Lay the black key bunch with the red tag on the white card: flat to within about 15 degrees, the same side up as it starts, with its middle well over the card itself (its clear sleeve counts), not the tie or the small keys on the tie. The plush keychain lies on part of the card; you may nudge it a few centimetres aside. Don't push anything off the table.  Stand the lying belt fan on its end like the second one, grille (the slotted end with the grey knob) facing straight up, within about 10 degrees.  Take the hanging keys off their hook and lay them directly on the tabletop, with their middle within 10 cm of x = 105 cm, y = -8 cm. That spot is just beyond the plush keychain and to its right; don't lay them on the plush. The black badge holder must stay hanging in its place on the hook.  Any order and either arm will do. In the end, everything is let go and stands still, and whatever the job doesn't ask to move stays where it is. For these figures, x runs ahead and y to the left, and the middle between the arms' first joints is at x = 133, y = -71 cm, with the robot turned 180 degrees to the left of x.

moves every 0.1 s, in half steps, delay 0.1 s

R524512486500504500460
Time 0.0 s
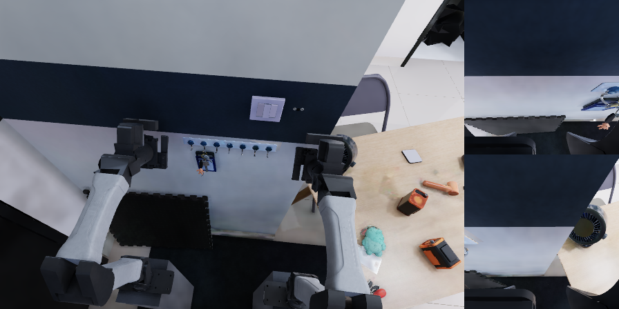C557 R566681351509569572599498489073 L441683363509569572599498490074

R548524472502508500460
R564536460502510500460
R566550452498508500462
R558554456498504502483
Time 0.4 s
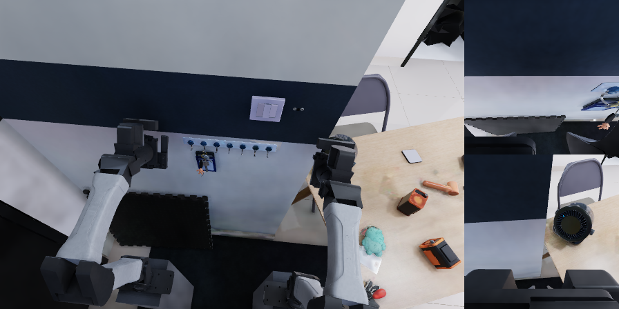C557 R575683347515567573598498481009 L441683363509569572599498490074

R554552460498502502500
R554552460500502502500
R554550460502500502500
R552550462502500502500
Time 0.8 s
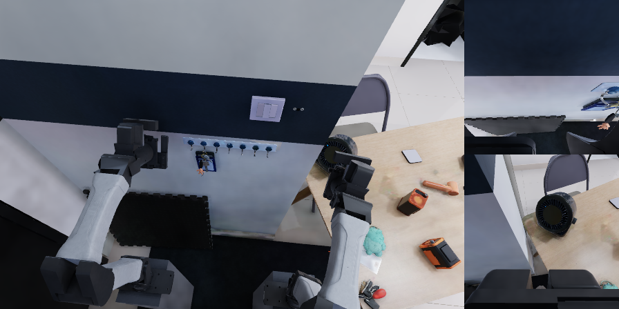C557 R586689339521567571596498473000 L441683363509569572599498490074

R554550462502500502500
R552550464502498502500
R552550464502498500500
R552550464502498500500
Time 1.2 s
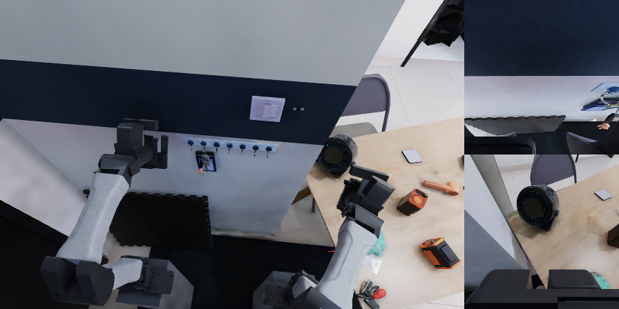C557 R598695332526566570594499466000 L441683363509569572599498490074

R552550466502498500500
R552550466502498502500
R554556466502500504500
R554564466500500504500
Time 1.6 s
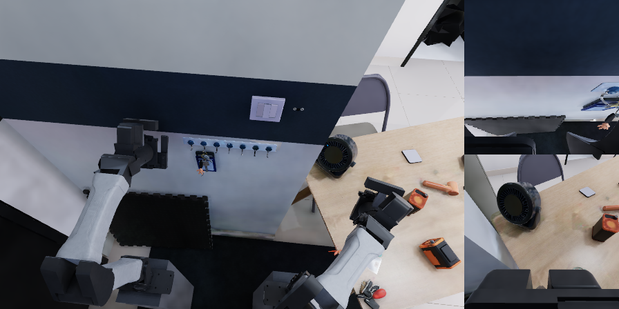C557 R609698325532564570592498460000 L441683363509569572599498490074

R552566466500500504500
R554564466500500504500
R556560466502500504500
R554558466502500504500
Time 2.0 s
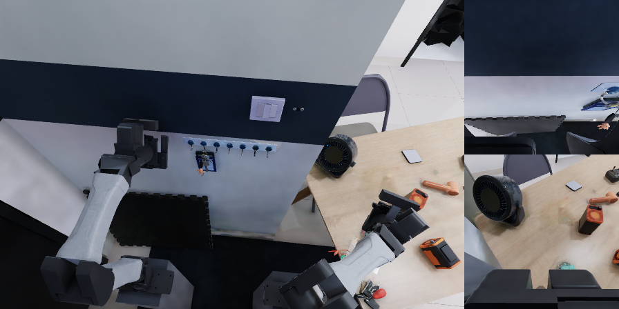C557 R620705318536564568589498454000 L441683363509569572599498490074

R554560466502500504500
R554560466502500504500
R554560466504502504500
R556556466504502502500
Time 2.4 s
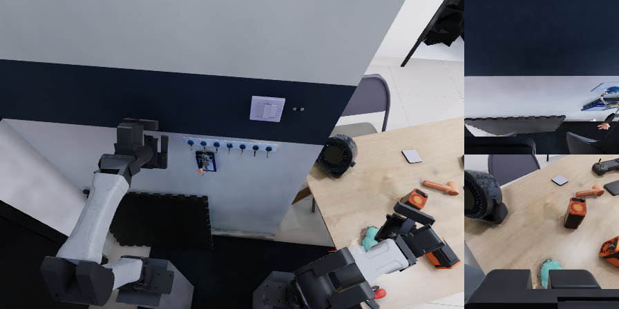C557 R631711311539564566586499449000 L441683363509569572599498490074

R560550466504502500500
R562546468504502498500
R568540468506504498500
R574534468506504496500
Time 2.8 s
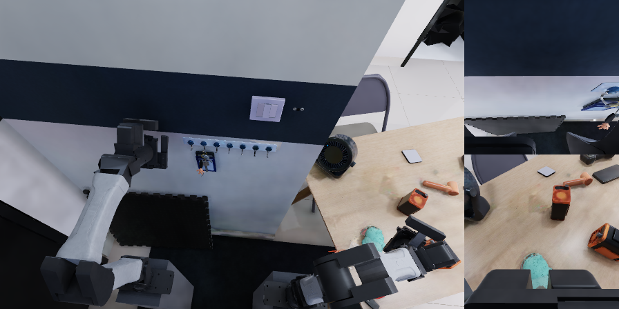C557 R640720304542564564583501444000 L441683363509569572599498490074

R574532468506504494500
R572536466506504496500
R570540466506506496500
R568542466506506498500
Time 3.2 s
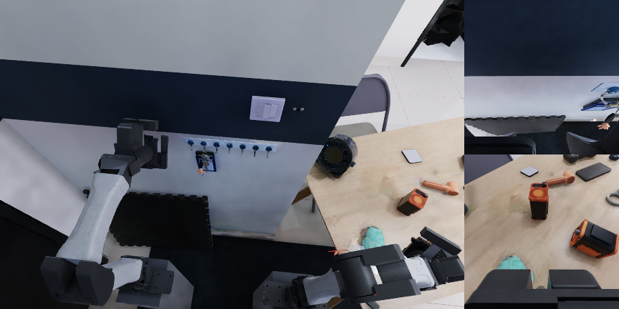C557 R652724298547562562579501439000 L441683363509569572599498490074

R568542466504506498500
R570544466504506498500
R568544466504506498500
R562544466504506498500
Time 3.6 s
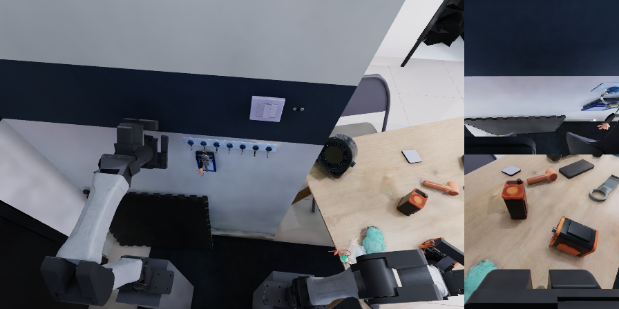C557 R664730291552561560575500434000 L441683363509569572599498490074

R550542470504504500500
R542538476504502500500
R532534482506502502500
R524532486
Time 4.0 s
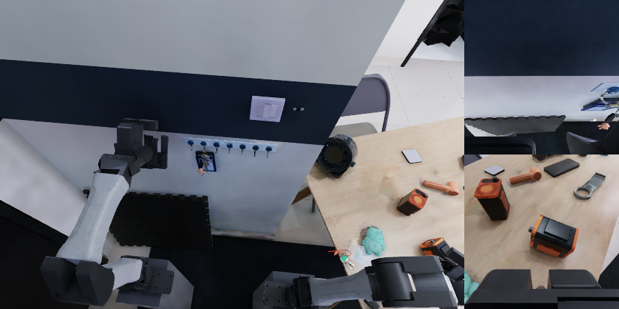C557 R673733286556560557572499431000 L441683363509569572599498490074

R518532490504500504500
R508530494504500504500
R506530496504500504500
R504530494504500506500
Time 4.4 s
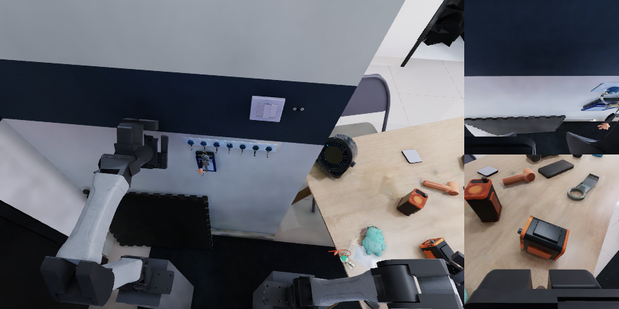C557 R677735284558559557571498430000 L441683363509569572599498490074

R506532492504500506500
R508534490504500506500
R506534492504500506500
R502532496504500506500
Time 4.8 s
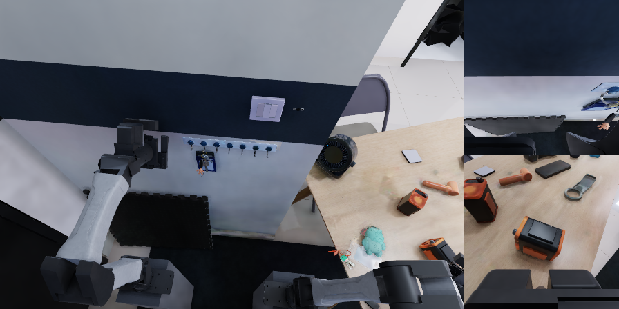C557 R679735283558559556570498429000 L441683363509569572599498490074

R496528498504500506500
R494526500504498506500
R494526500504498506500
R492526500504498508500
R492526500504498508500
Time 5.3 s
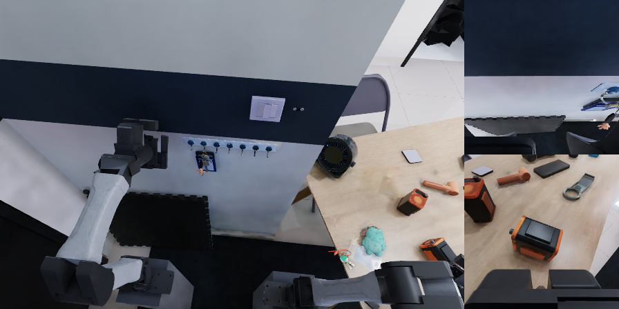C557 R680736282559558556570498429000 L441683363509569572599498490074

R492524500504500506500
R492516502504500506500
R494508502
R496504502
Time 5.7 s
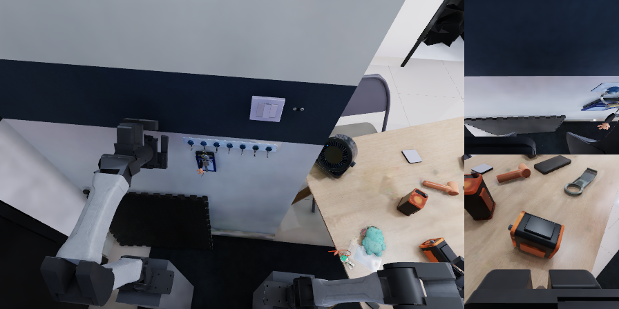C557 R680739282557559557570501429000 L441683363509569572599498490074

R496502502
R498504500
R498504500
hold
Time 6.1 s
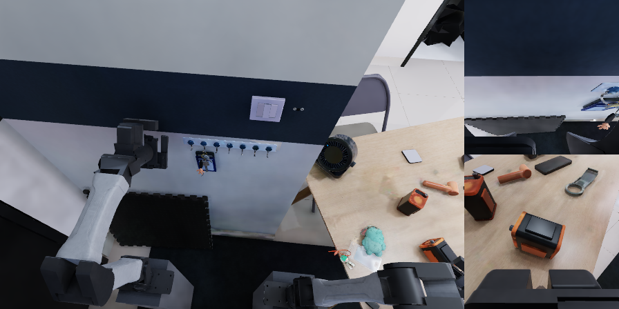C557 R679739282557559558570502429000 L441683363509569572599498490074

hold
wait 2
R520514512498498500500
R540524526
R558530536500496498500
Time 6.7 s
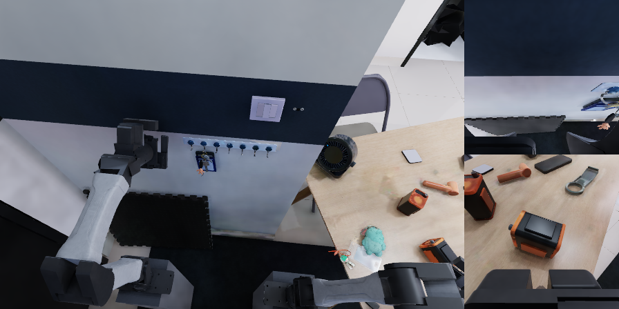C557 R681741282556559558570503429000 L441683363509569572599498490074

R562526544498496498500
R560510546498496496500
R558498540
R552494528
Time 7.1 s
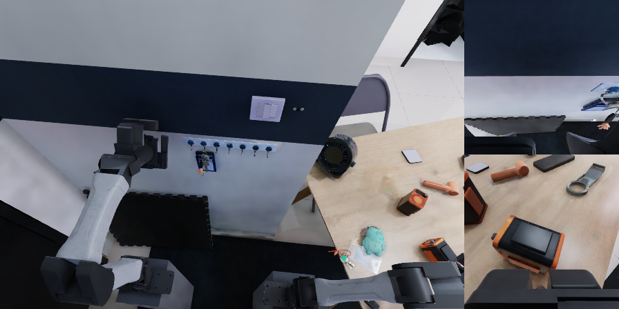C557 R690746288555558560572503431000 L441683363509569572599498490074

R544496520
R536504516494502504500
R530508516494502506500
R528510520494502508500
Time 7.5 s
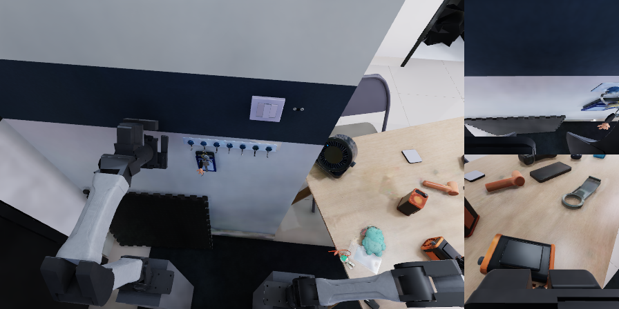C557 R698744290557556561573501431000 L441683363509569572599498490074

R526510522494502508500
R526510526494502508500
R524510528494504508500
R522512532494504508500
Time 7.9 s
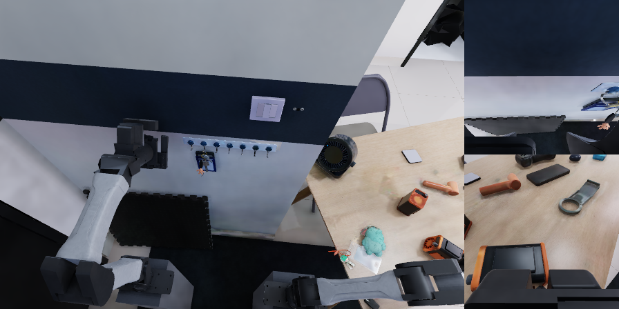C557 R704744292556556561573501431000 L441683363509569572599498490074

R520510534494502508500
R510512528494502508500
R500512520494502508500
R480490500494502508500
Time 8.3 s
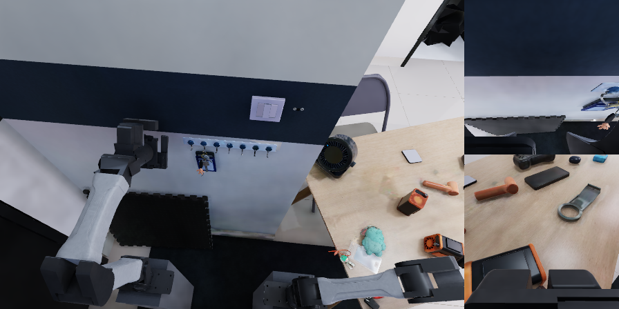C557 R709744296557556561573501431000 L441683363509569572599498490074

R468470486494502508500
R444464476494518508500
R426454470494534506500
R426438466494546498500
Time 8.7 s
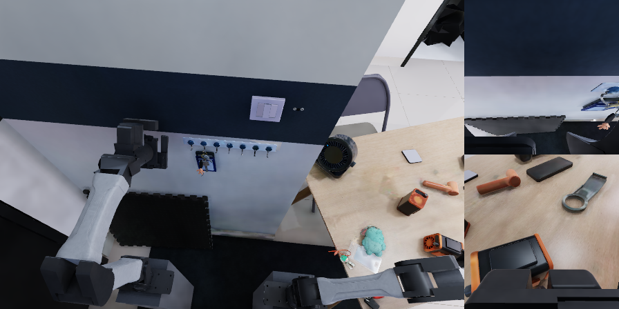C557 R701747295554561559571506429000 L441683363509569572599498490074

R452420464494554486500
R468414464492558480500
R470416470492558480500
R468422488492558482540
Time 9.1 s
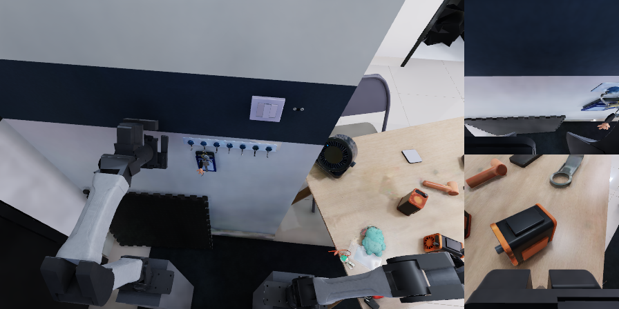C557 R687744288562565543552507415000 L441683363509569572599498490074

R466428500494560484540
R468434522494560486540
R472436534496562486540
R486438542496564488528
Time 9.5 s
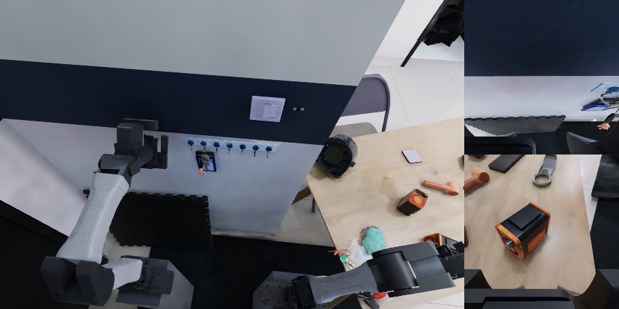C557 R679739291572565525530503405052 L441683363509569572599498490074

R498442544496566488517
R518446540496568492500
R536448538496568494500
R544458532496566496500
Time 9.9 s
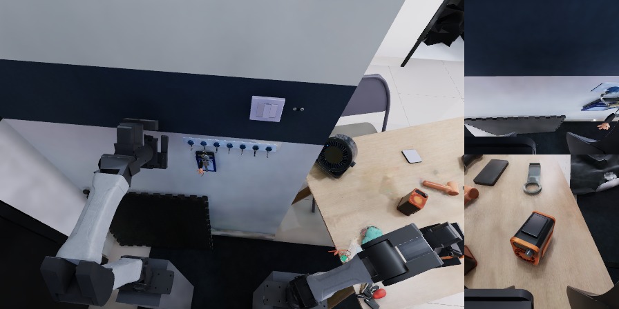C557 R679733302578562505505502400074 L441683363509569572599498490074

R528490520492560504500
R504516508490550512500
R486524492488536514500
R484516492488530512500
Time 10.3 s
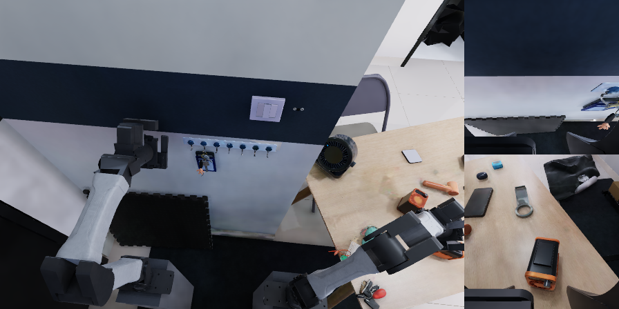C557 R688728310579559488481505402074 L441683363509569572599498490074

R490506496488528508500
R498498506490524506500
R496496510490520504500
R490498508490518506500
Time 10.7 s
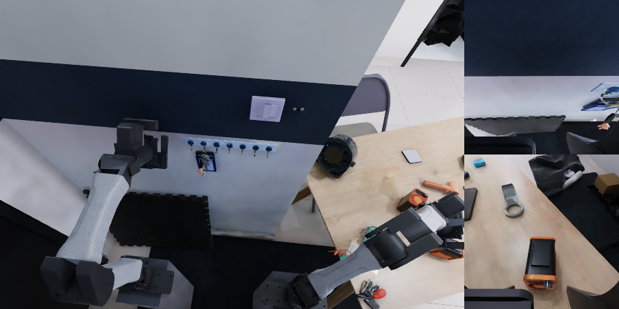C557 R689729311576561478470503405074 L441683363509569572599498490074

R490500506490518506500
R490502506490516506500
R490502504490514506500
R486502502490510506500
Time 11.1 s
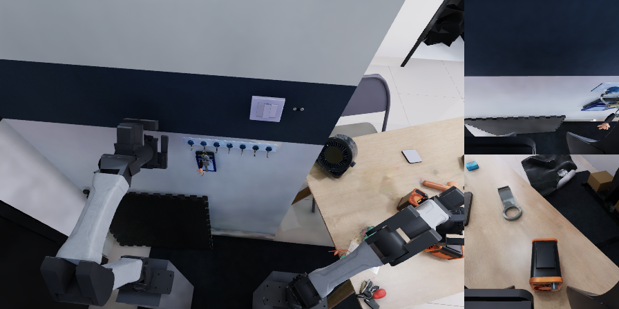C557 R691728313574562473463503407074 L441683363509569572599498490074

R484502498490508506500
R482500496490506504500
R484498496490504504500
R486498498490502502500
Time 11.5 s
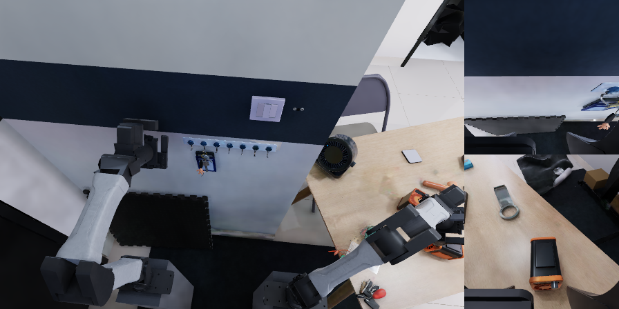C557 R691729313572562470460502408074 L441683363509569572599498490074

R486498500490502502500
R490496502492502502500
R494496500
hold
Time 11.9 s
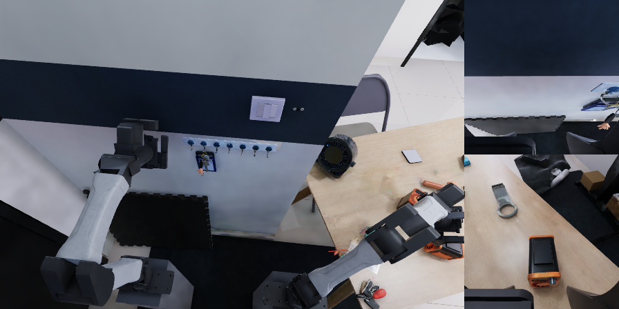C557 R689729313572562468460499408074 L441683363509569572599498490074

R500500496
R500502496
hold
hold
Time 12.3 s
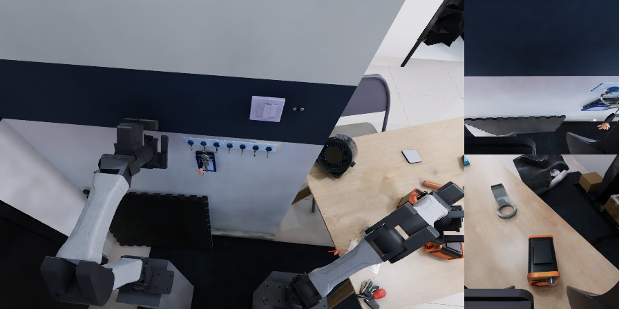C557 R689728313571562467459498409074 L441683363509569572599498490074

hold
R504504488
R506506476
R508506476
R508506478500498502500
R518504482
R526504486
R536502488
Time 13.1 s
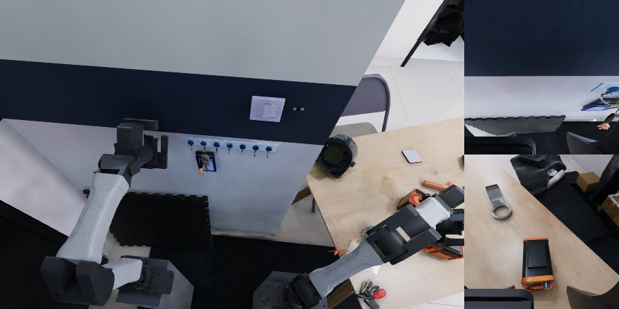C557 R690729310570562465458497409074 L441683363509569572599498490074

R542496490504494498500
R540496492506494498500
R538498494506494498500
R530512500506494498500
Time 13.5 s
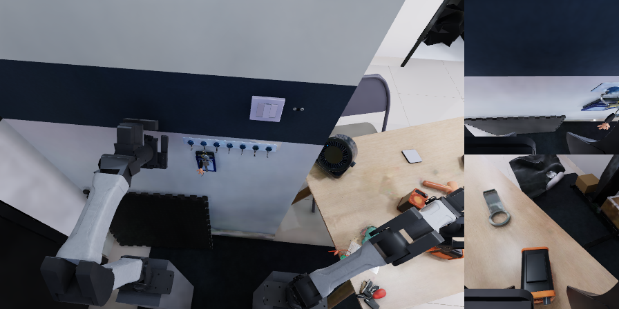C557 R695729308571561464457497410074 L441683363509569572599498490074

R522526502504492500500
R518534504504492500500
R520534506504492498500
R522532504506494498500
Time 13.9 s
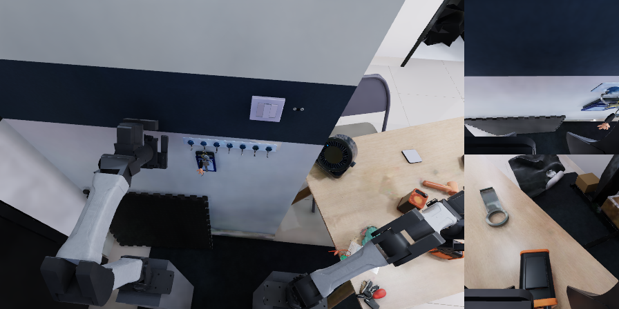C557 R697732307570561464457496410074 L441683363509569572599498490074

R522532502506494498500
R520528500506494498500
R522524502506494496500
R520516504506494496500
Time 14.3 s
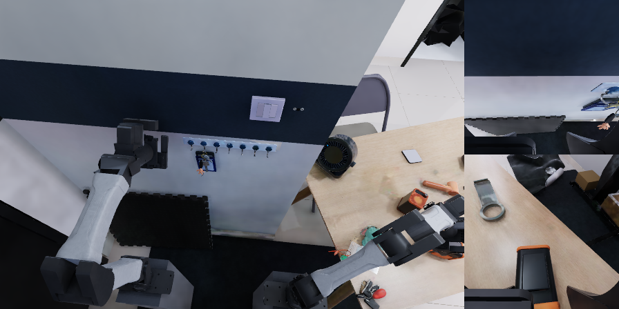C557 R698738306569562463457495410074 L441683363509569572599498490074

R518512506506494496500
R516508504506494496500
R516502504506494496500
R516500506506494496500
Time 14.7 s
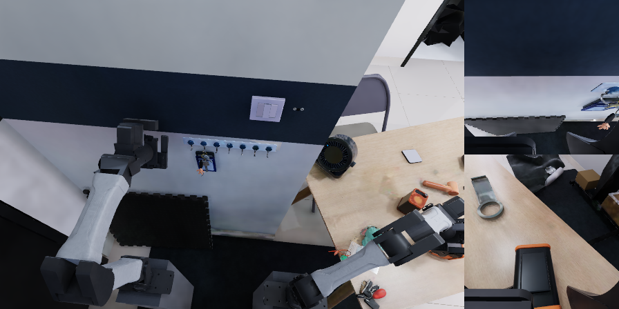C557 R698741306569562463457495410074 L441683363509569572599498490074

R514500504506494496500
R514500504506494496500
R514500504506494496500
R510502504504494498500
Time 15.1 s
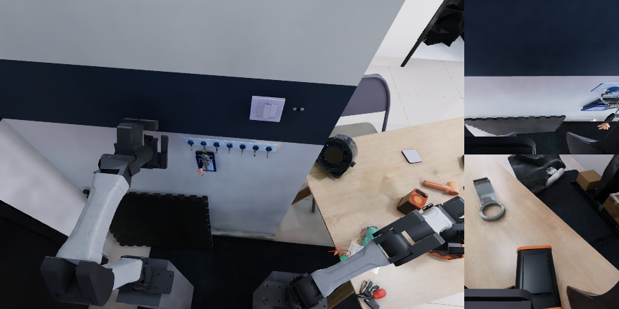C557 R699740306570562464457497410074 L441683363509569572599498490074

R506504502502496500460
R500506502502496502460
R496506502500498502460
R496506500500500502460
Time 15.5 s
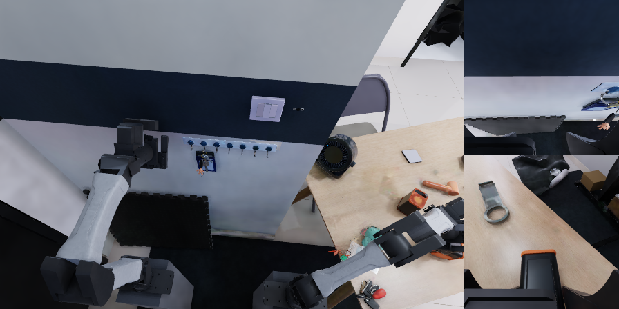C557 R701740307572561467459499409058 L441683363509569572599498490074

R496506498500500502460
R496506498500500502460
R496488498
R494470498
R494436498
R496402498
R496404498
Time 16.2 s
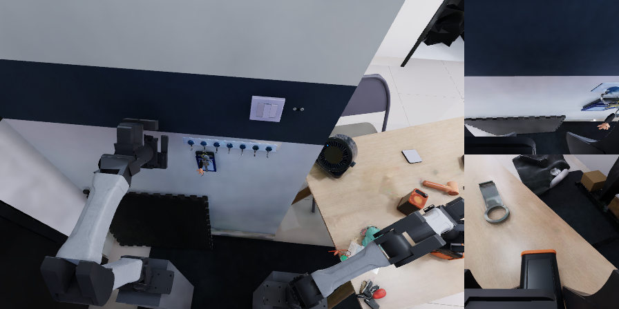C557 R700740307571562467460498409058 L441683363509569572599498490074

R500408498
R508412498500502490490
R512412500502502488490
R514414500502502486490
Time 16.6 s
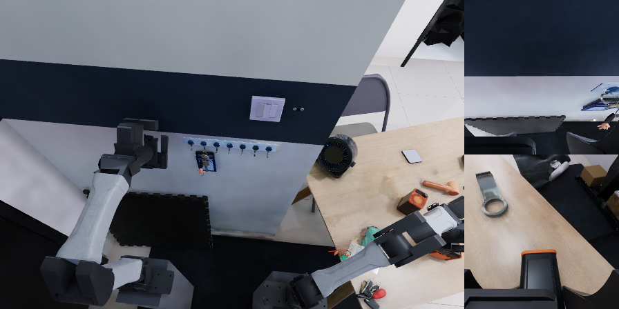C557 R698739306567566467461494408057 L441683363509569572599498490074

R518416502504504484490
R522426504504504482490
R518450502504502486490
R510482498500504492490
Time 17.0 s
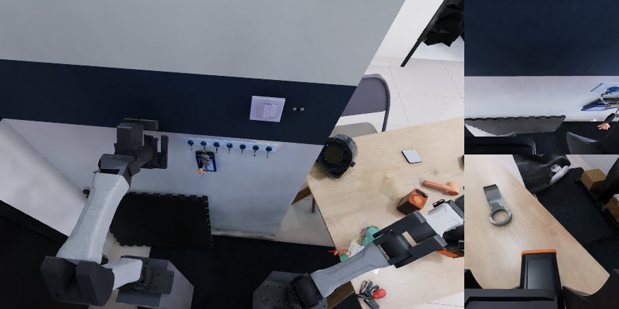C557 R699729307570564468461497408057 L441683363509569572599498490074

R504510496
R502522496
R502524498
R502524500
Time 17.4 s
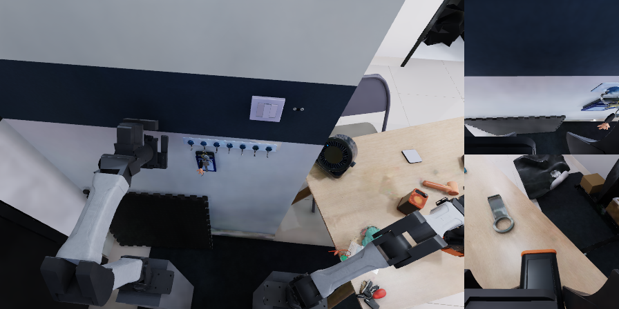C557 R700725307571562468460498408057 L441683363509569572599498490074

R502522502
R502524502
R500524502
R500524502
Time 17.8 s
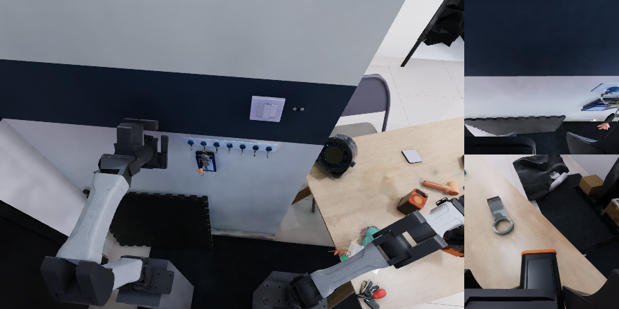C557 R700725306572561467459499409057 L441683363509569572599498490074

R498522502
R496514502
R498504502
hold
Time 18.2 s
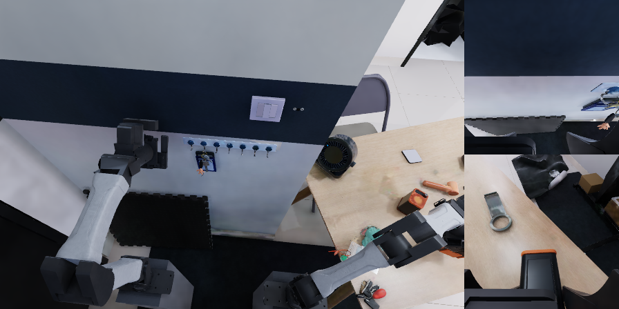C557 R700728306571562467459498409057 L441683363509569572599498490074

R500496500
hold
R498496500
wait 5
R472488500506504510490
R444482500512508522490
R418472498516512532490
R402458500520514538490
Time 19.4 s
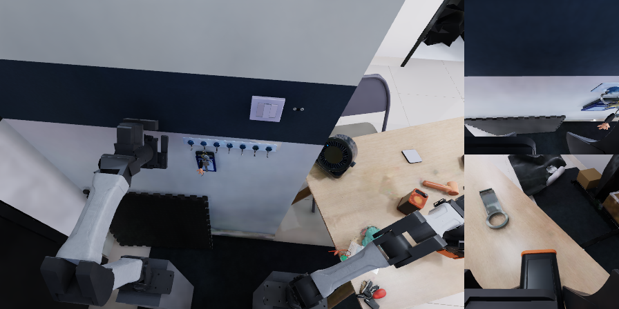C557 R697730306566566465456497410057 L441683363509569572599498490074

R398438506524516536490
R398426512528516534490
R394428518528516534490
R390438522530516536490
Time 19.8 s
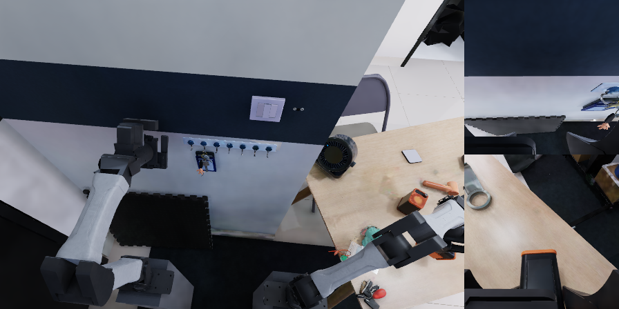C557 R685728305551579466448496414057 L441683363509569572599498490074

R384452528530514540490
R378464534530514542490
R376468542532514542490
R376466550532514542490
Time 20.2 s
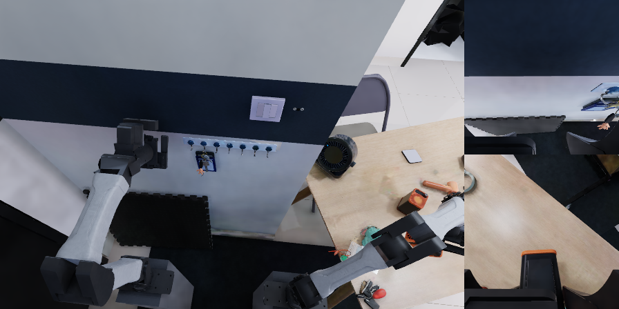C557 R674725307536589471441498419057 L441683363509569572599498490074

R374466554534514542490
R370470554534514544490
R366474552534514544490
R362478550532516546490
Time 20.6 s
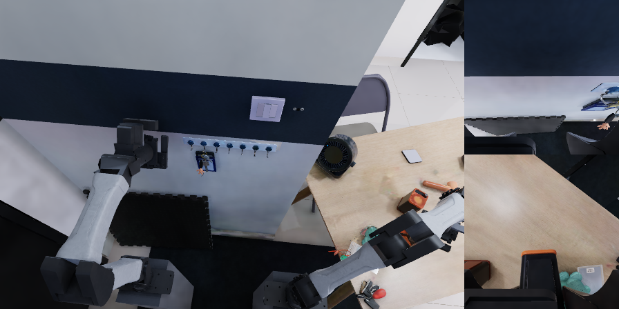C557 R662723314522596481435500424057 L441683363509569572599498490074

R364480552534516548490
R368480556534516548490
R372482560536514546490
R374484562536514546490
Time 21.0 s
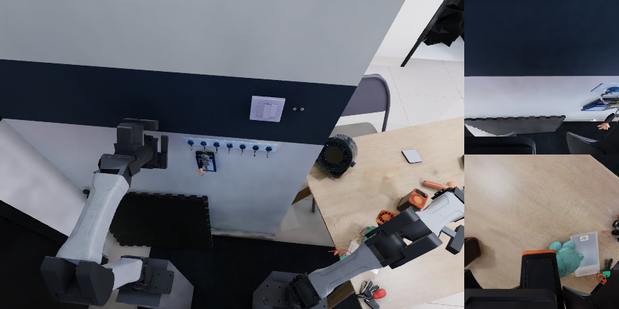C557 R649724319505600492429498430057 L441683363509569572599498490074

R380488568538516544490
R390492574542516542490
R402496582544518540490
R410498586546518538490
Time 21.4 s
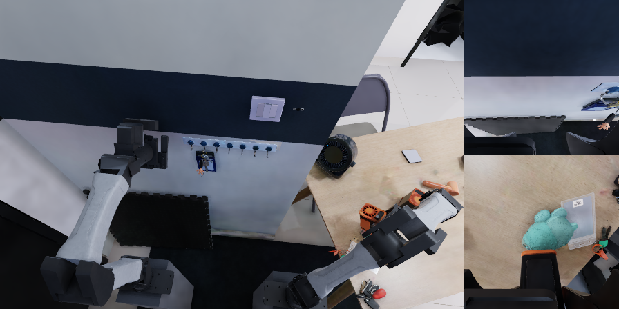C557 R635728326488599504424493435057 L441683363509569572599498490074

R418496590546518536490
R424492586544516532490
R436482576540512528490
R448484562536510524490
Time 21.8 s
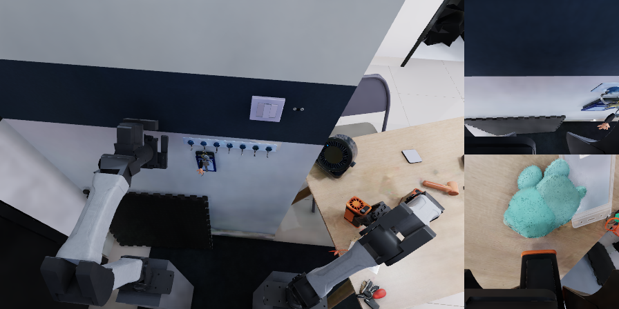C557 R626733335477596518420492441057 L441683363509569572599498490074

R458486550532508520490
R460490540526506520490
R460490534522504518490
R460488532520502518490
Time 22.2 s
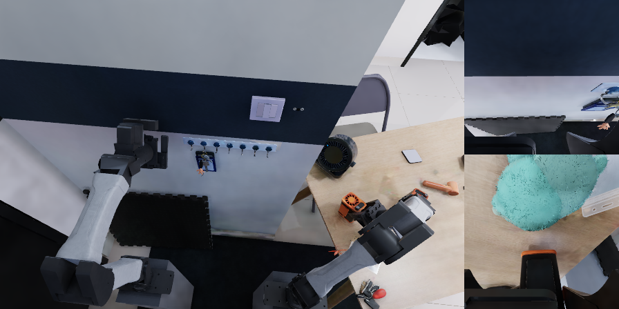C557 R624736339475593527418494443057 L441683363509569572599498490074

R460492528518502520490
R460494522516500520490
R462498520516500520490
R460502516514500520490
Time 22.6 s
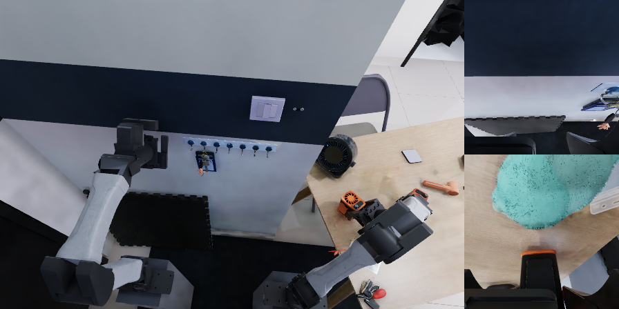C557 R624737341476592530417497444057 L441683363509569572599498490074

R458500514512500520490
R458496514510500522490
R460494514510498522490
R460492512510498522490
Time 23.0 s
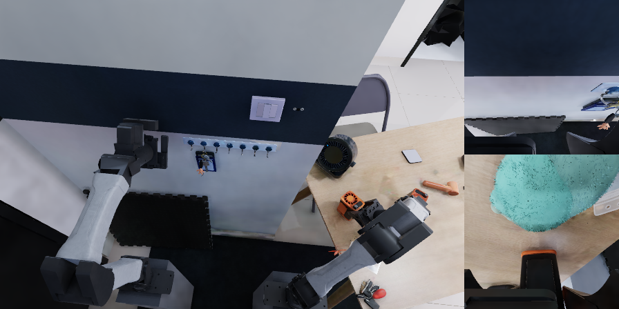C557 R624738341477592531417498445057 L441683363509569572599498490074

R460492512510498522490
R460492512510498522490
R462494512510498520490
R464496508508498518490
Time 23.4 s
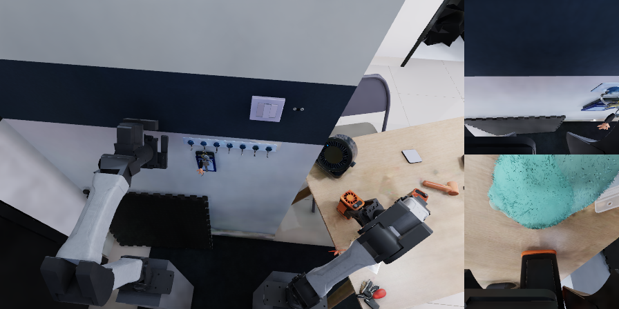C557 R623737342475591533417498444057 L441683363509569572599498490074

R470498504504498516490
R482500500502500512490
R490498498500500506490
hold
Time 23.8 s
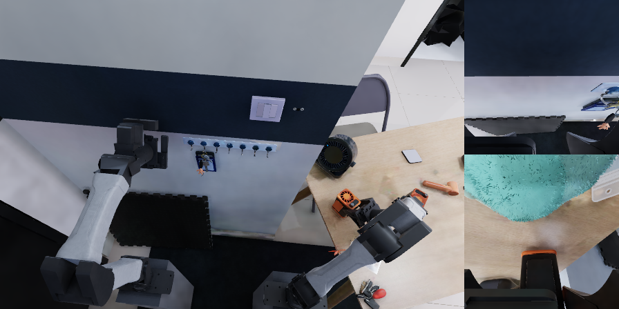C557 R619737343469588535418493444057 L441683363509569572599498490074

hold
hold
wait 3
R502498500500500498518
R502498500500500498518
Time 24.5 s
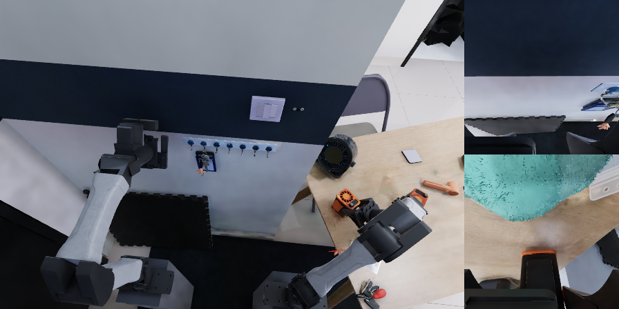C557 R619737343468588535418493444057 L441683363509569572599498490074

R502498500500500498517
R504502498
R506504496
R506504496
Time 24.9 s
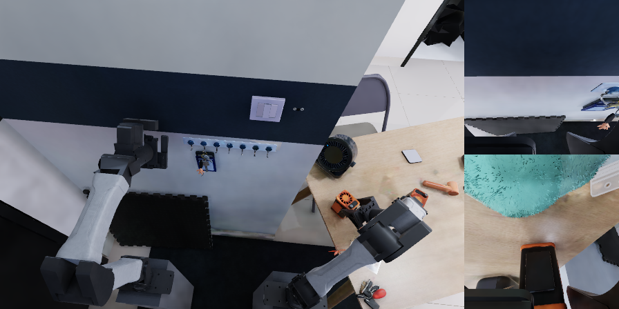C557 R618737344467587536418492444074 L441683363509569572599498490074

R506504496
R506502496
R504494482486500494500
R502486470476500494500
R504466466470500490500
R510448470470500484500
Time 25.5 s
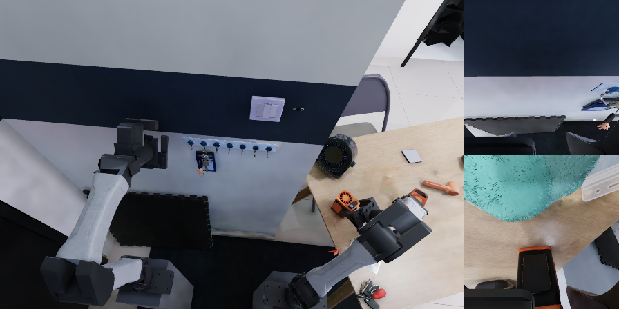C557 R618737341468589531418490444074 L441683363509569572599498490074

R518422472468492476500
R520406470466486472500
R524412462472480472500
R524426452478478476500
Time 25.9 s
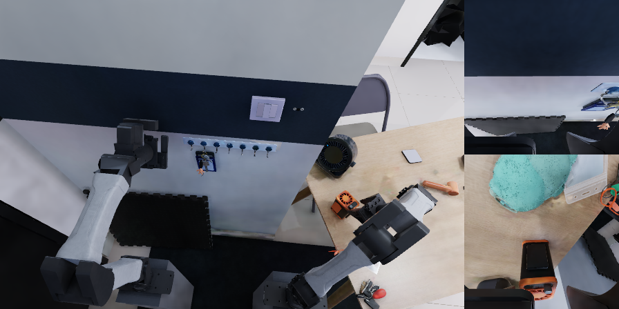C557 R621726339477596518419492442074 L441683363509569572599498490074

R518452430482470482500
R518468416486462486500
R518476404488454488500
R524476398492450486500
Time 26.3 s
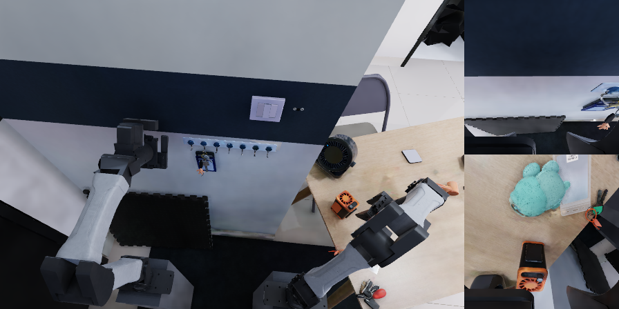C557 R622719332483598509428494431074 L441683363509569572599498490074

R522476398494448484500
R520478398494446484500
R514486396494448486500
R512496394494448490500
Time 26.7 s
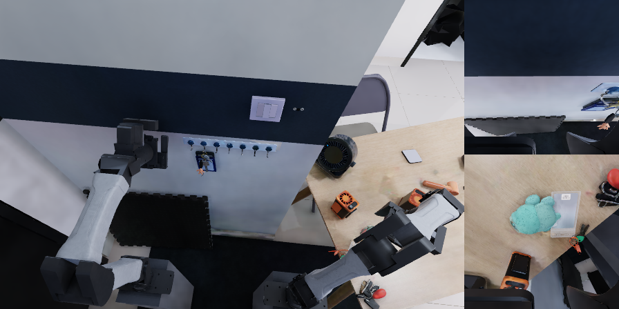C557 R626715318489599505445498417074 L441683363509569572599498490074

R512502392494448490488
R516502394494448488488
R518504398496450486500
R524508404498452484500
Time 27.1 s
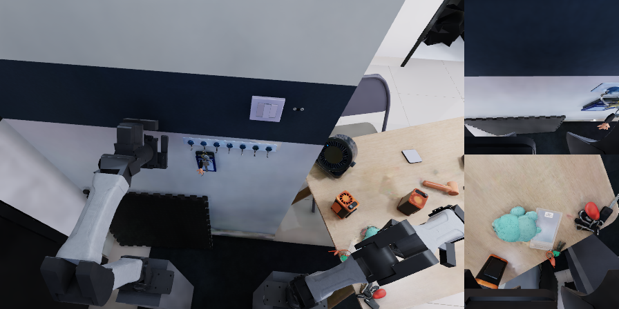C557 R626715302490599501465497406060 L441683363509569572599498490074

R530518410500456484500
R532528414498458484500
R532540420500464484500
R532548424500466484500
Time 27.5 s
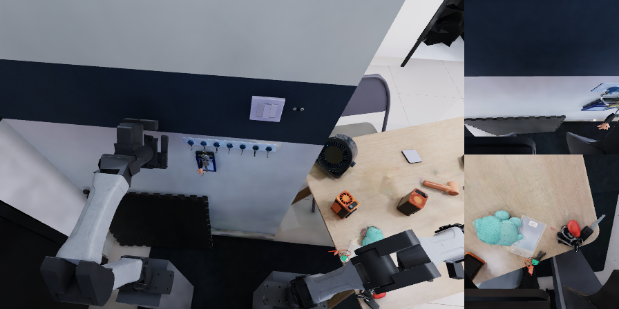C557 R626718289492600500483499401062 L441683363509569572599498490074

R534550430500472482500
R538548440500478482500
R538542452500482482500
R536528468500486484500
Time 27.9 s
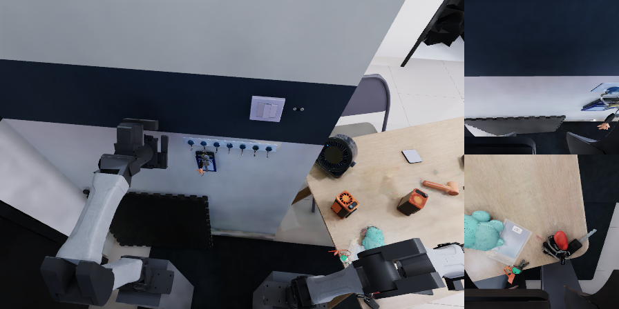C557 R627726279494600500494500400062 L441683363509569572599498490074

R532526472498490486500
R528524474498492488500
R524526472498494490500
R520526472498494492500
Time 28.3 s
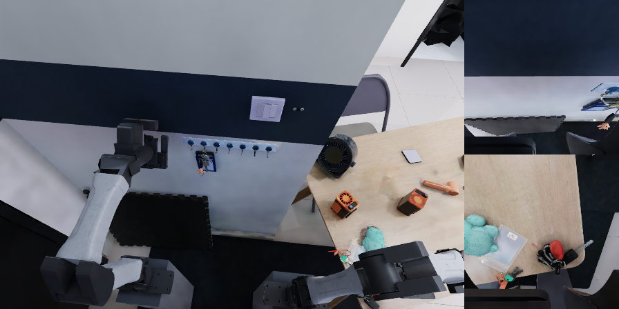C557 R629729276498600501499501400062 L441683363509569572599498490074

R520524474498496494500
R520524476498496494500
R518526476498496494500
R516530476
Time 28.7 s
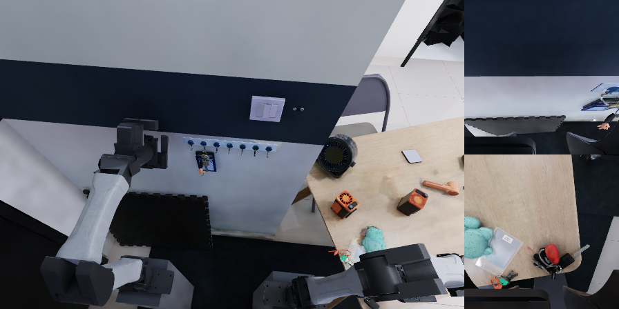C557 R630730274500600501502501400062 L441683363509569572599498490074

R512526480
R514520484
R514518486
R512518488
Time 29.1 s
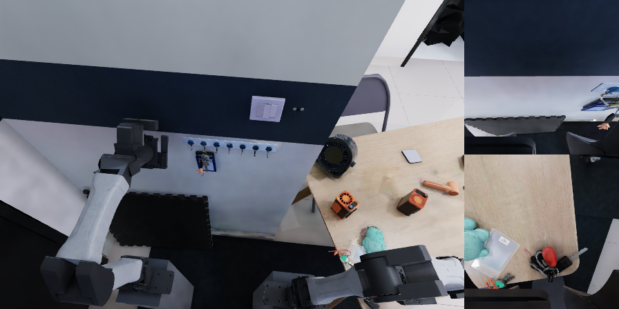C557 R630731273501600501503501400062 L441683363509569572599498490074

R510518488
R510518488
R508516490
R504514492
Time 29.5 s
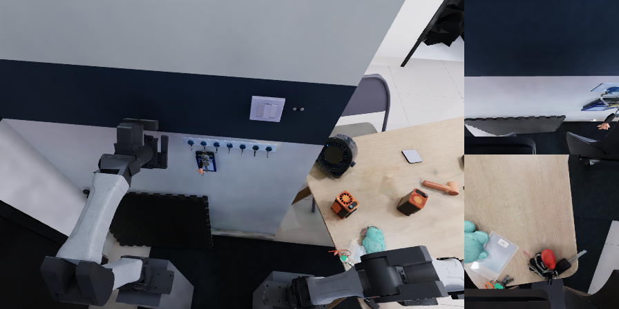C557 R631732272502600501503501400062 L441683363509569572599498490074

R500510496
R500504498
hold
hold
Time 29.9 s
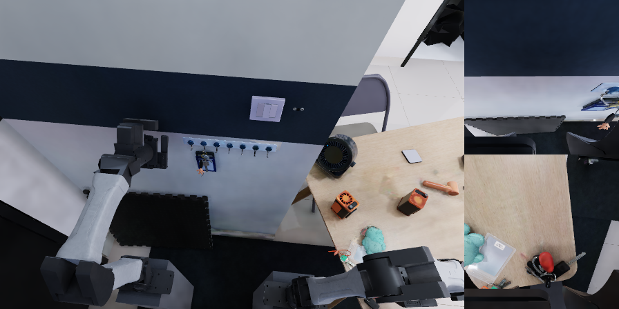C557 R632734271502600500503500400062 L441683363509569572599498490074

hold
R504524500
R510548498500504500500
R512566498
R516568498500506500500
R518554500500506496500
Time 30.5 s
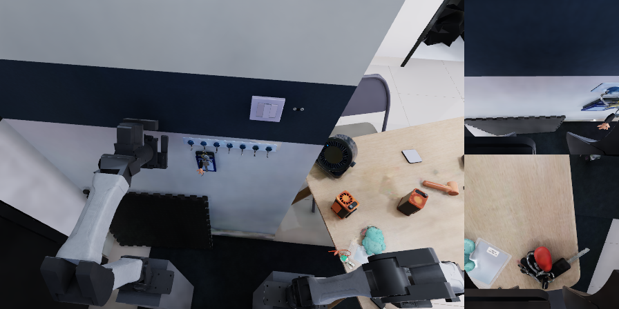C557 R632741271499600500502500400062 L441683363509569572599498490074

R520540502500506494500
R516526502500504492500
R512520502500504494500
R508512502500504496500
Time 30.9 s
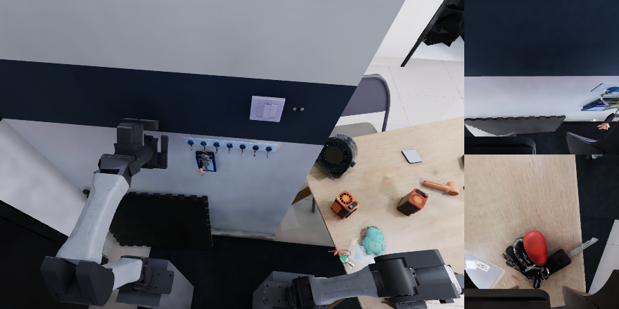C557 R633748270500600500502500400062 L441683363509569572599498490074

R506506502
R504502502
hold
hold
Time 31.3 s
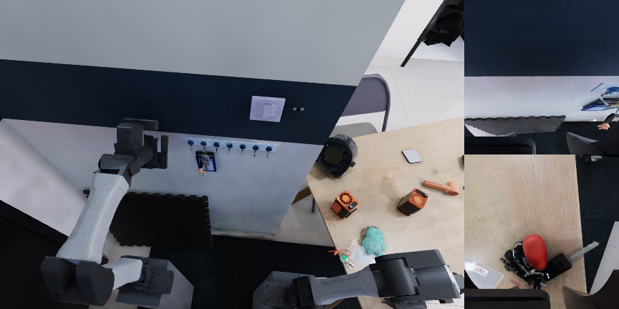C557 R634749270501600500502500400062 L441683363509569572599498490074

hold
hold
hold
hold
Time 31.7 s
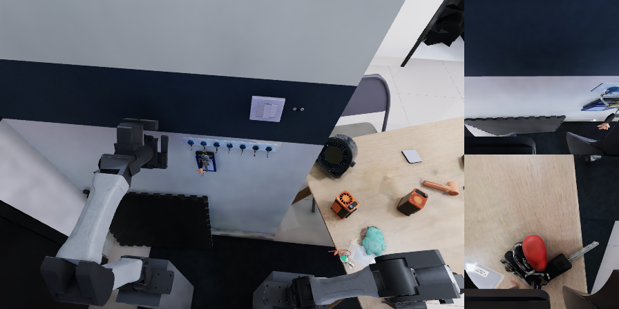C557 R634749270501600500500500400062 L441683363509569572599498490074

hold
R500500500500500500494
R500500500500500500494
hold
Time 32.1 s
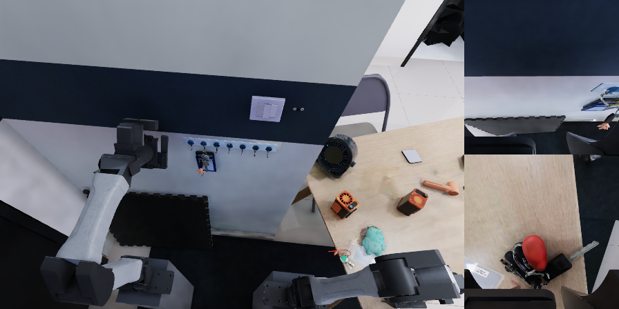C557 R634749270501600500500500400056 L441683363509569572599498490074

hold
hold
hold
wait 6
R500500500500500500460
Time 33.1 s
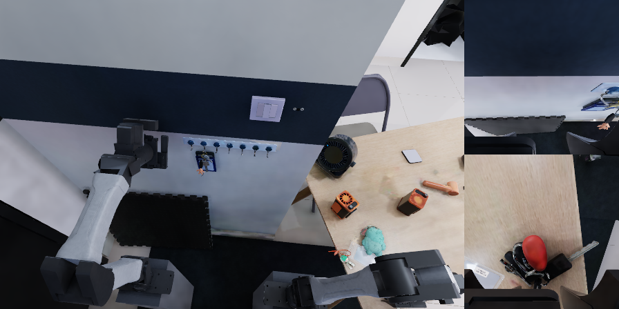C557 R634749270501600500500500400055 L441683363509569572599498490074

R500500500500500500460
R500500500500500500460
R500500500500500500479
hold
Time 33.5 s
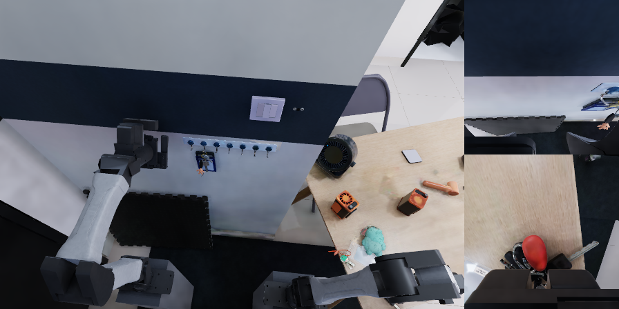C557 R634749270501600500500500400000 L441683363509569572599498490074

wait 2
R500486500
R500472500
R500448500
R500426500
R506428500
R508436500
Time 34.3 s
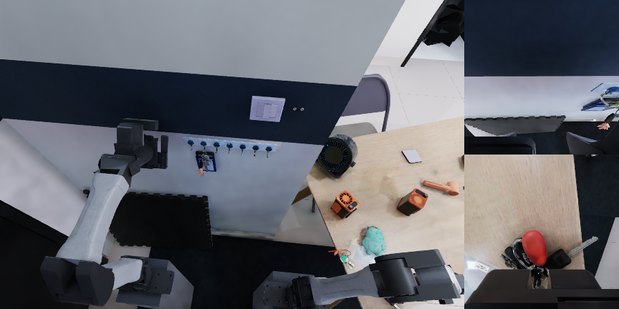C557 R633747270499600500500500400000 L441683363509569572599498490074

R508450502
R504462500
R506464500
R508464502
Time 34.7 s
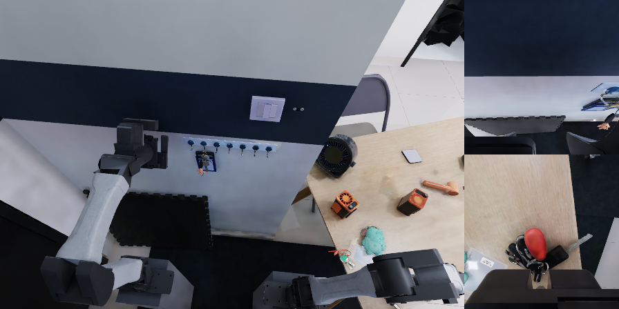C557 R633744270499600500500500400000 L441683363509569572599498490074

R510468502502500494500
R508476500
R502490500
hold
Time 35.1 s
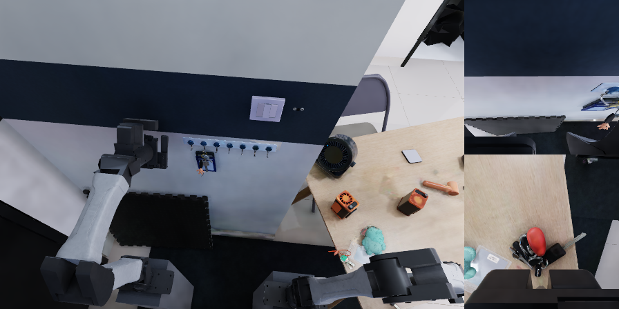C557 R634740270502600500500500400000 L441683363509569572599498490074

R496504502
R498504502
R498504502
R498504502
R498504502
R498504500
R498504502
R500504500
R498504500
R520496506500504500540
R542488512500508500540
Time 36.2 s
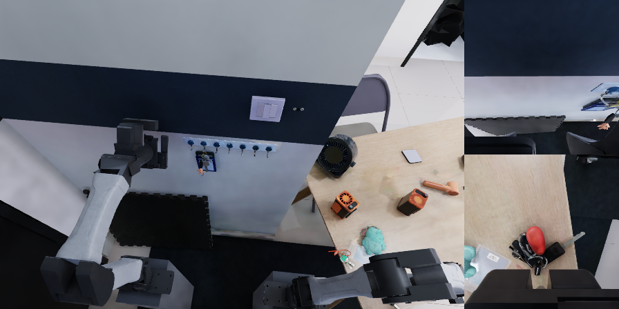C557 R634739270502600500500500400004 L441683363509569572599498490074

R542488510500508500540
R542492512500508502533
R526500512500508508516
R522502514500508512508
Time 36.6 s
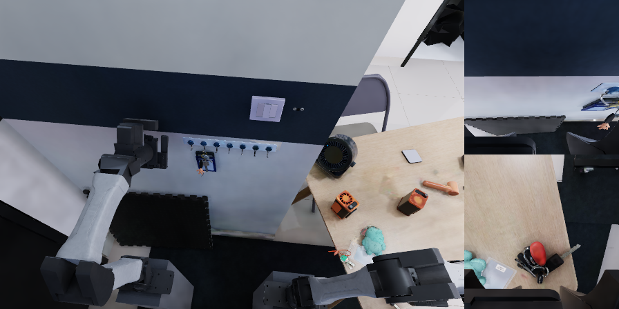C557 R643735271506600500496500400059 L441683363509569572599498490074

R514504512498508510500
R508504512498506508500
R506504512498506508500
R510506512500504508500
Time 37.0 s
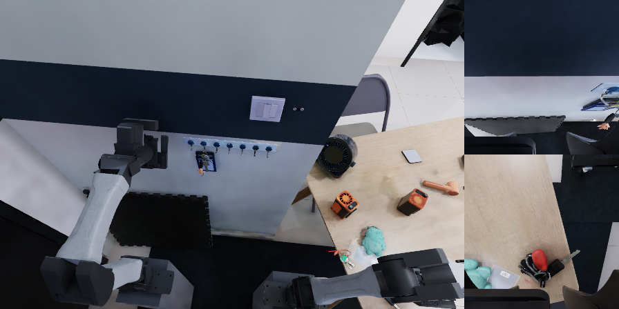C557 R647734272505600500492500400062 L441683363509569572599498490074

R512506514500504508500
R510508514500504508500
R508508512498504508500
R508508514498502508500
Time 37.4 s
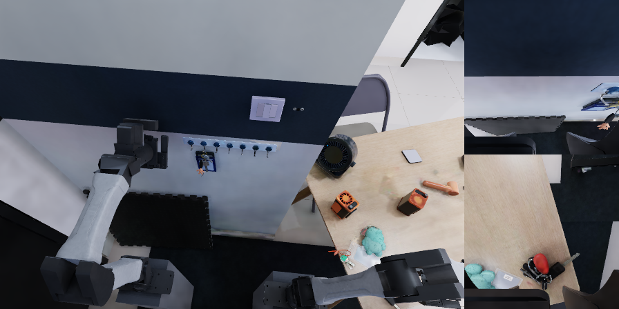C557 R650733272505600500490501401062 L441683363509569572599498490074

R502510512498502508500
R498512512498500508500
R494514512498500508500
R494514512500498506500
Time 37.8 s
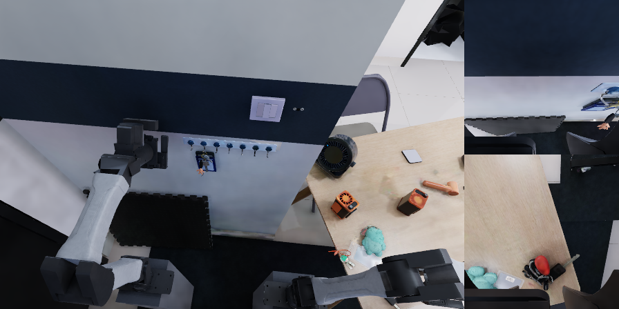C557 R651732272504600500489501401062 L441683363509569572599498490074

R496514512
R496514512
R496512510
R498510506
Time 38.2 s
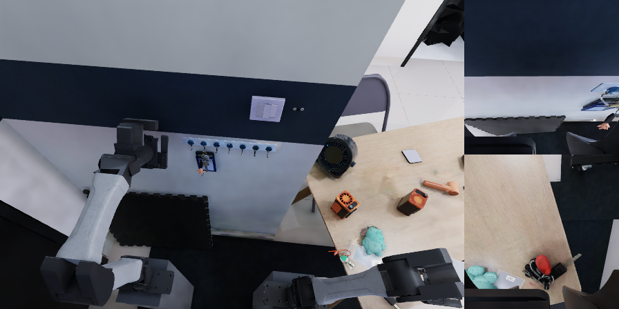C557 R650733273502600500489500401062 L441683363509569572599498490074

hold
hold
hold
hold
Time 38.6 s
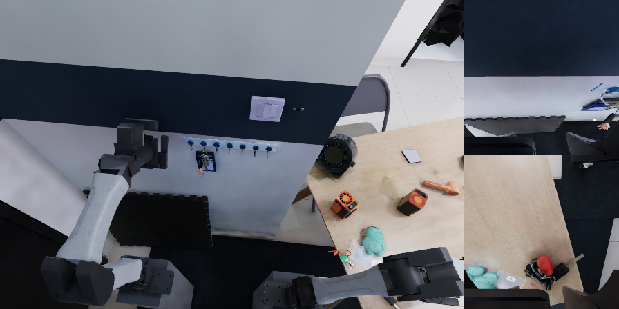C557 R650734274501600500490500401062 L441683363509569572599498490074

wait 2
R502524500500502500500
R502548500
R504568500
R504580500500504500500
R504574500
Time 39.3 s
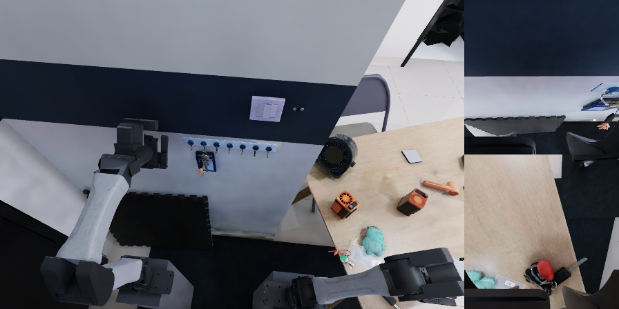C557 R650739274500600500489500401062 L441683363509569572599498490074

R508562500
R510544500500500492500
R510534500500500492500
R506526500500500494500
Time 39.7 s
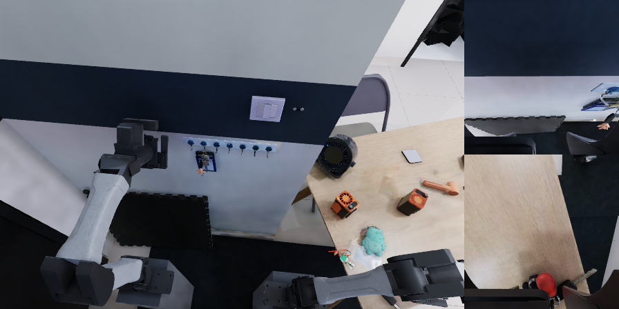C557 R650747274499600500488500401062 L441683363509569572599498490074

R504520500
R500520500
R498518500
R498518500
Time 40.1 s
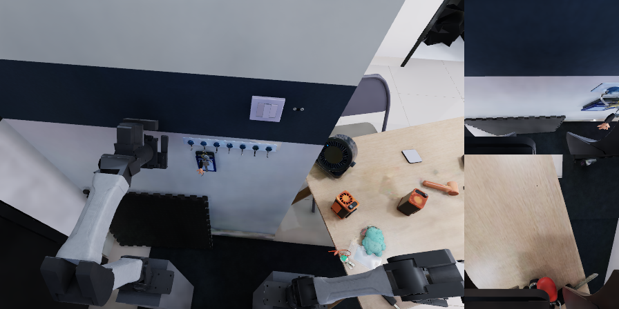C557 R651747274501600500488500401062 L441683363509569572599498490074

R496518500
R496516500
R500510500
R504502500
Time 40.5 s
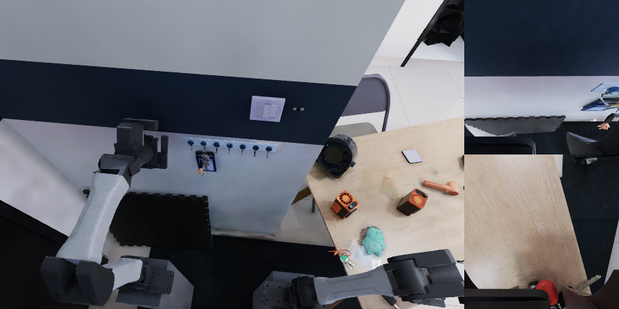C557 R650749274500600500488500401062 L441683363509569572599498490074

R504498500
R502498500500500498494
R500498500500500500494
hold
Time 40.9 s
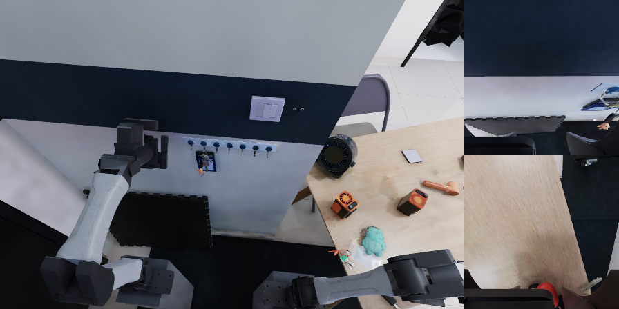C557 R651750274501600500488500401056 L441683363509569572599498490074

hold
hold
hold
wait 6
R500498500500500500460
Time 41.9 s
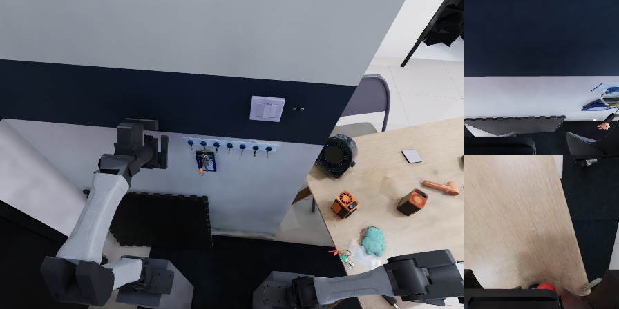C557 R651750274501600500488500401056 L441683363509569572599498490074

R498498500500500500460
R498498500500500500460
R498498500500500500474
R498498500500500500475
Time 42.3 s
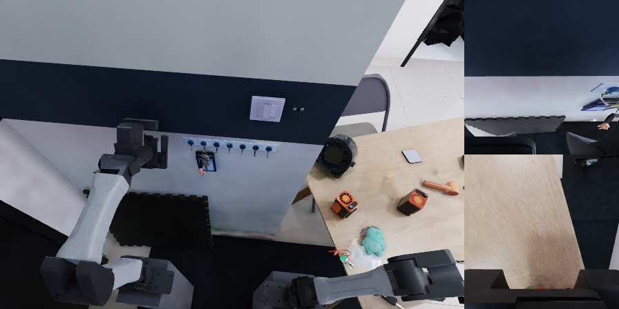C557 R651750274501600500488500401026 L441683363509569572599498490074

R498498500500500500475
R498484500
R500470500
R500446500
R502424500
R510426500
R516436502500500492490
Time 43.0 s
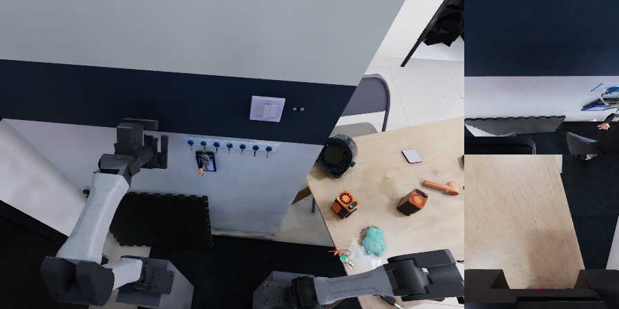C557 R649747274498600500488499401026 L441683363509569572599498490074

R516452500500500492490
R514464500500500492490
R512468500500500492490
R516468500500500492490
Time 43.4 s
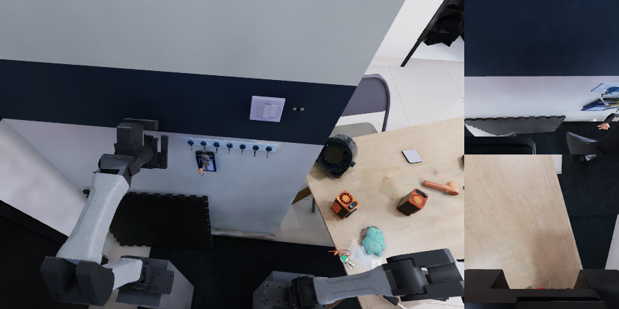C557 R649744274498600500488500401026 L441683363509569572599498490074

R516470502500500492490
R514476500500500492490
R508486500
hold
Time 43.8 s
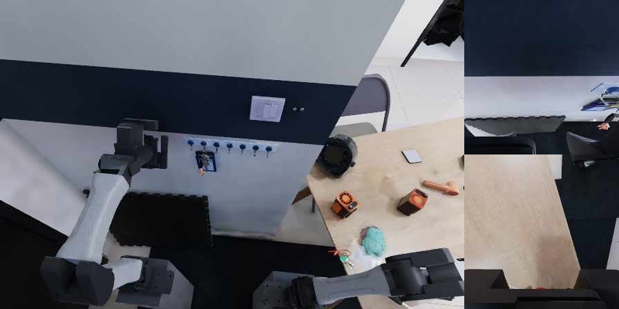C557 R651740274502600500488500401026 L441683363509569572599498490074

R498506500
R496506500
R496506500
R496506500
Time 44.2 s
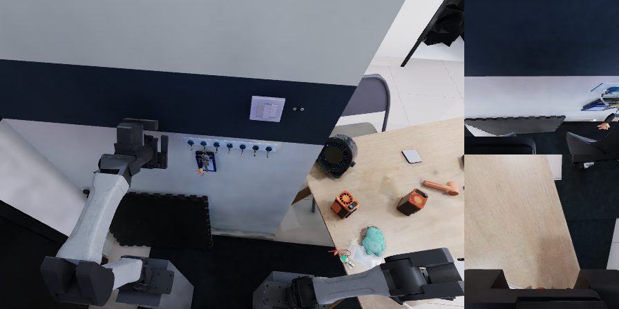C557 R651739274502600500488500401026 L441683363509569572599498490074

R496506500
R498506500
R496506500
R496506500
R498506500
R488508508500484502490
R480510516500468502490
R472512524500452502490
R474508526500444498490
R484500526502442494490
R492496524504440490490
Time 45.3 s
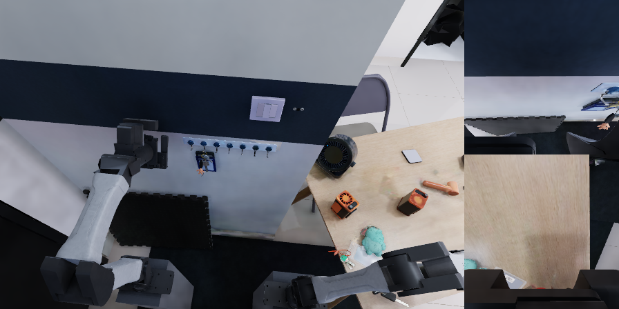C557 R644743278495600499508500400026 L441683363509569572599498490074

R498494522504440488490
R496498524506440488490
R494500526506440490490
R494502526506440490490
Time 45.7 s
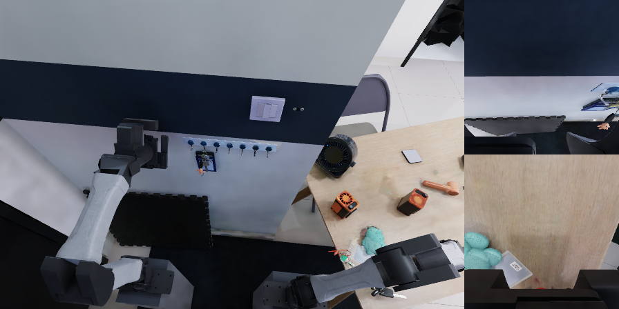C557 R640743282496600499535500406026 L441683363509569572599498490074

R494502528506440490490
R494502528506440490490
R496500530508440490490
R496500530508440490490
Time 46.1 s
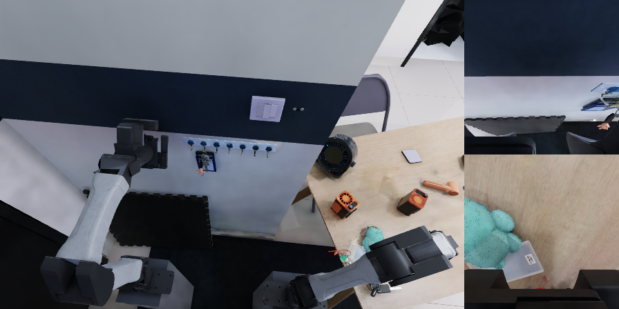C557 R636744286496600498559501420026 L441683363509569572599498490074

R496500532508440490490
R494502532508440492490
R494502534508440492490
R494504532510440492490
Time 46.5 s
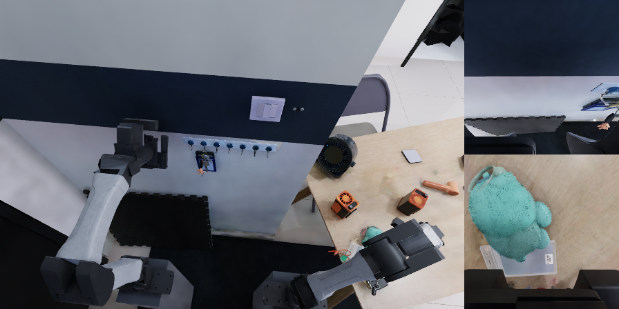C557 R632745290496600498580502439026 L441683363509569572599498490074

R492504534510440492490
R492504534510440492490
R504512538510456492490
R514520540510472492490
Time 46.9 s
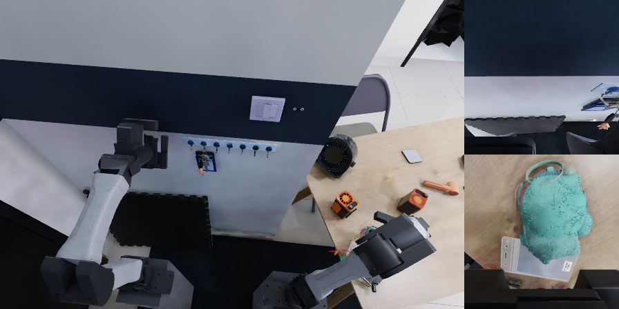C557 R627746293496600498593503463026 L441683363509569572599498490074

R522518532510486492490
R520518532510492494490
R516518534508494498490
R516518536508494500490
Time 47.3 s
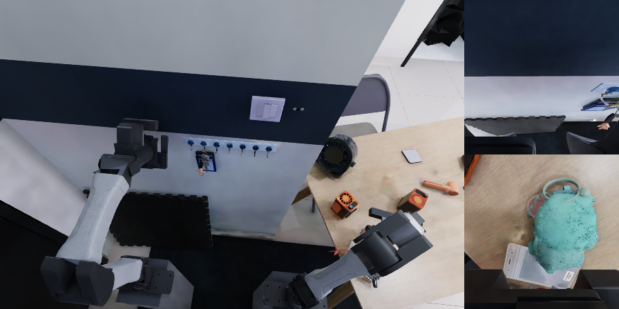C557 R628746296499600499595501470026 L441683363509569572599498490074

R516518532506496500490
R514516530506498500490
R512514530506498500490
R512514532506500500490
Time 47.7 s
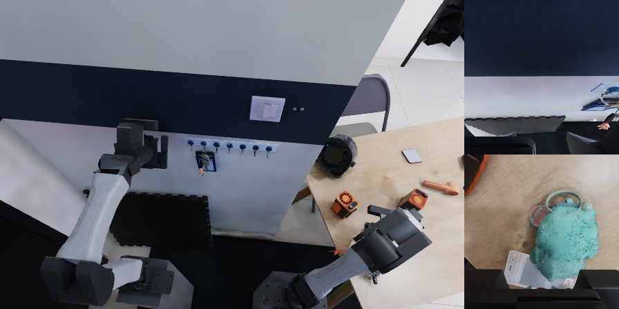C557 R629747299499600499596500472026 L441683363509569572599498490074

R512514534506500500490
R510514528506500502490
R508514520
R506514516
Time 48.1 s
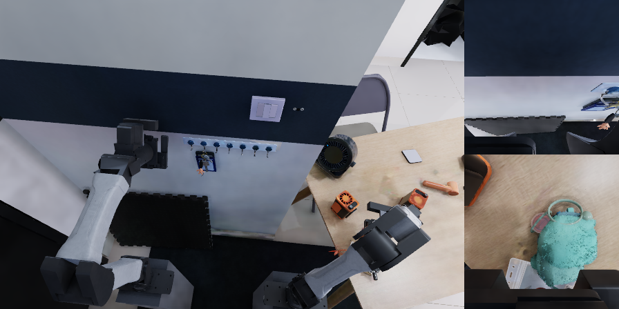C557 R630747302501600500596499473026 L441683363509569572599498490074

R504514512
R504514514
R502512512
R502508510
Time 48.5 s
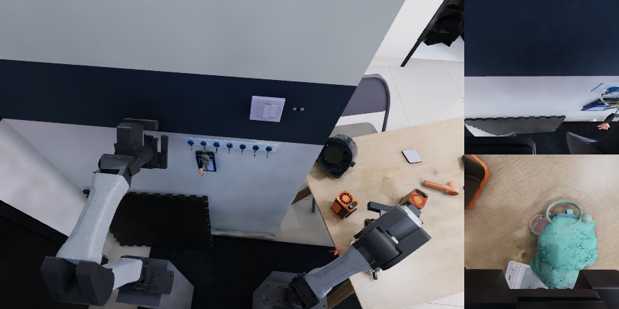C557 R631748303500600500596500473026 L441683363509569572599498490074

R502504508
R502502504
R504500502
hold
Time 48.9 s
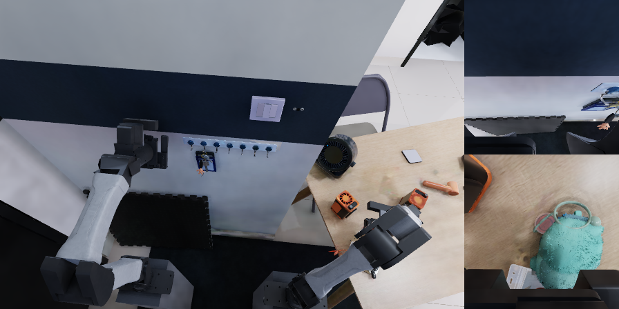C557 R630748304498600502596502473026 L441683363509569572599498490074

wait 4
R502500500500500498517
R502500500500500498517
R502500498500500498517
hold
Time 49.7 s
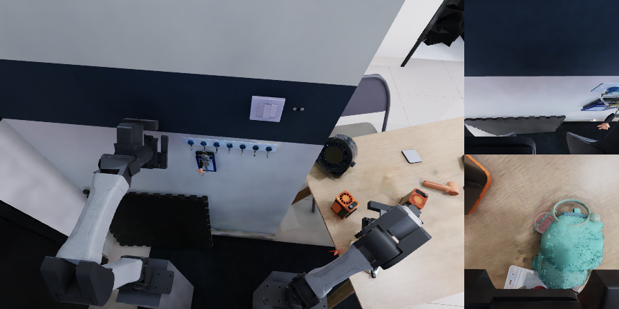C557 R631749304499600502596502473043 L441683363509569572599498490074

hold
R498500496
R496500496
R496500496
R492454496
R490410494
R468400502506500498500
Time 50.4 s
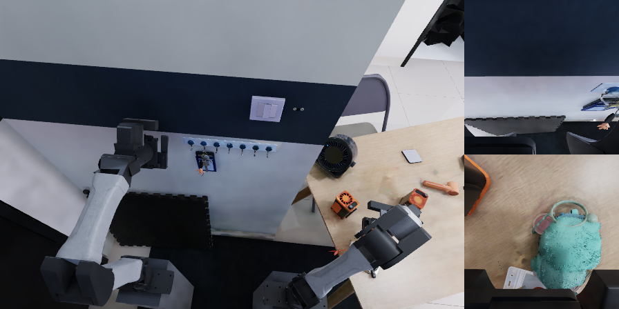C557 R631748304499600503596501473043 L441683363509569572599498490074

R450402512514498496500
R424428520520498496500
R394458522522496502500
R390476524524496504500
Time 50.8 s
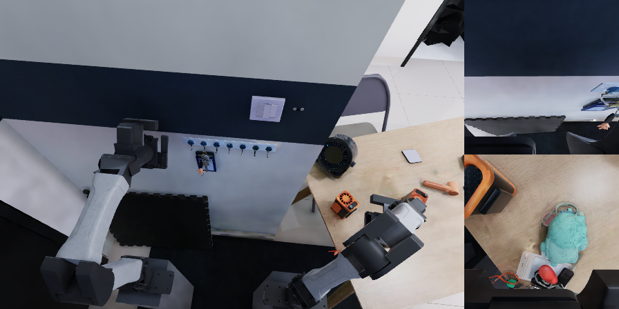C557 R626734306505599509597497474043 L441683363509569572599498490074

R402476532528496500500
R414470542534498496500
R420468544534500494500
R416470544534500494500
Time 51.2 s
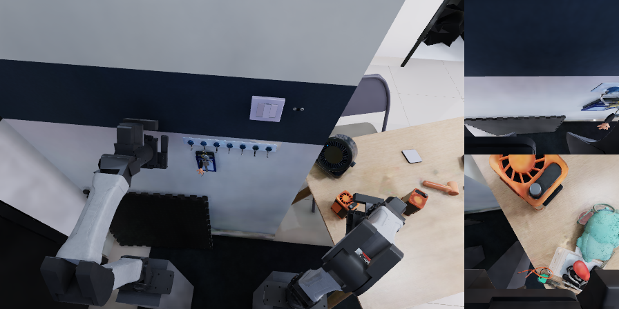C557 R609731308504598520597500477043 L441683363509569572599498490074

R414472542534500496500
R414474540534500496500
R414474538532500498500
R414474538532500498500
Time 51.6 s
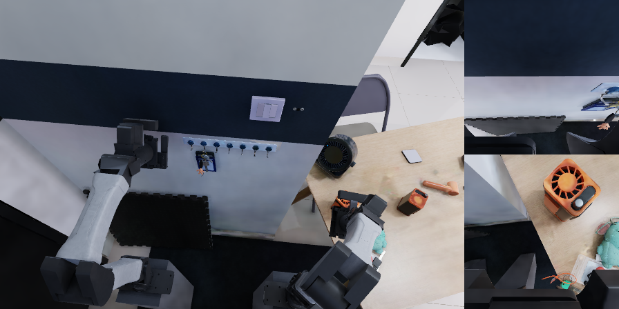C557 R596727313508594534598499480043 L441683363509569572599498490074

R412474536532500500500
R412476532532502500500
R412476530530502502500
R414478528528504502500
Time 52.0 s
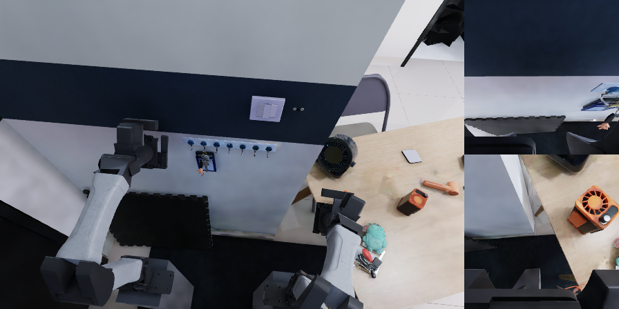C557 R582723318509587549599499484043 L441683363509569572599498490074

R420478526526506500518
R424480524526510498518
R428480522526512496509
R432480522526514496500
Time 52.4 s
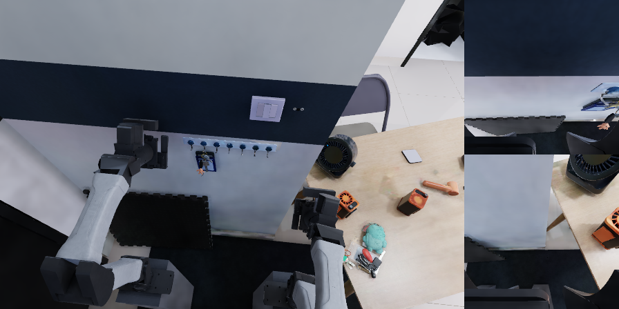C557 R566719323505578562599502490062 L441683363509569572599498490074

R436480522526514496500
R440480524526516496500
R442478526528518496500
R442476526530518496500
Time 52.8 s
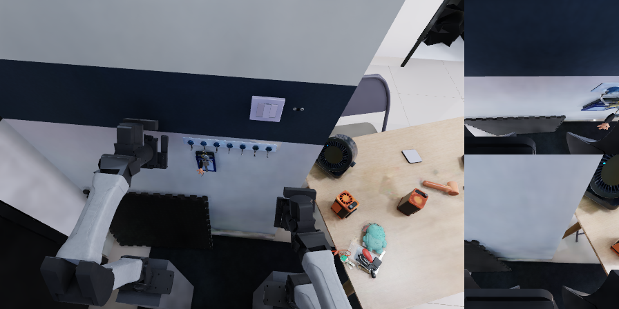C557 R552716327504570571600501494060 L441683363509569572599498490074

R444476528532518496500
R444478530530518496500
R444478532530518496500
R444474532532516496500
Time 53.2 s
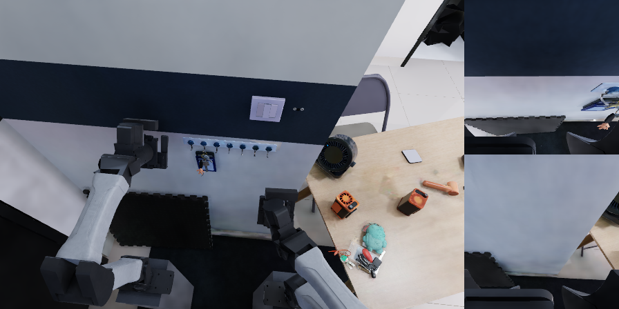C557 R538713330504560580600500495060 L441683363509569572599498490074

R440466536536516498500
R436456540538514500500
R432452540538514502500
R428444544540512504500
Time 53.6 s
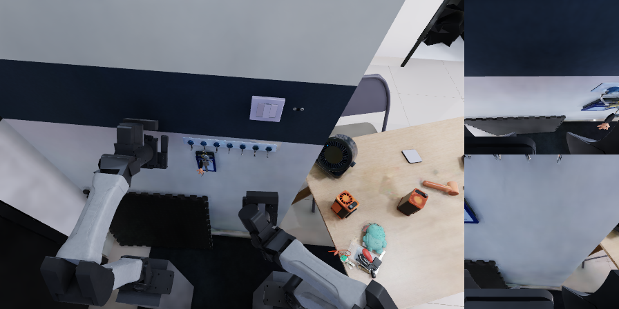C557 R527713333507550586600495495060 L441683363509569572599498490074

R422436546542510506500
R420438544542508508500
R418438542540508508500
R418438540540506506500
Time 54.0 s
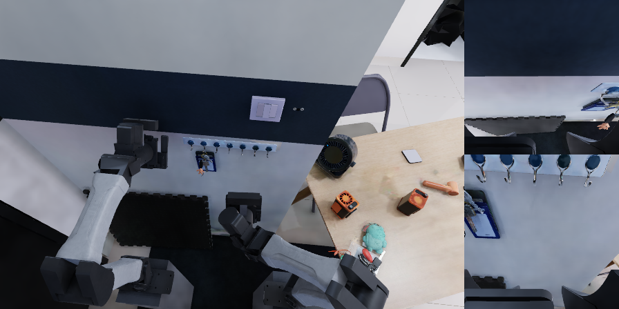C557 R514709338506536593600495495060 L441683363509569572599498490074

R418438538538504504500
R416440536538504504500
R416440536538504504500
R416440534538504504500
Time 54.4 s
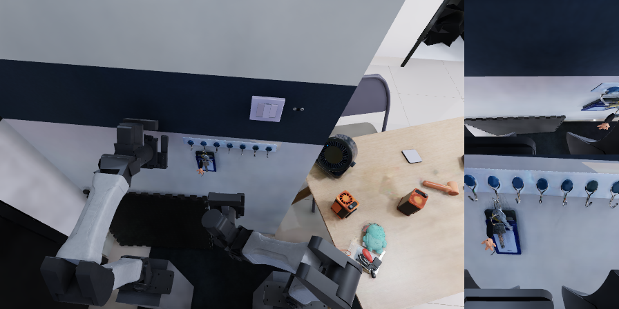C557 R500706343505521598600496496060 L441683363509569572599498490074

R422440530536504504500
R432442526532504506500
R444446520528504506500
R456452516522504506500
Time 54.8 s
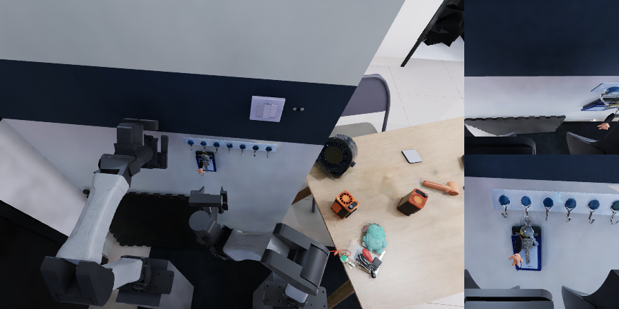C557 R487702347503507600600496497060 L441683363509569572599498490074

R464460512518504504500
R470468508514502502500
R480478504510502500500
R484484502508502500500
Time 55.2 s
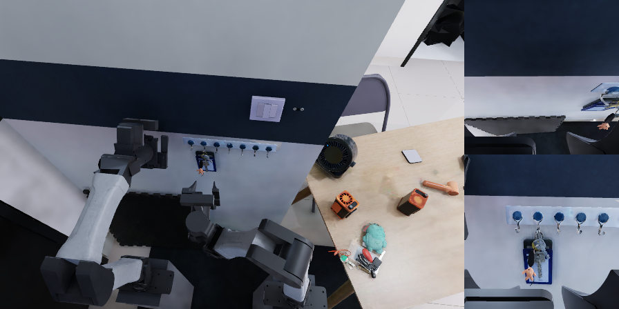C557 R482697350503498600600498497060 L441683363509569572599498490074

R484486502508502500500
R480486504508502500500
R478488502506502500500
R478488502506502500500
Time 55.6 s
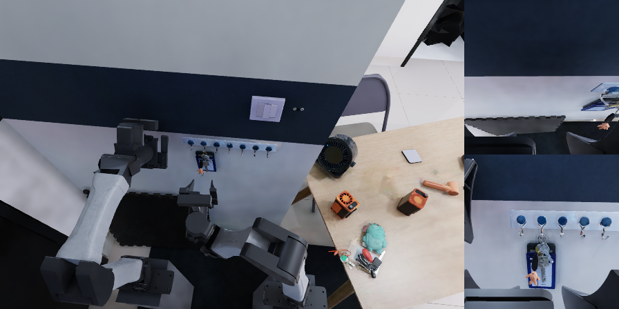C557 R480696350503495600600498497060 L441683363509569572599498490074

R482490500
R490494500
R494496498
R496496498
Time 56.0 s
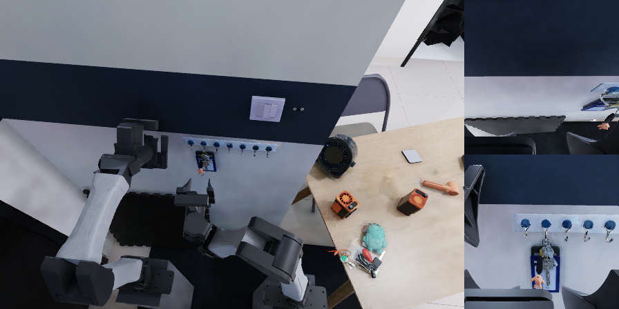C557 R478695351502493600600499497060 L441683363509569572599498490074

R496498498
R494498498
R496500498
hold
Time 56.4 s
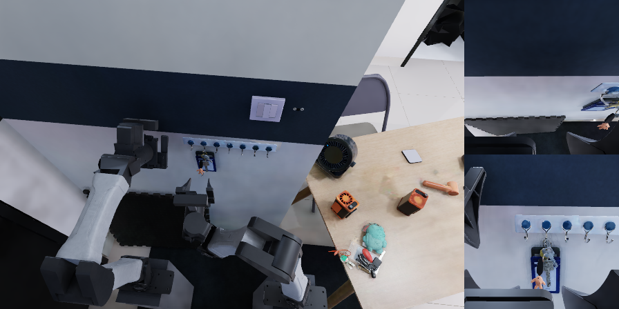C557 R477695351503492600600499497060 L441683363509569572599498490074

hold
hold
hold
hold
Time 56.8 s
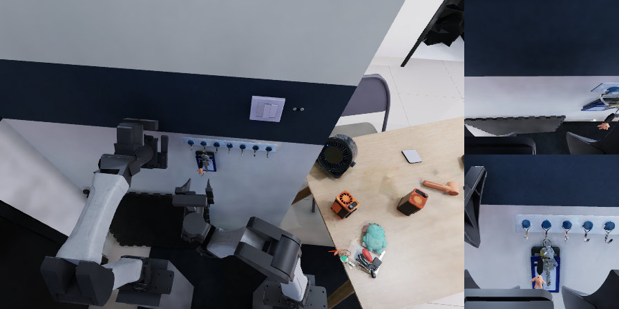C557 R477695351504493600600498496060 L441683363509569572599498490074

R504504516504500500500
R508510530508500500500
R514514548512500498500
R518510562514500500500
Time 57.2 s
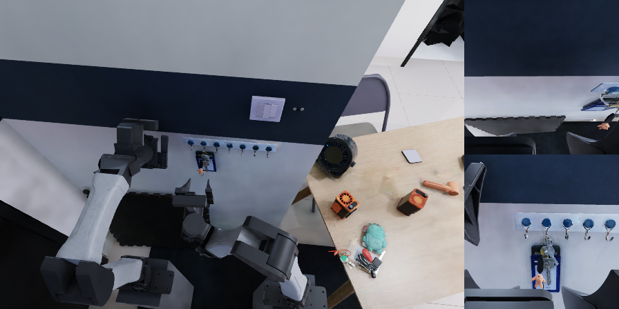C557 R478697352505491600600498495060 L441683363509569572599498490074

R514492568512496502500
R504478566510494504500
R494472556508490504500
R488480550506490502500
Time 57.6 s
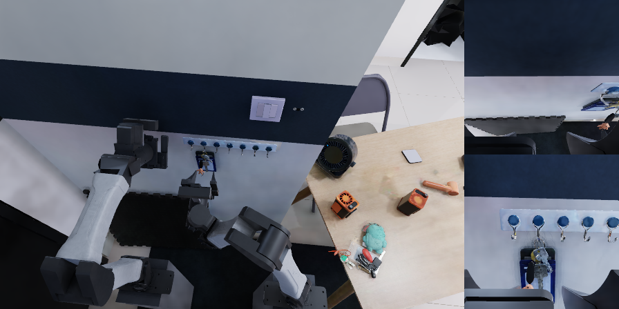C557 R481698361508487599600498491060 L441683363509569572599498490074

R490496540502490496500
R490506532498490494500
R492510522498492494500
R492512516496492494500
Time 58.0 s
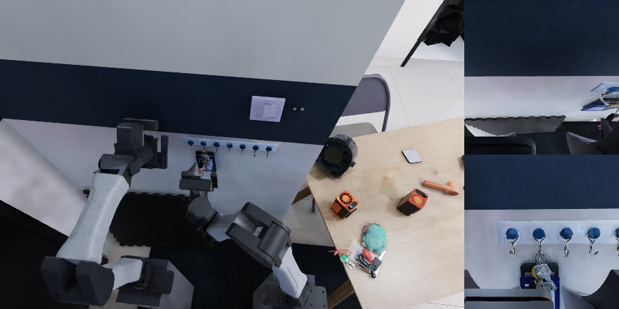C557 R481695366508485599600501492060 L441683363509569572599498490074

R494512512496492494500
R496514510496492494500
R496512510496494494500
R498512510496494494495
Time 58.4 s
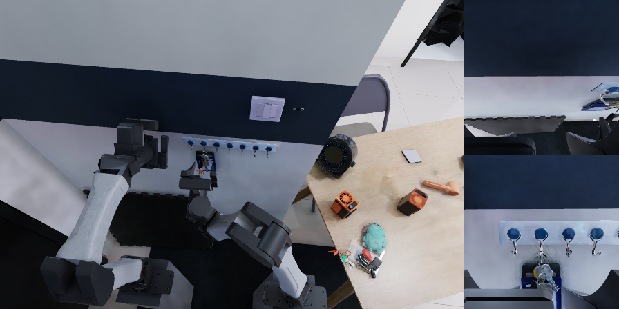C557 R480695367506485599600500494060 L441683363509569572599498490074

R498510508498496496495
R498508506
R498504502
R498504500
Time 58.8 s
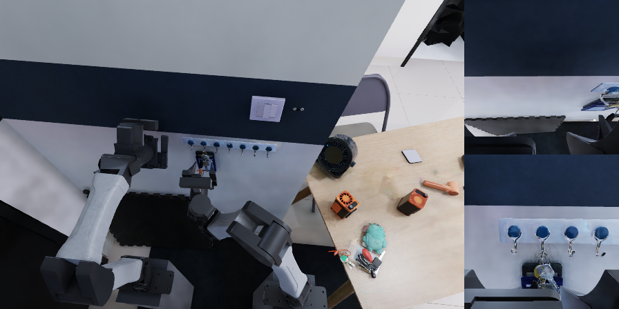C557 R480696368504486599600499495054 L441683363509569572599498490074

hold
hold
hold
hold
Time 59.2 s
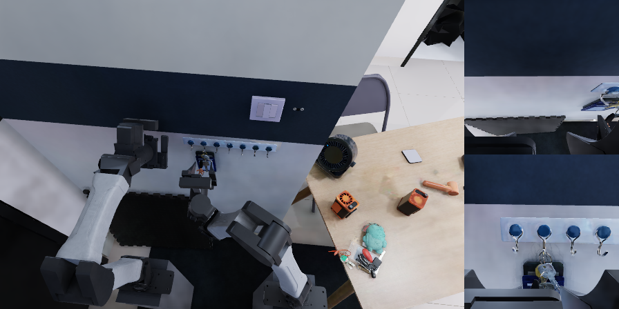C557 R480696368504486599600498496054 L441683363509569572599498490074

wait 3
R502500500500500500492
R502500500500500500492
hold
hold
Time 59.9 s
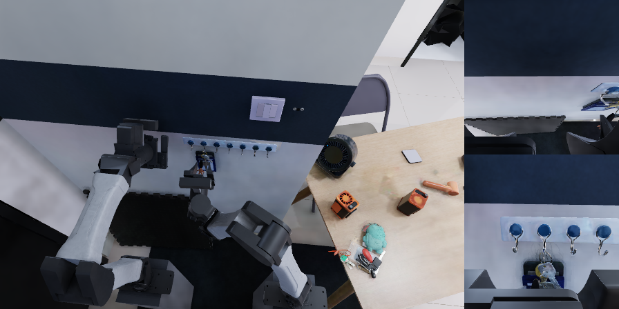C557 R480696368504486599600498496044 L441683363509569572599498490074

hold
hold
hold
R502500500500500500460
R500500498500500500460
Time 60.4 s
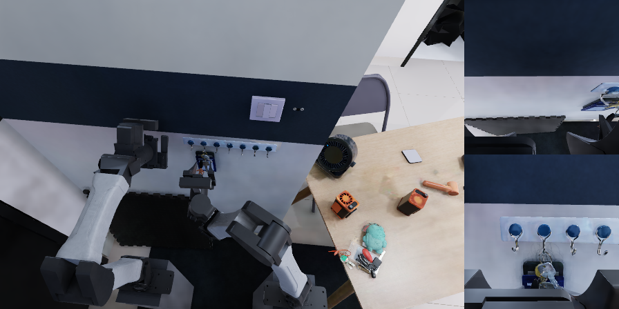C557 R480696368504486599600498496040 L441683363509569572599498490074

R500500498500500500468
R500500498500500500473
R500500498500500500473
R500500498500500500473
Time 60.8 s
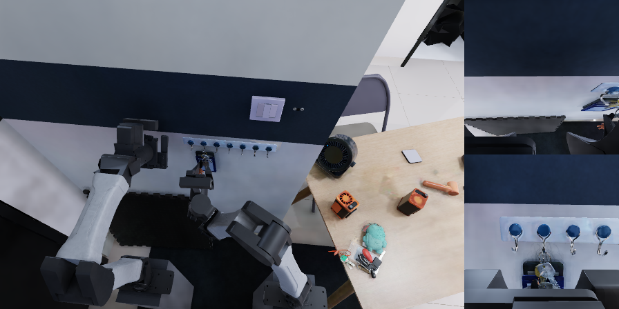C557 R480696368504486599600498496028 L441683363509569572599498490074

R500490496
R500482494
R500474492
R500466490
R502460486
R502456482
R500452474
R500452468
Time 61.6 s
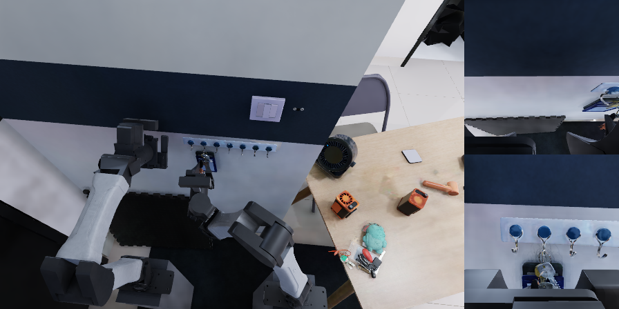C557 R480695368503487599600496496028 L441683363509569572599498490074

R500452458
R504454454
R508458460
R512448454
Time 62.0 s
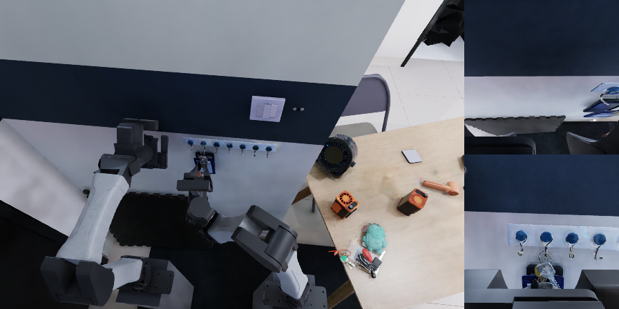C557 R479692363502487599600497498028 L441683363509569572599498490074

R516440446502506502490
R514444456502506504490
R512454470502506504490
R512470484500506502490
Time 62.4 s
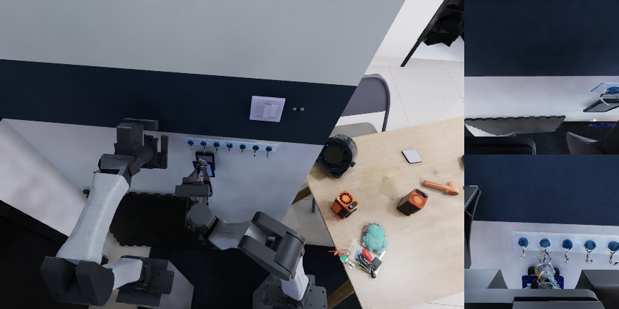C557 R479687357502486599600497498028 L441683363509569572599498490074

R514480490
R512480490
R510478490
R508478490
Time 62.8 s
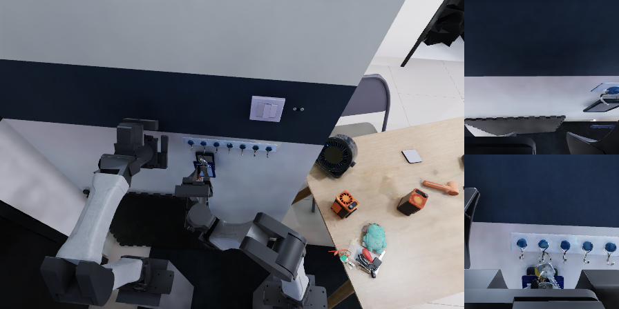C557 R480687357503486599600497496028 L441683363509569572599498490074

R504484492
R500494494
hold
R498504500
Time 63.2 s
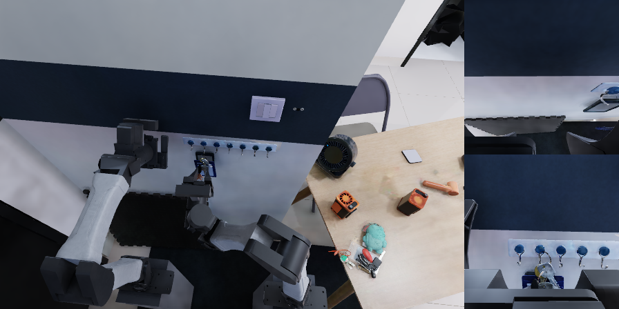C557 R481684356505486599600498495028 L441683363509569572599498490074

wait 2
R528500492
R556498484
R580492476
R558480486502498506490
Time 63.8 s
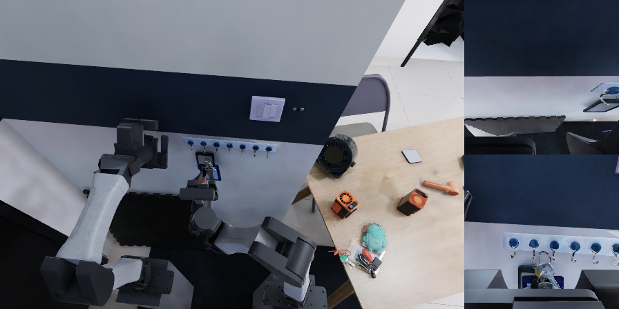C557 R486686353504488599600495495028 L441683363509569572599498490074

R554476484502498508490
R554482478498496506490
R564492468494496504490
R568490464492496504490
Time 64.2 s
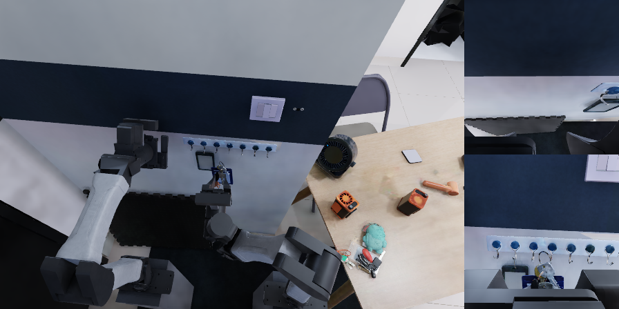C557 R497682348505488599600496494028 L441683363509569572599498490074

R566492462492496504490
R564498462490498502490
R564506462488498500490
R566510462486498498490
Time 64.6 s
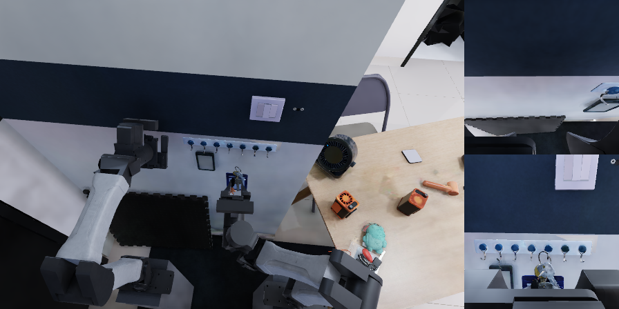C557 R509678340505490599600500495028 L441683363509569572599498490074

R568514460484500496490
R570520462482500494490
R572526464482500492490
R572532466480500490490
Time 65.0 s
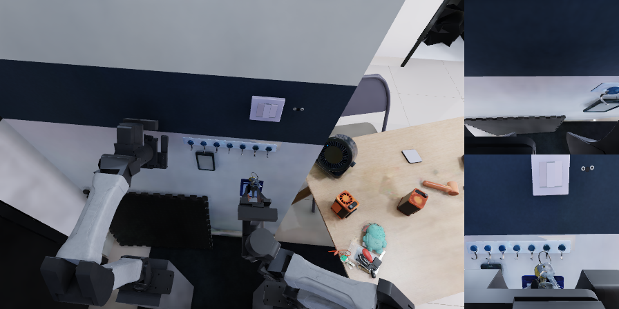C557 R521674333504494600600503496028 L441683363509569572599498490074

R574538468478500490490
R574540472478500490490
R568538474478496490490
R564536476478494492490
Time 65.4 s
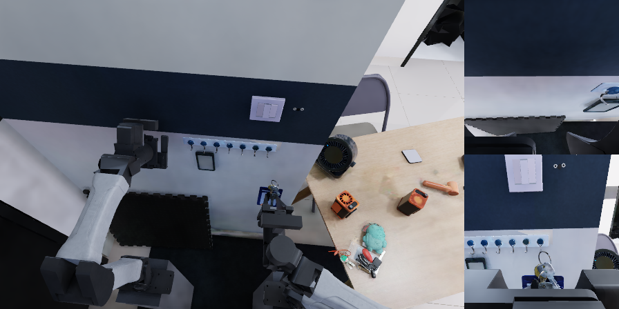C557 R535675327507499600600503493028 L441683363509569572599498490074

R564532476476492494490
R560526478478490496490
R558520480478486498490
R554520480478482502490
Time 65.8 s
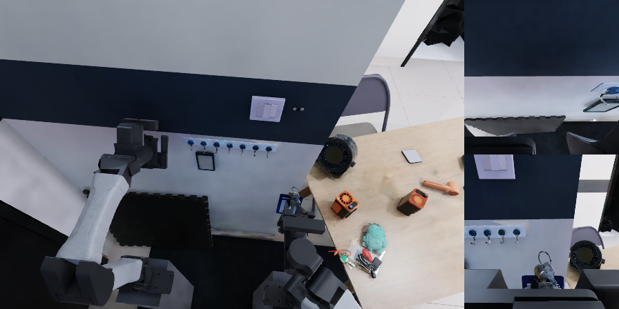C557 R551679323513506599599500487028 L441683363509569572599498490074

R544520482478476502490
R530520484478468504490
R512518488480456506490
R510512492484452506490
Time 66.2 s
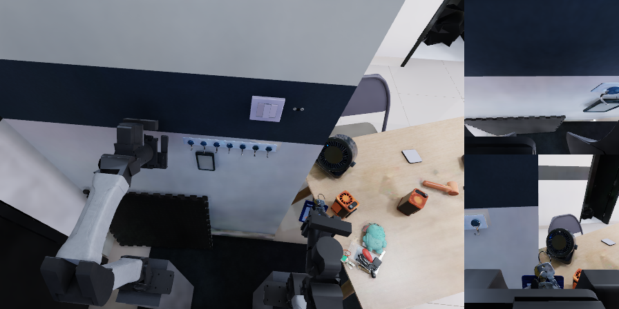C557 R569684319525517595597499475028 L441683363509569572599498490074

R520508496486454506490
R528504498488454506490
R526498502492454506490
R524490508498454502490
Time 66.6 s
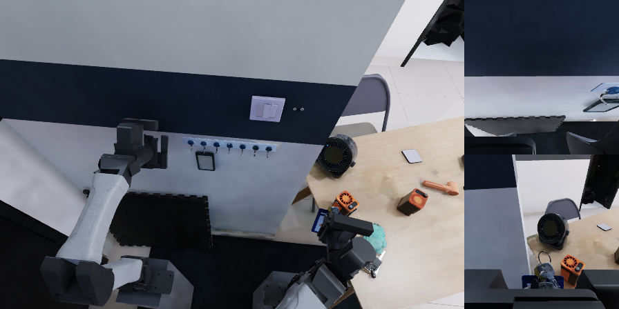C557 R581690316522531593597502476028 L441683363509569572599498490074

R534486508500460498490
R552486504500470494490
R566490500498478494490
R572494498496484492490
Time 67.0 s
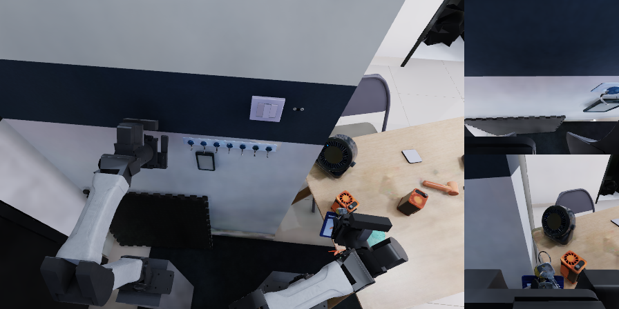C557 R589693316508538592599505489028 L441683363509569572599498490074

R576494496496486492490
R580500498494490494490
R584502498492490494490
R584504500492492496490
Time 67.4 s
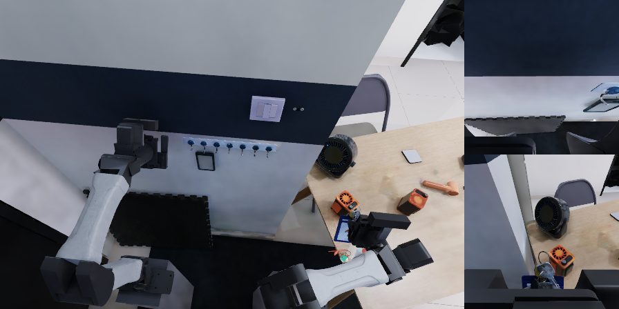C557 R601696315504544590600506493028 L441683363509569572599498490074

R588510500488496496490
R592516500484498496490
R592520498482500498490
R596526500478502498490
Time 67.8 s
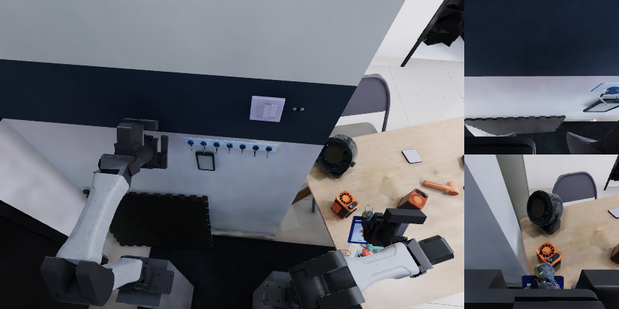C557 R613699316501550587600506496028 L441683363509569572599498490074

R594532500476502500490
R590534502476502500490
R590538506474502500490
R586542510472500502490
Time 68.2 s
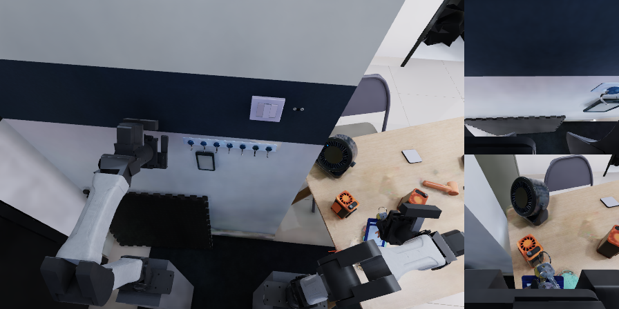C557 R627703316501560580600505495028 L441683363509569572599498490074

R584544512472500502490
R584548514470502504490
R582552514468502504490
R580552514468502504490
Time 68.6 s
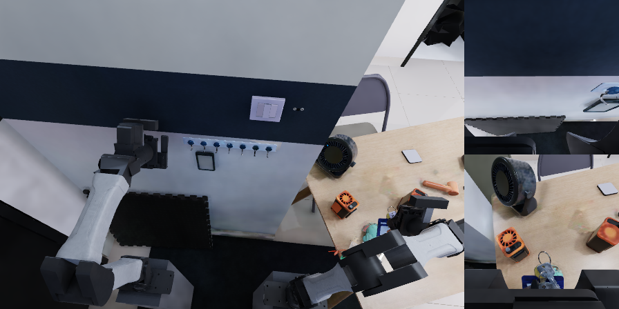C557 R640709319500570571600505495028 L441683363509569572599498490074

R580556514468504506490
R578558512466504506490
R576560512466506508490
R572562512464506508490
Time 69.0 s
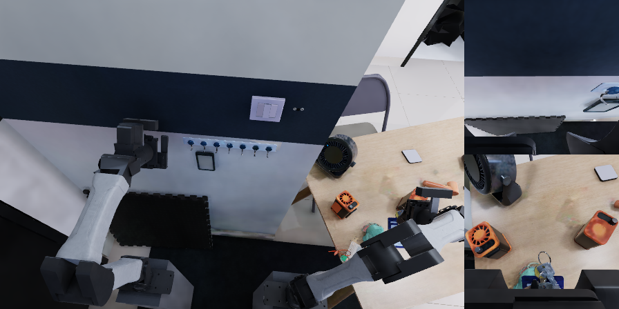C557 R653716323500580560600503495028 L441683363509569572599498490074

R568564512464506510490
R564564510464506512490
R550574504468508512490
R534582496470508514490
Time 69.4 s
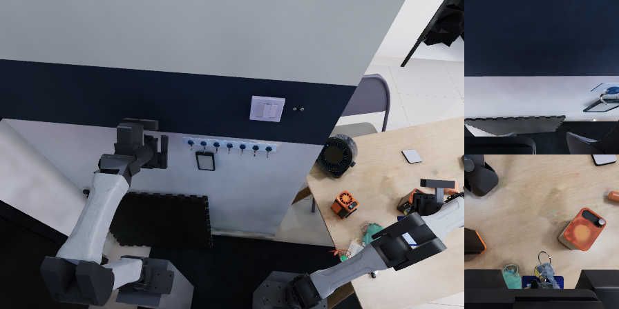C557 R667723328501588548600501495028 L441683363509569572599498490074

R508590488476508516490
R498588486484506514490
R490580486490506512490
R496572492494506508490
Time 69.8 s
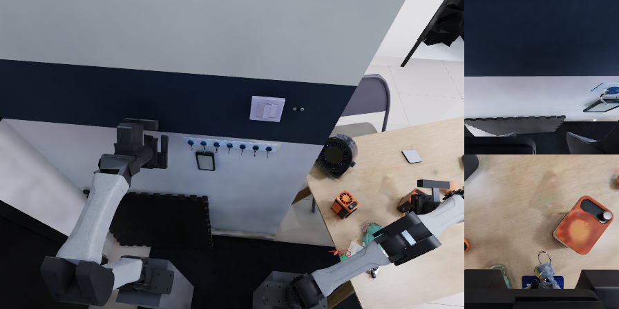C557 R669732327498592539600505494028 L441683363509569572599498490074

R508564498496506502490
R516556504
R516552506
R514552504
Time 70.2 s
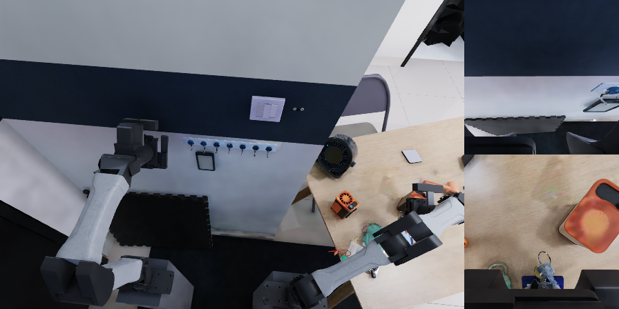C557 R668737326496593537600507494028 L441683363509569572599498490074

R512552504
R510554504
R508556504
R508550504
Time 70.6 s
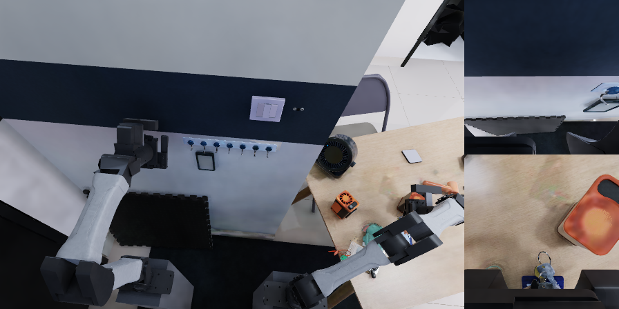C557 R668740326497593537600506494028 L441683363509569572599498490074

R508544504
R508542504
R506542502
R504542502
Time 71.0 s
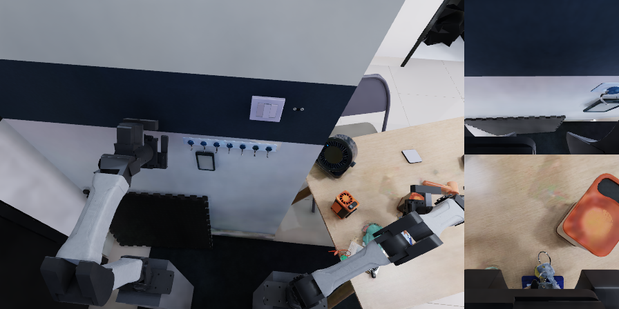C557 R669740326497593538600506493028 L441683363509569572599498490074

R504542502
R504538502
R504528498
R506520496
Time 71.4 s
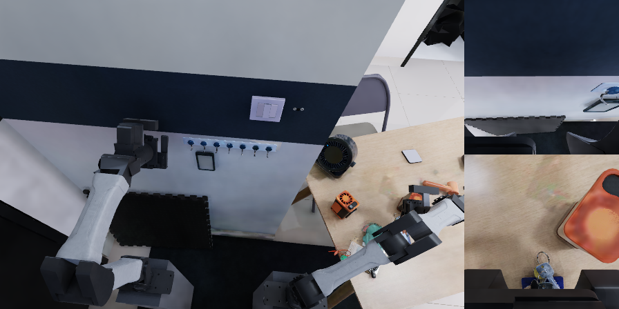C557 R669743328497593537599507492027 L441683363509569572599498490074

R506510492
R502502492
R500498492
R500498492
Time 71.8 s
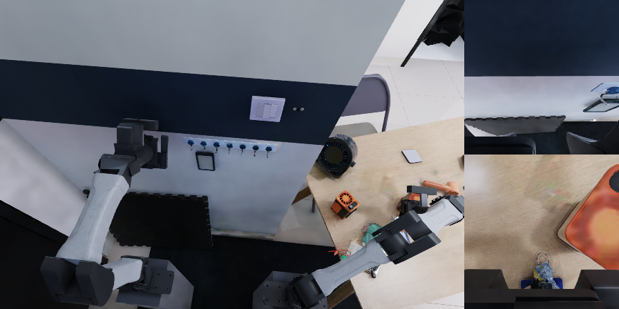C557 R669746328497593537599507492027 L441683363509569572599498490074

R500498494
R500498494
R500498494
R500498494
R500498494
R500498494
R498498496
R498498498
R494496504
R492496510
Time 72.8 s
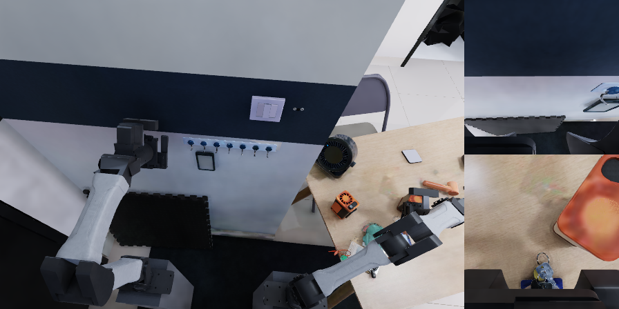C557 R670746326498593537599506490027 L441683363509569572599498490074

R492496510
R498498502
R502500496
R502500496502498502520
R500500498502498500520
R500500500502498500519
hold
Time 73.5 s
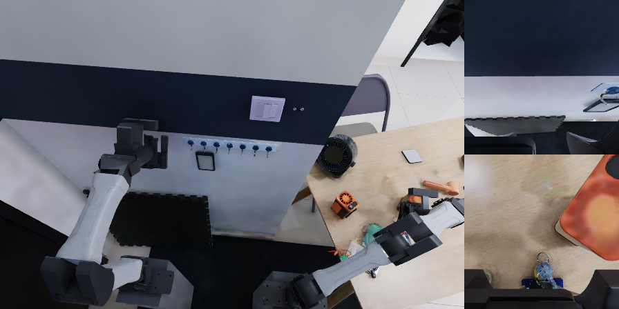C557 R670746326497593536599507491046 L441683363509569572599498490074

hold
hold
hold
hold
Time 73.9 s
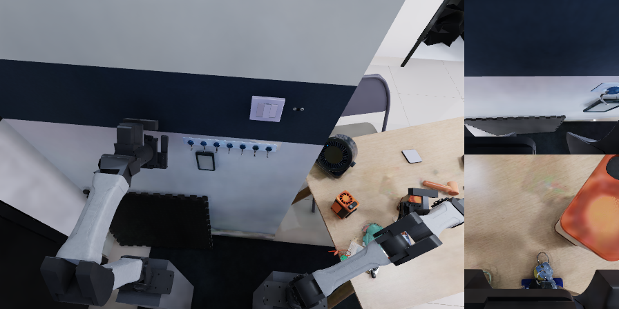C557 R670746326497593536599507492046 L441683363509569572599498490074

R502474500
R500448498
R500424494
R506404494
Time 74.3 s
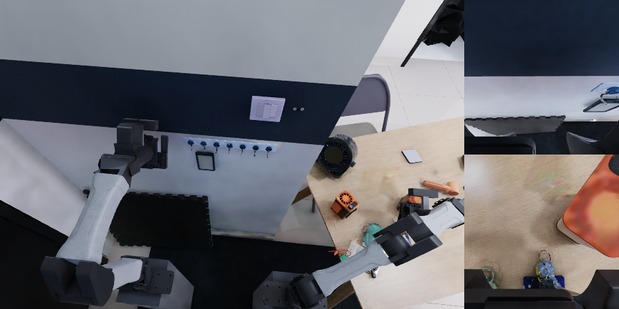C557 R669745325495593536599508492046 L441683363509569572599498490074

R504402482512500496500
R498408470518500496500
R490414456524502498500
R494408452530502494500
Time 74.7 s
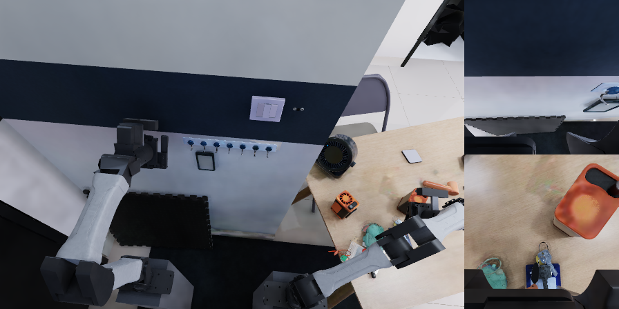C557 R669737321495592538599509491046 L441683363509569572599498490074

R504416476528500490500
R512428502522496486500
R514444522516494486500
R508456530512494488500
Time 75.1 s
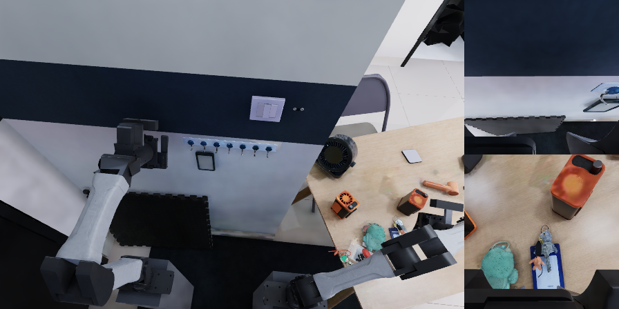C557 R669731312494589546599512488046 L441683363509569572599498490074

R508456528510496488500
R508456526510496488500
R510458524508496488500
R510464518506498488500
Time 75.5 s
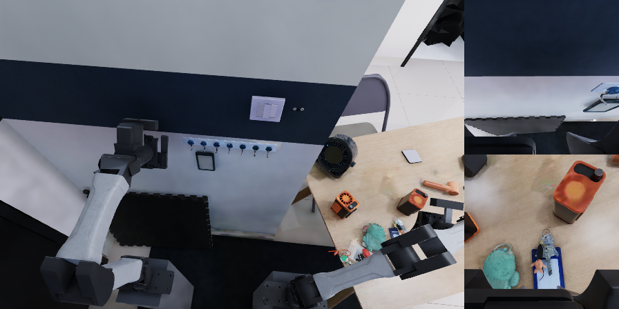C557 R668730314494588548599512490046 L441683363509569572599498490074

R510478510504498492500
R508492504
R504504498
R504506496
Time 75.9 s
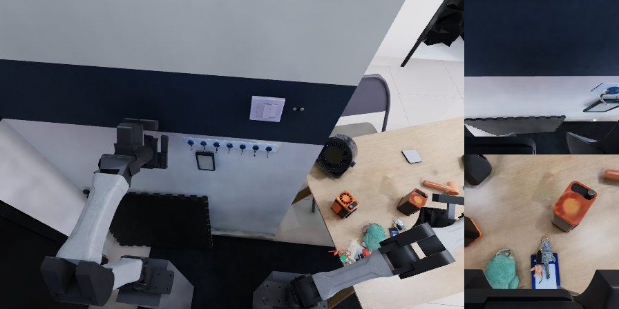C557 R669725316498586550599507492046 L441683363509569572599498490074

R504506496
R504506498
R502506496
R500510496
R498512496
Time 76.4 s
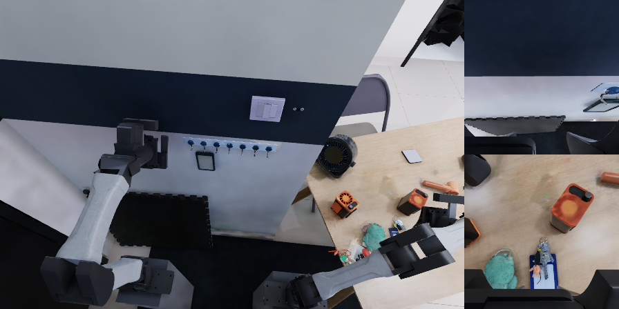C557 R670724316499586551599506492046 L441683363509569572599498490074

R498512496
R498512496
R498512496
R498510498
R498510498
R496510498
R496508496
R496506498
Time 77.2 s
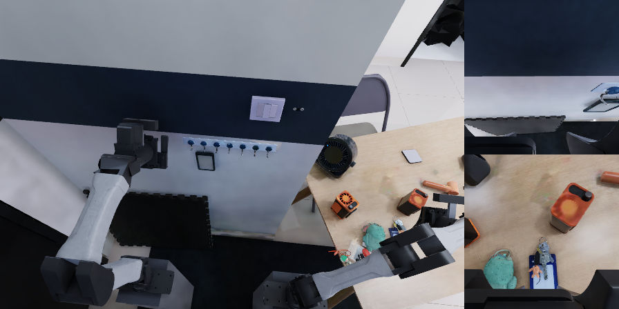C557 R670725316498586551599506492046 L441683363509569572599498490074

R496504498
R496504498
R496502498
R496502498
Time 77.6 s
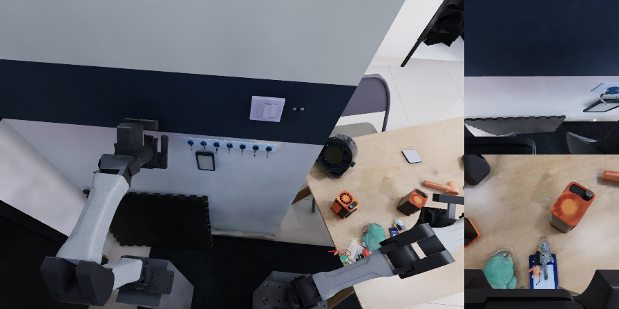C557 R670725316498586550599507492046 L441683363509569572599498490074

done
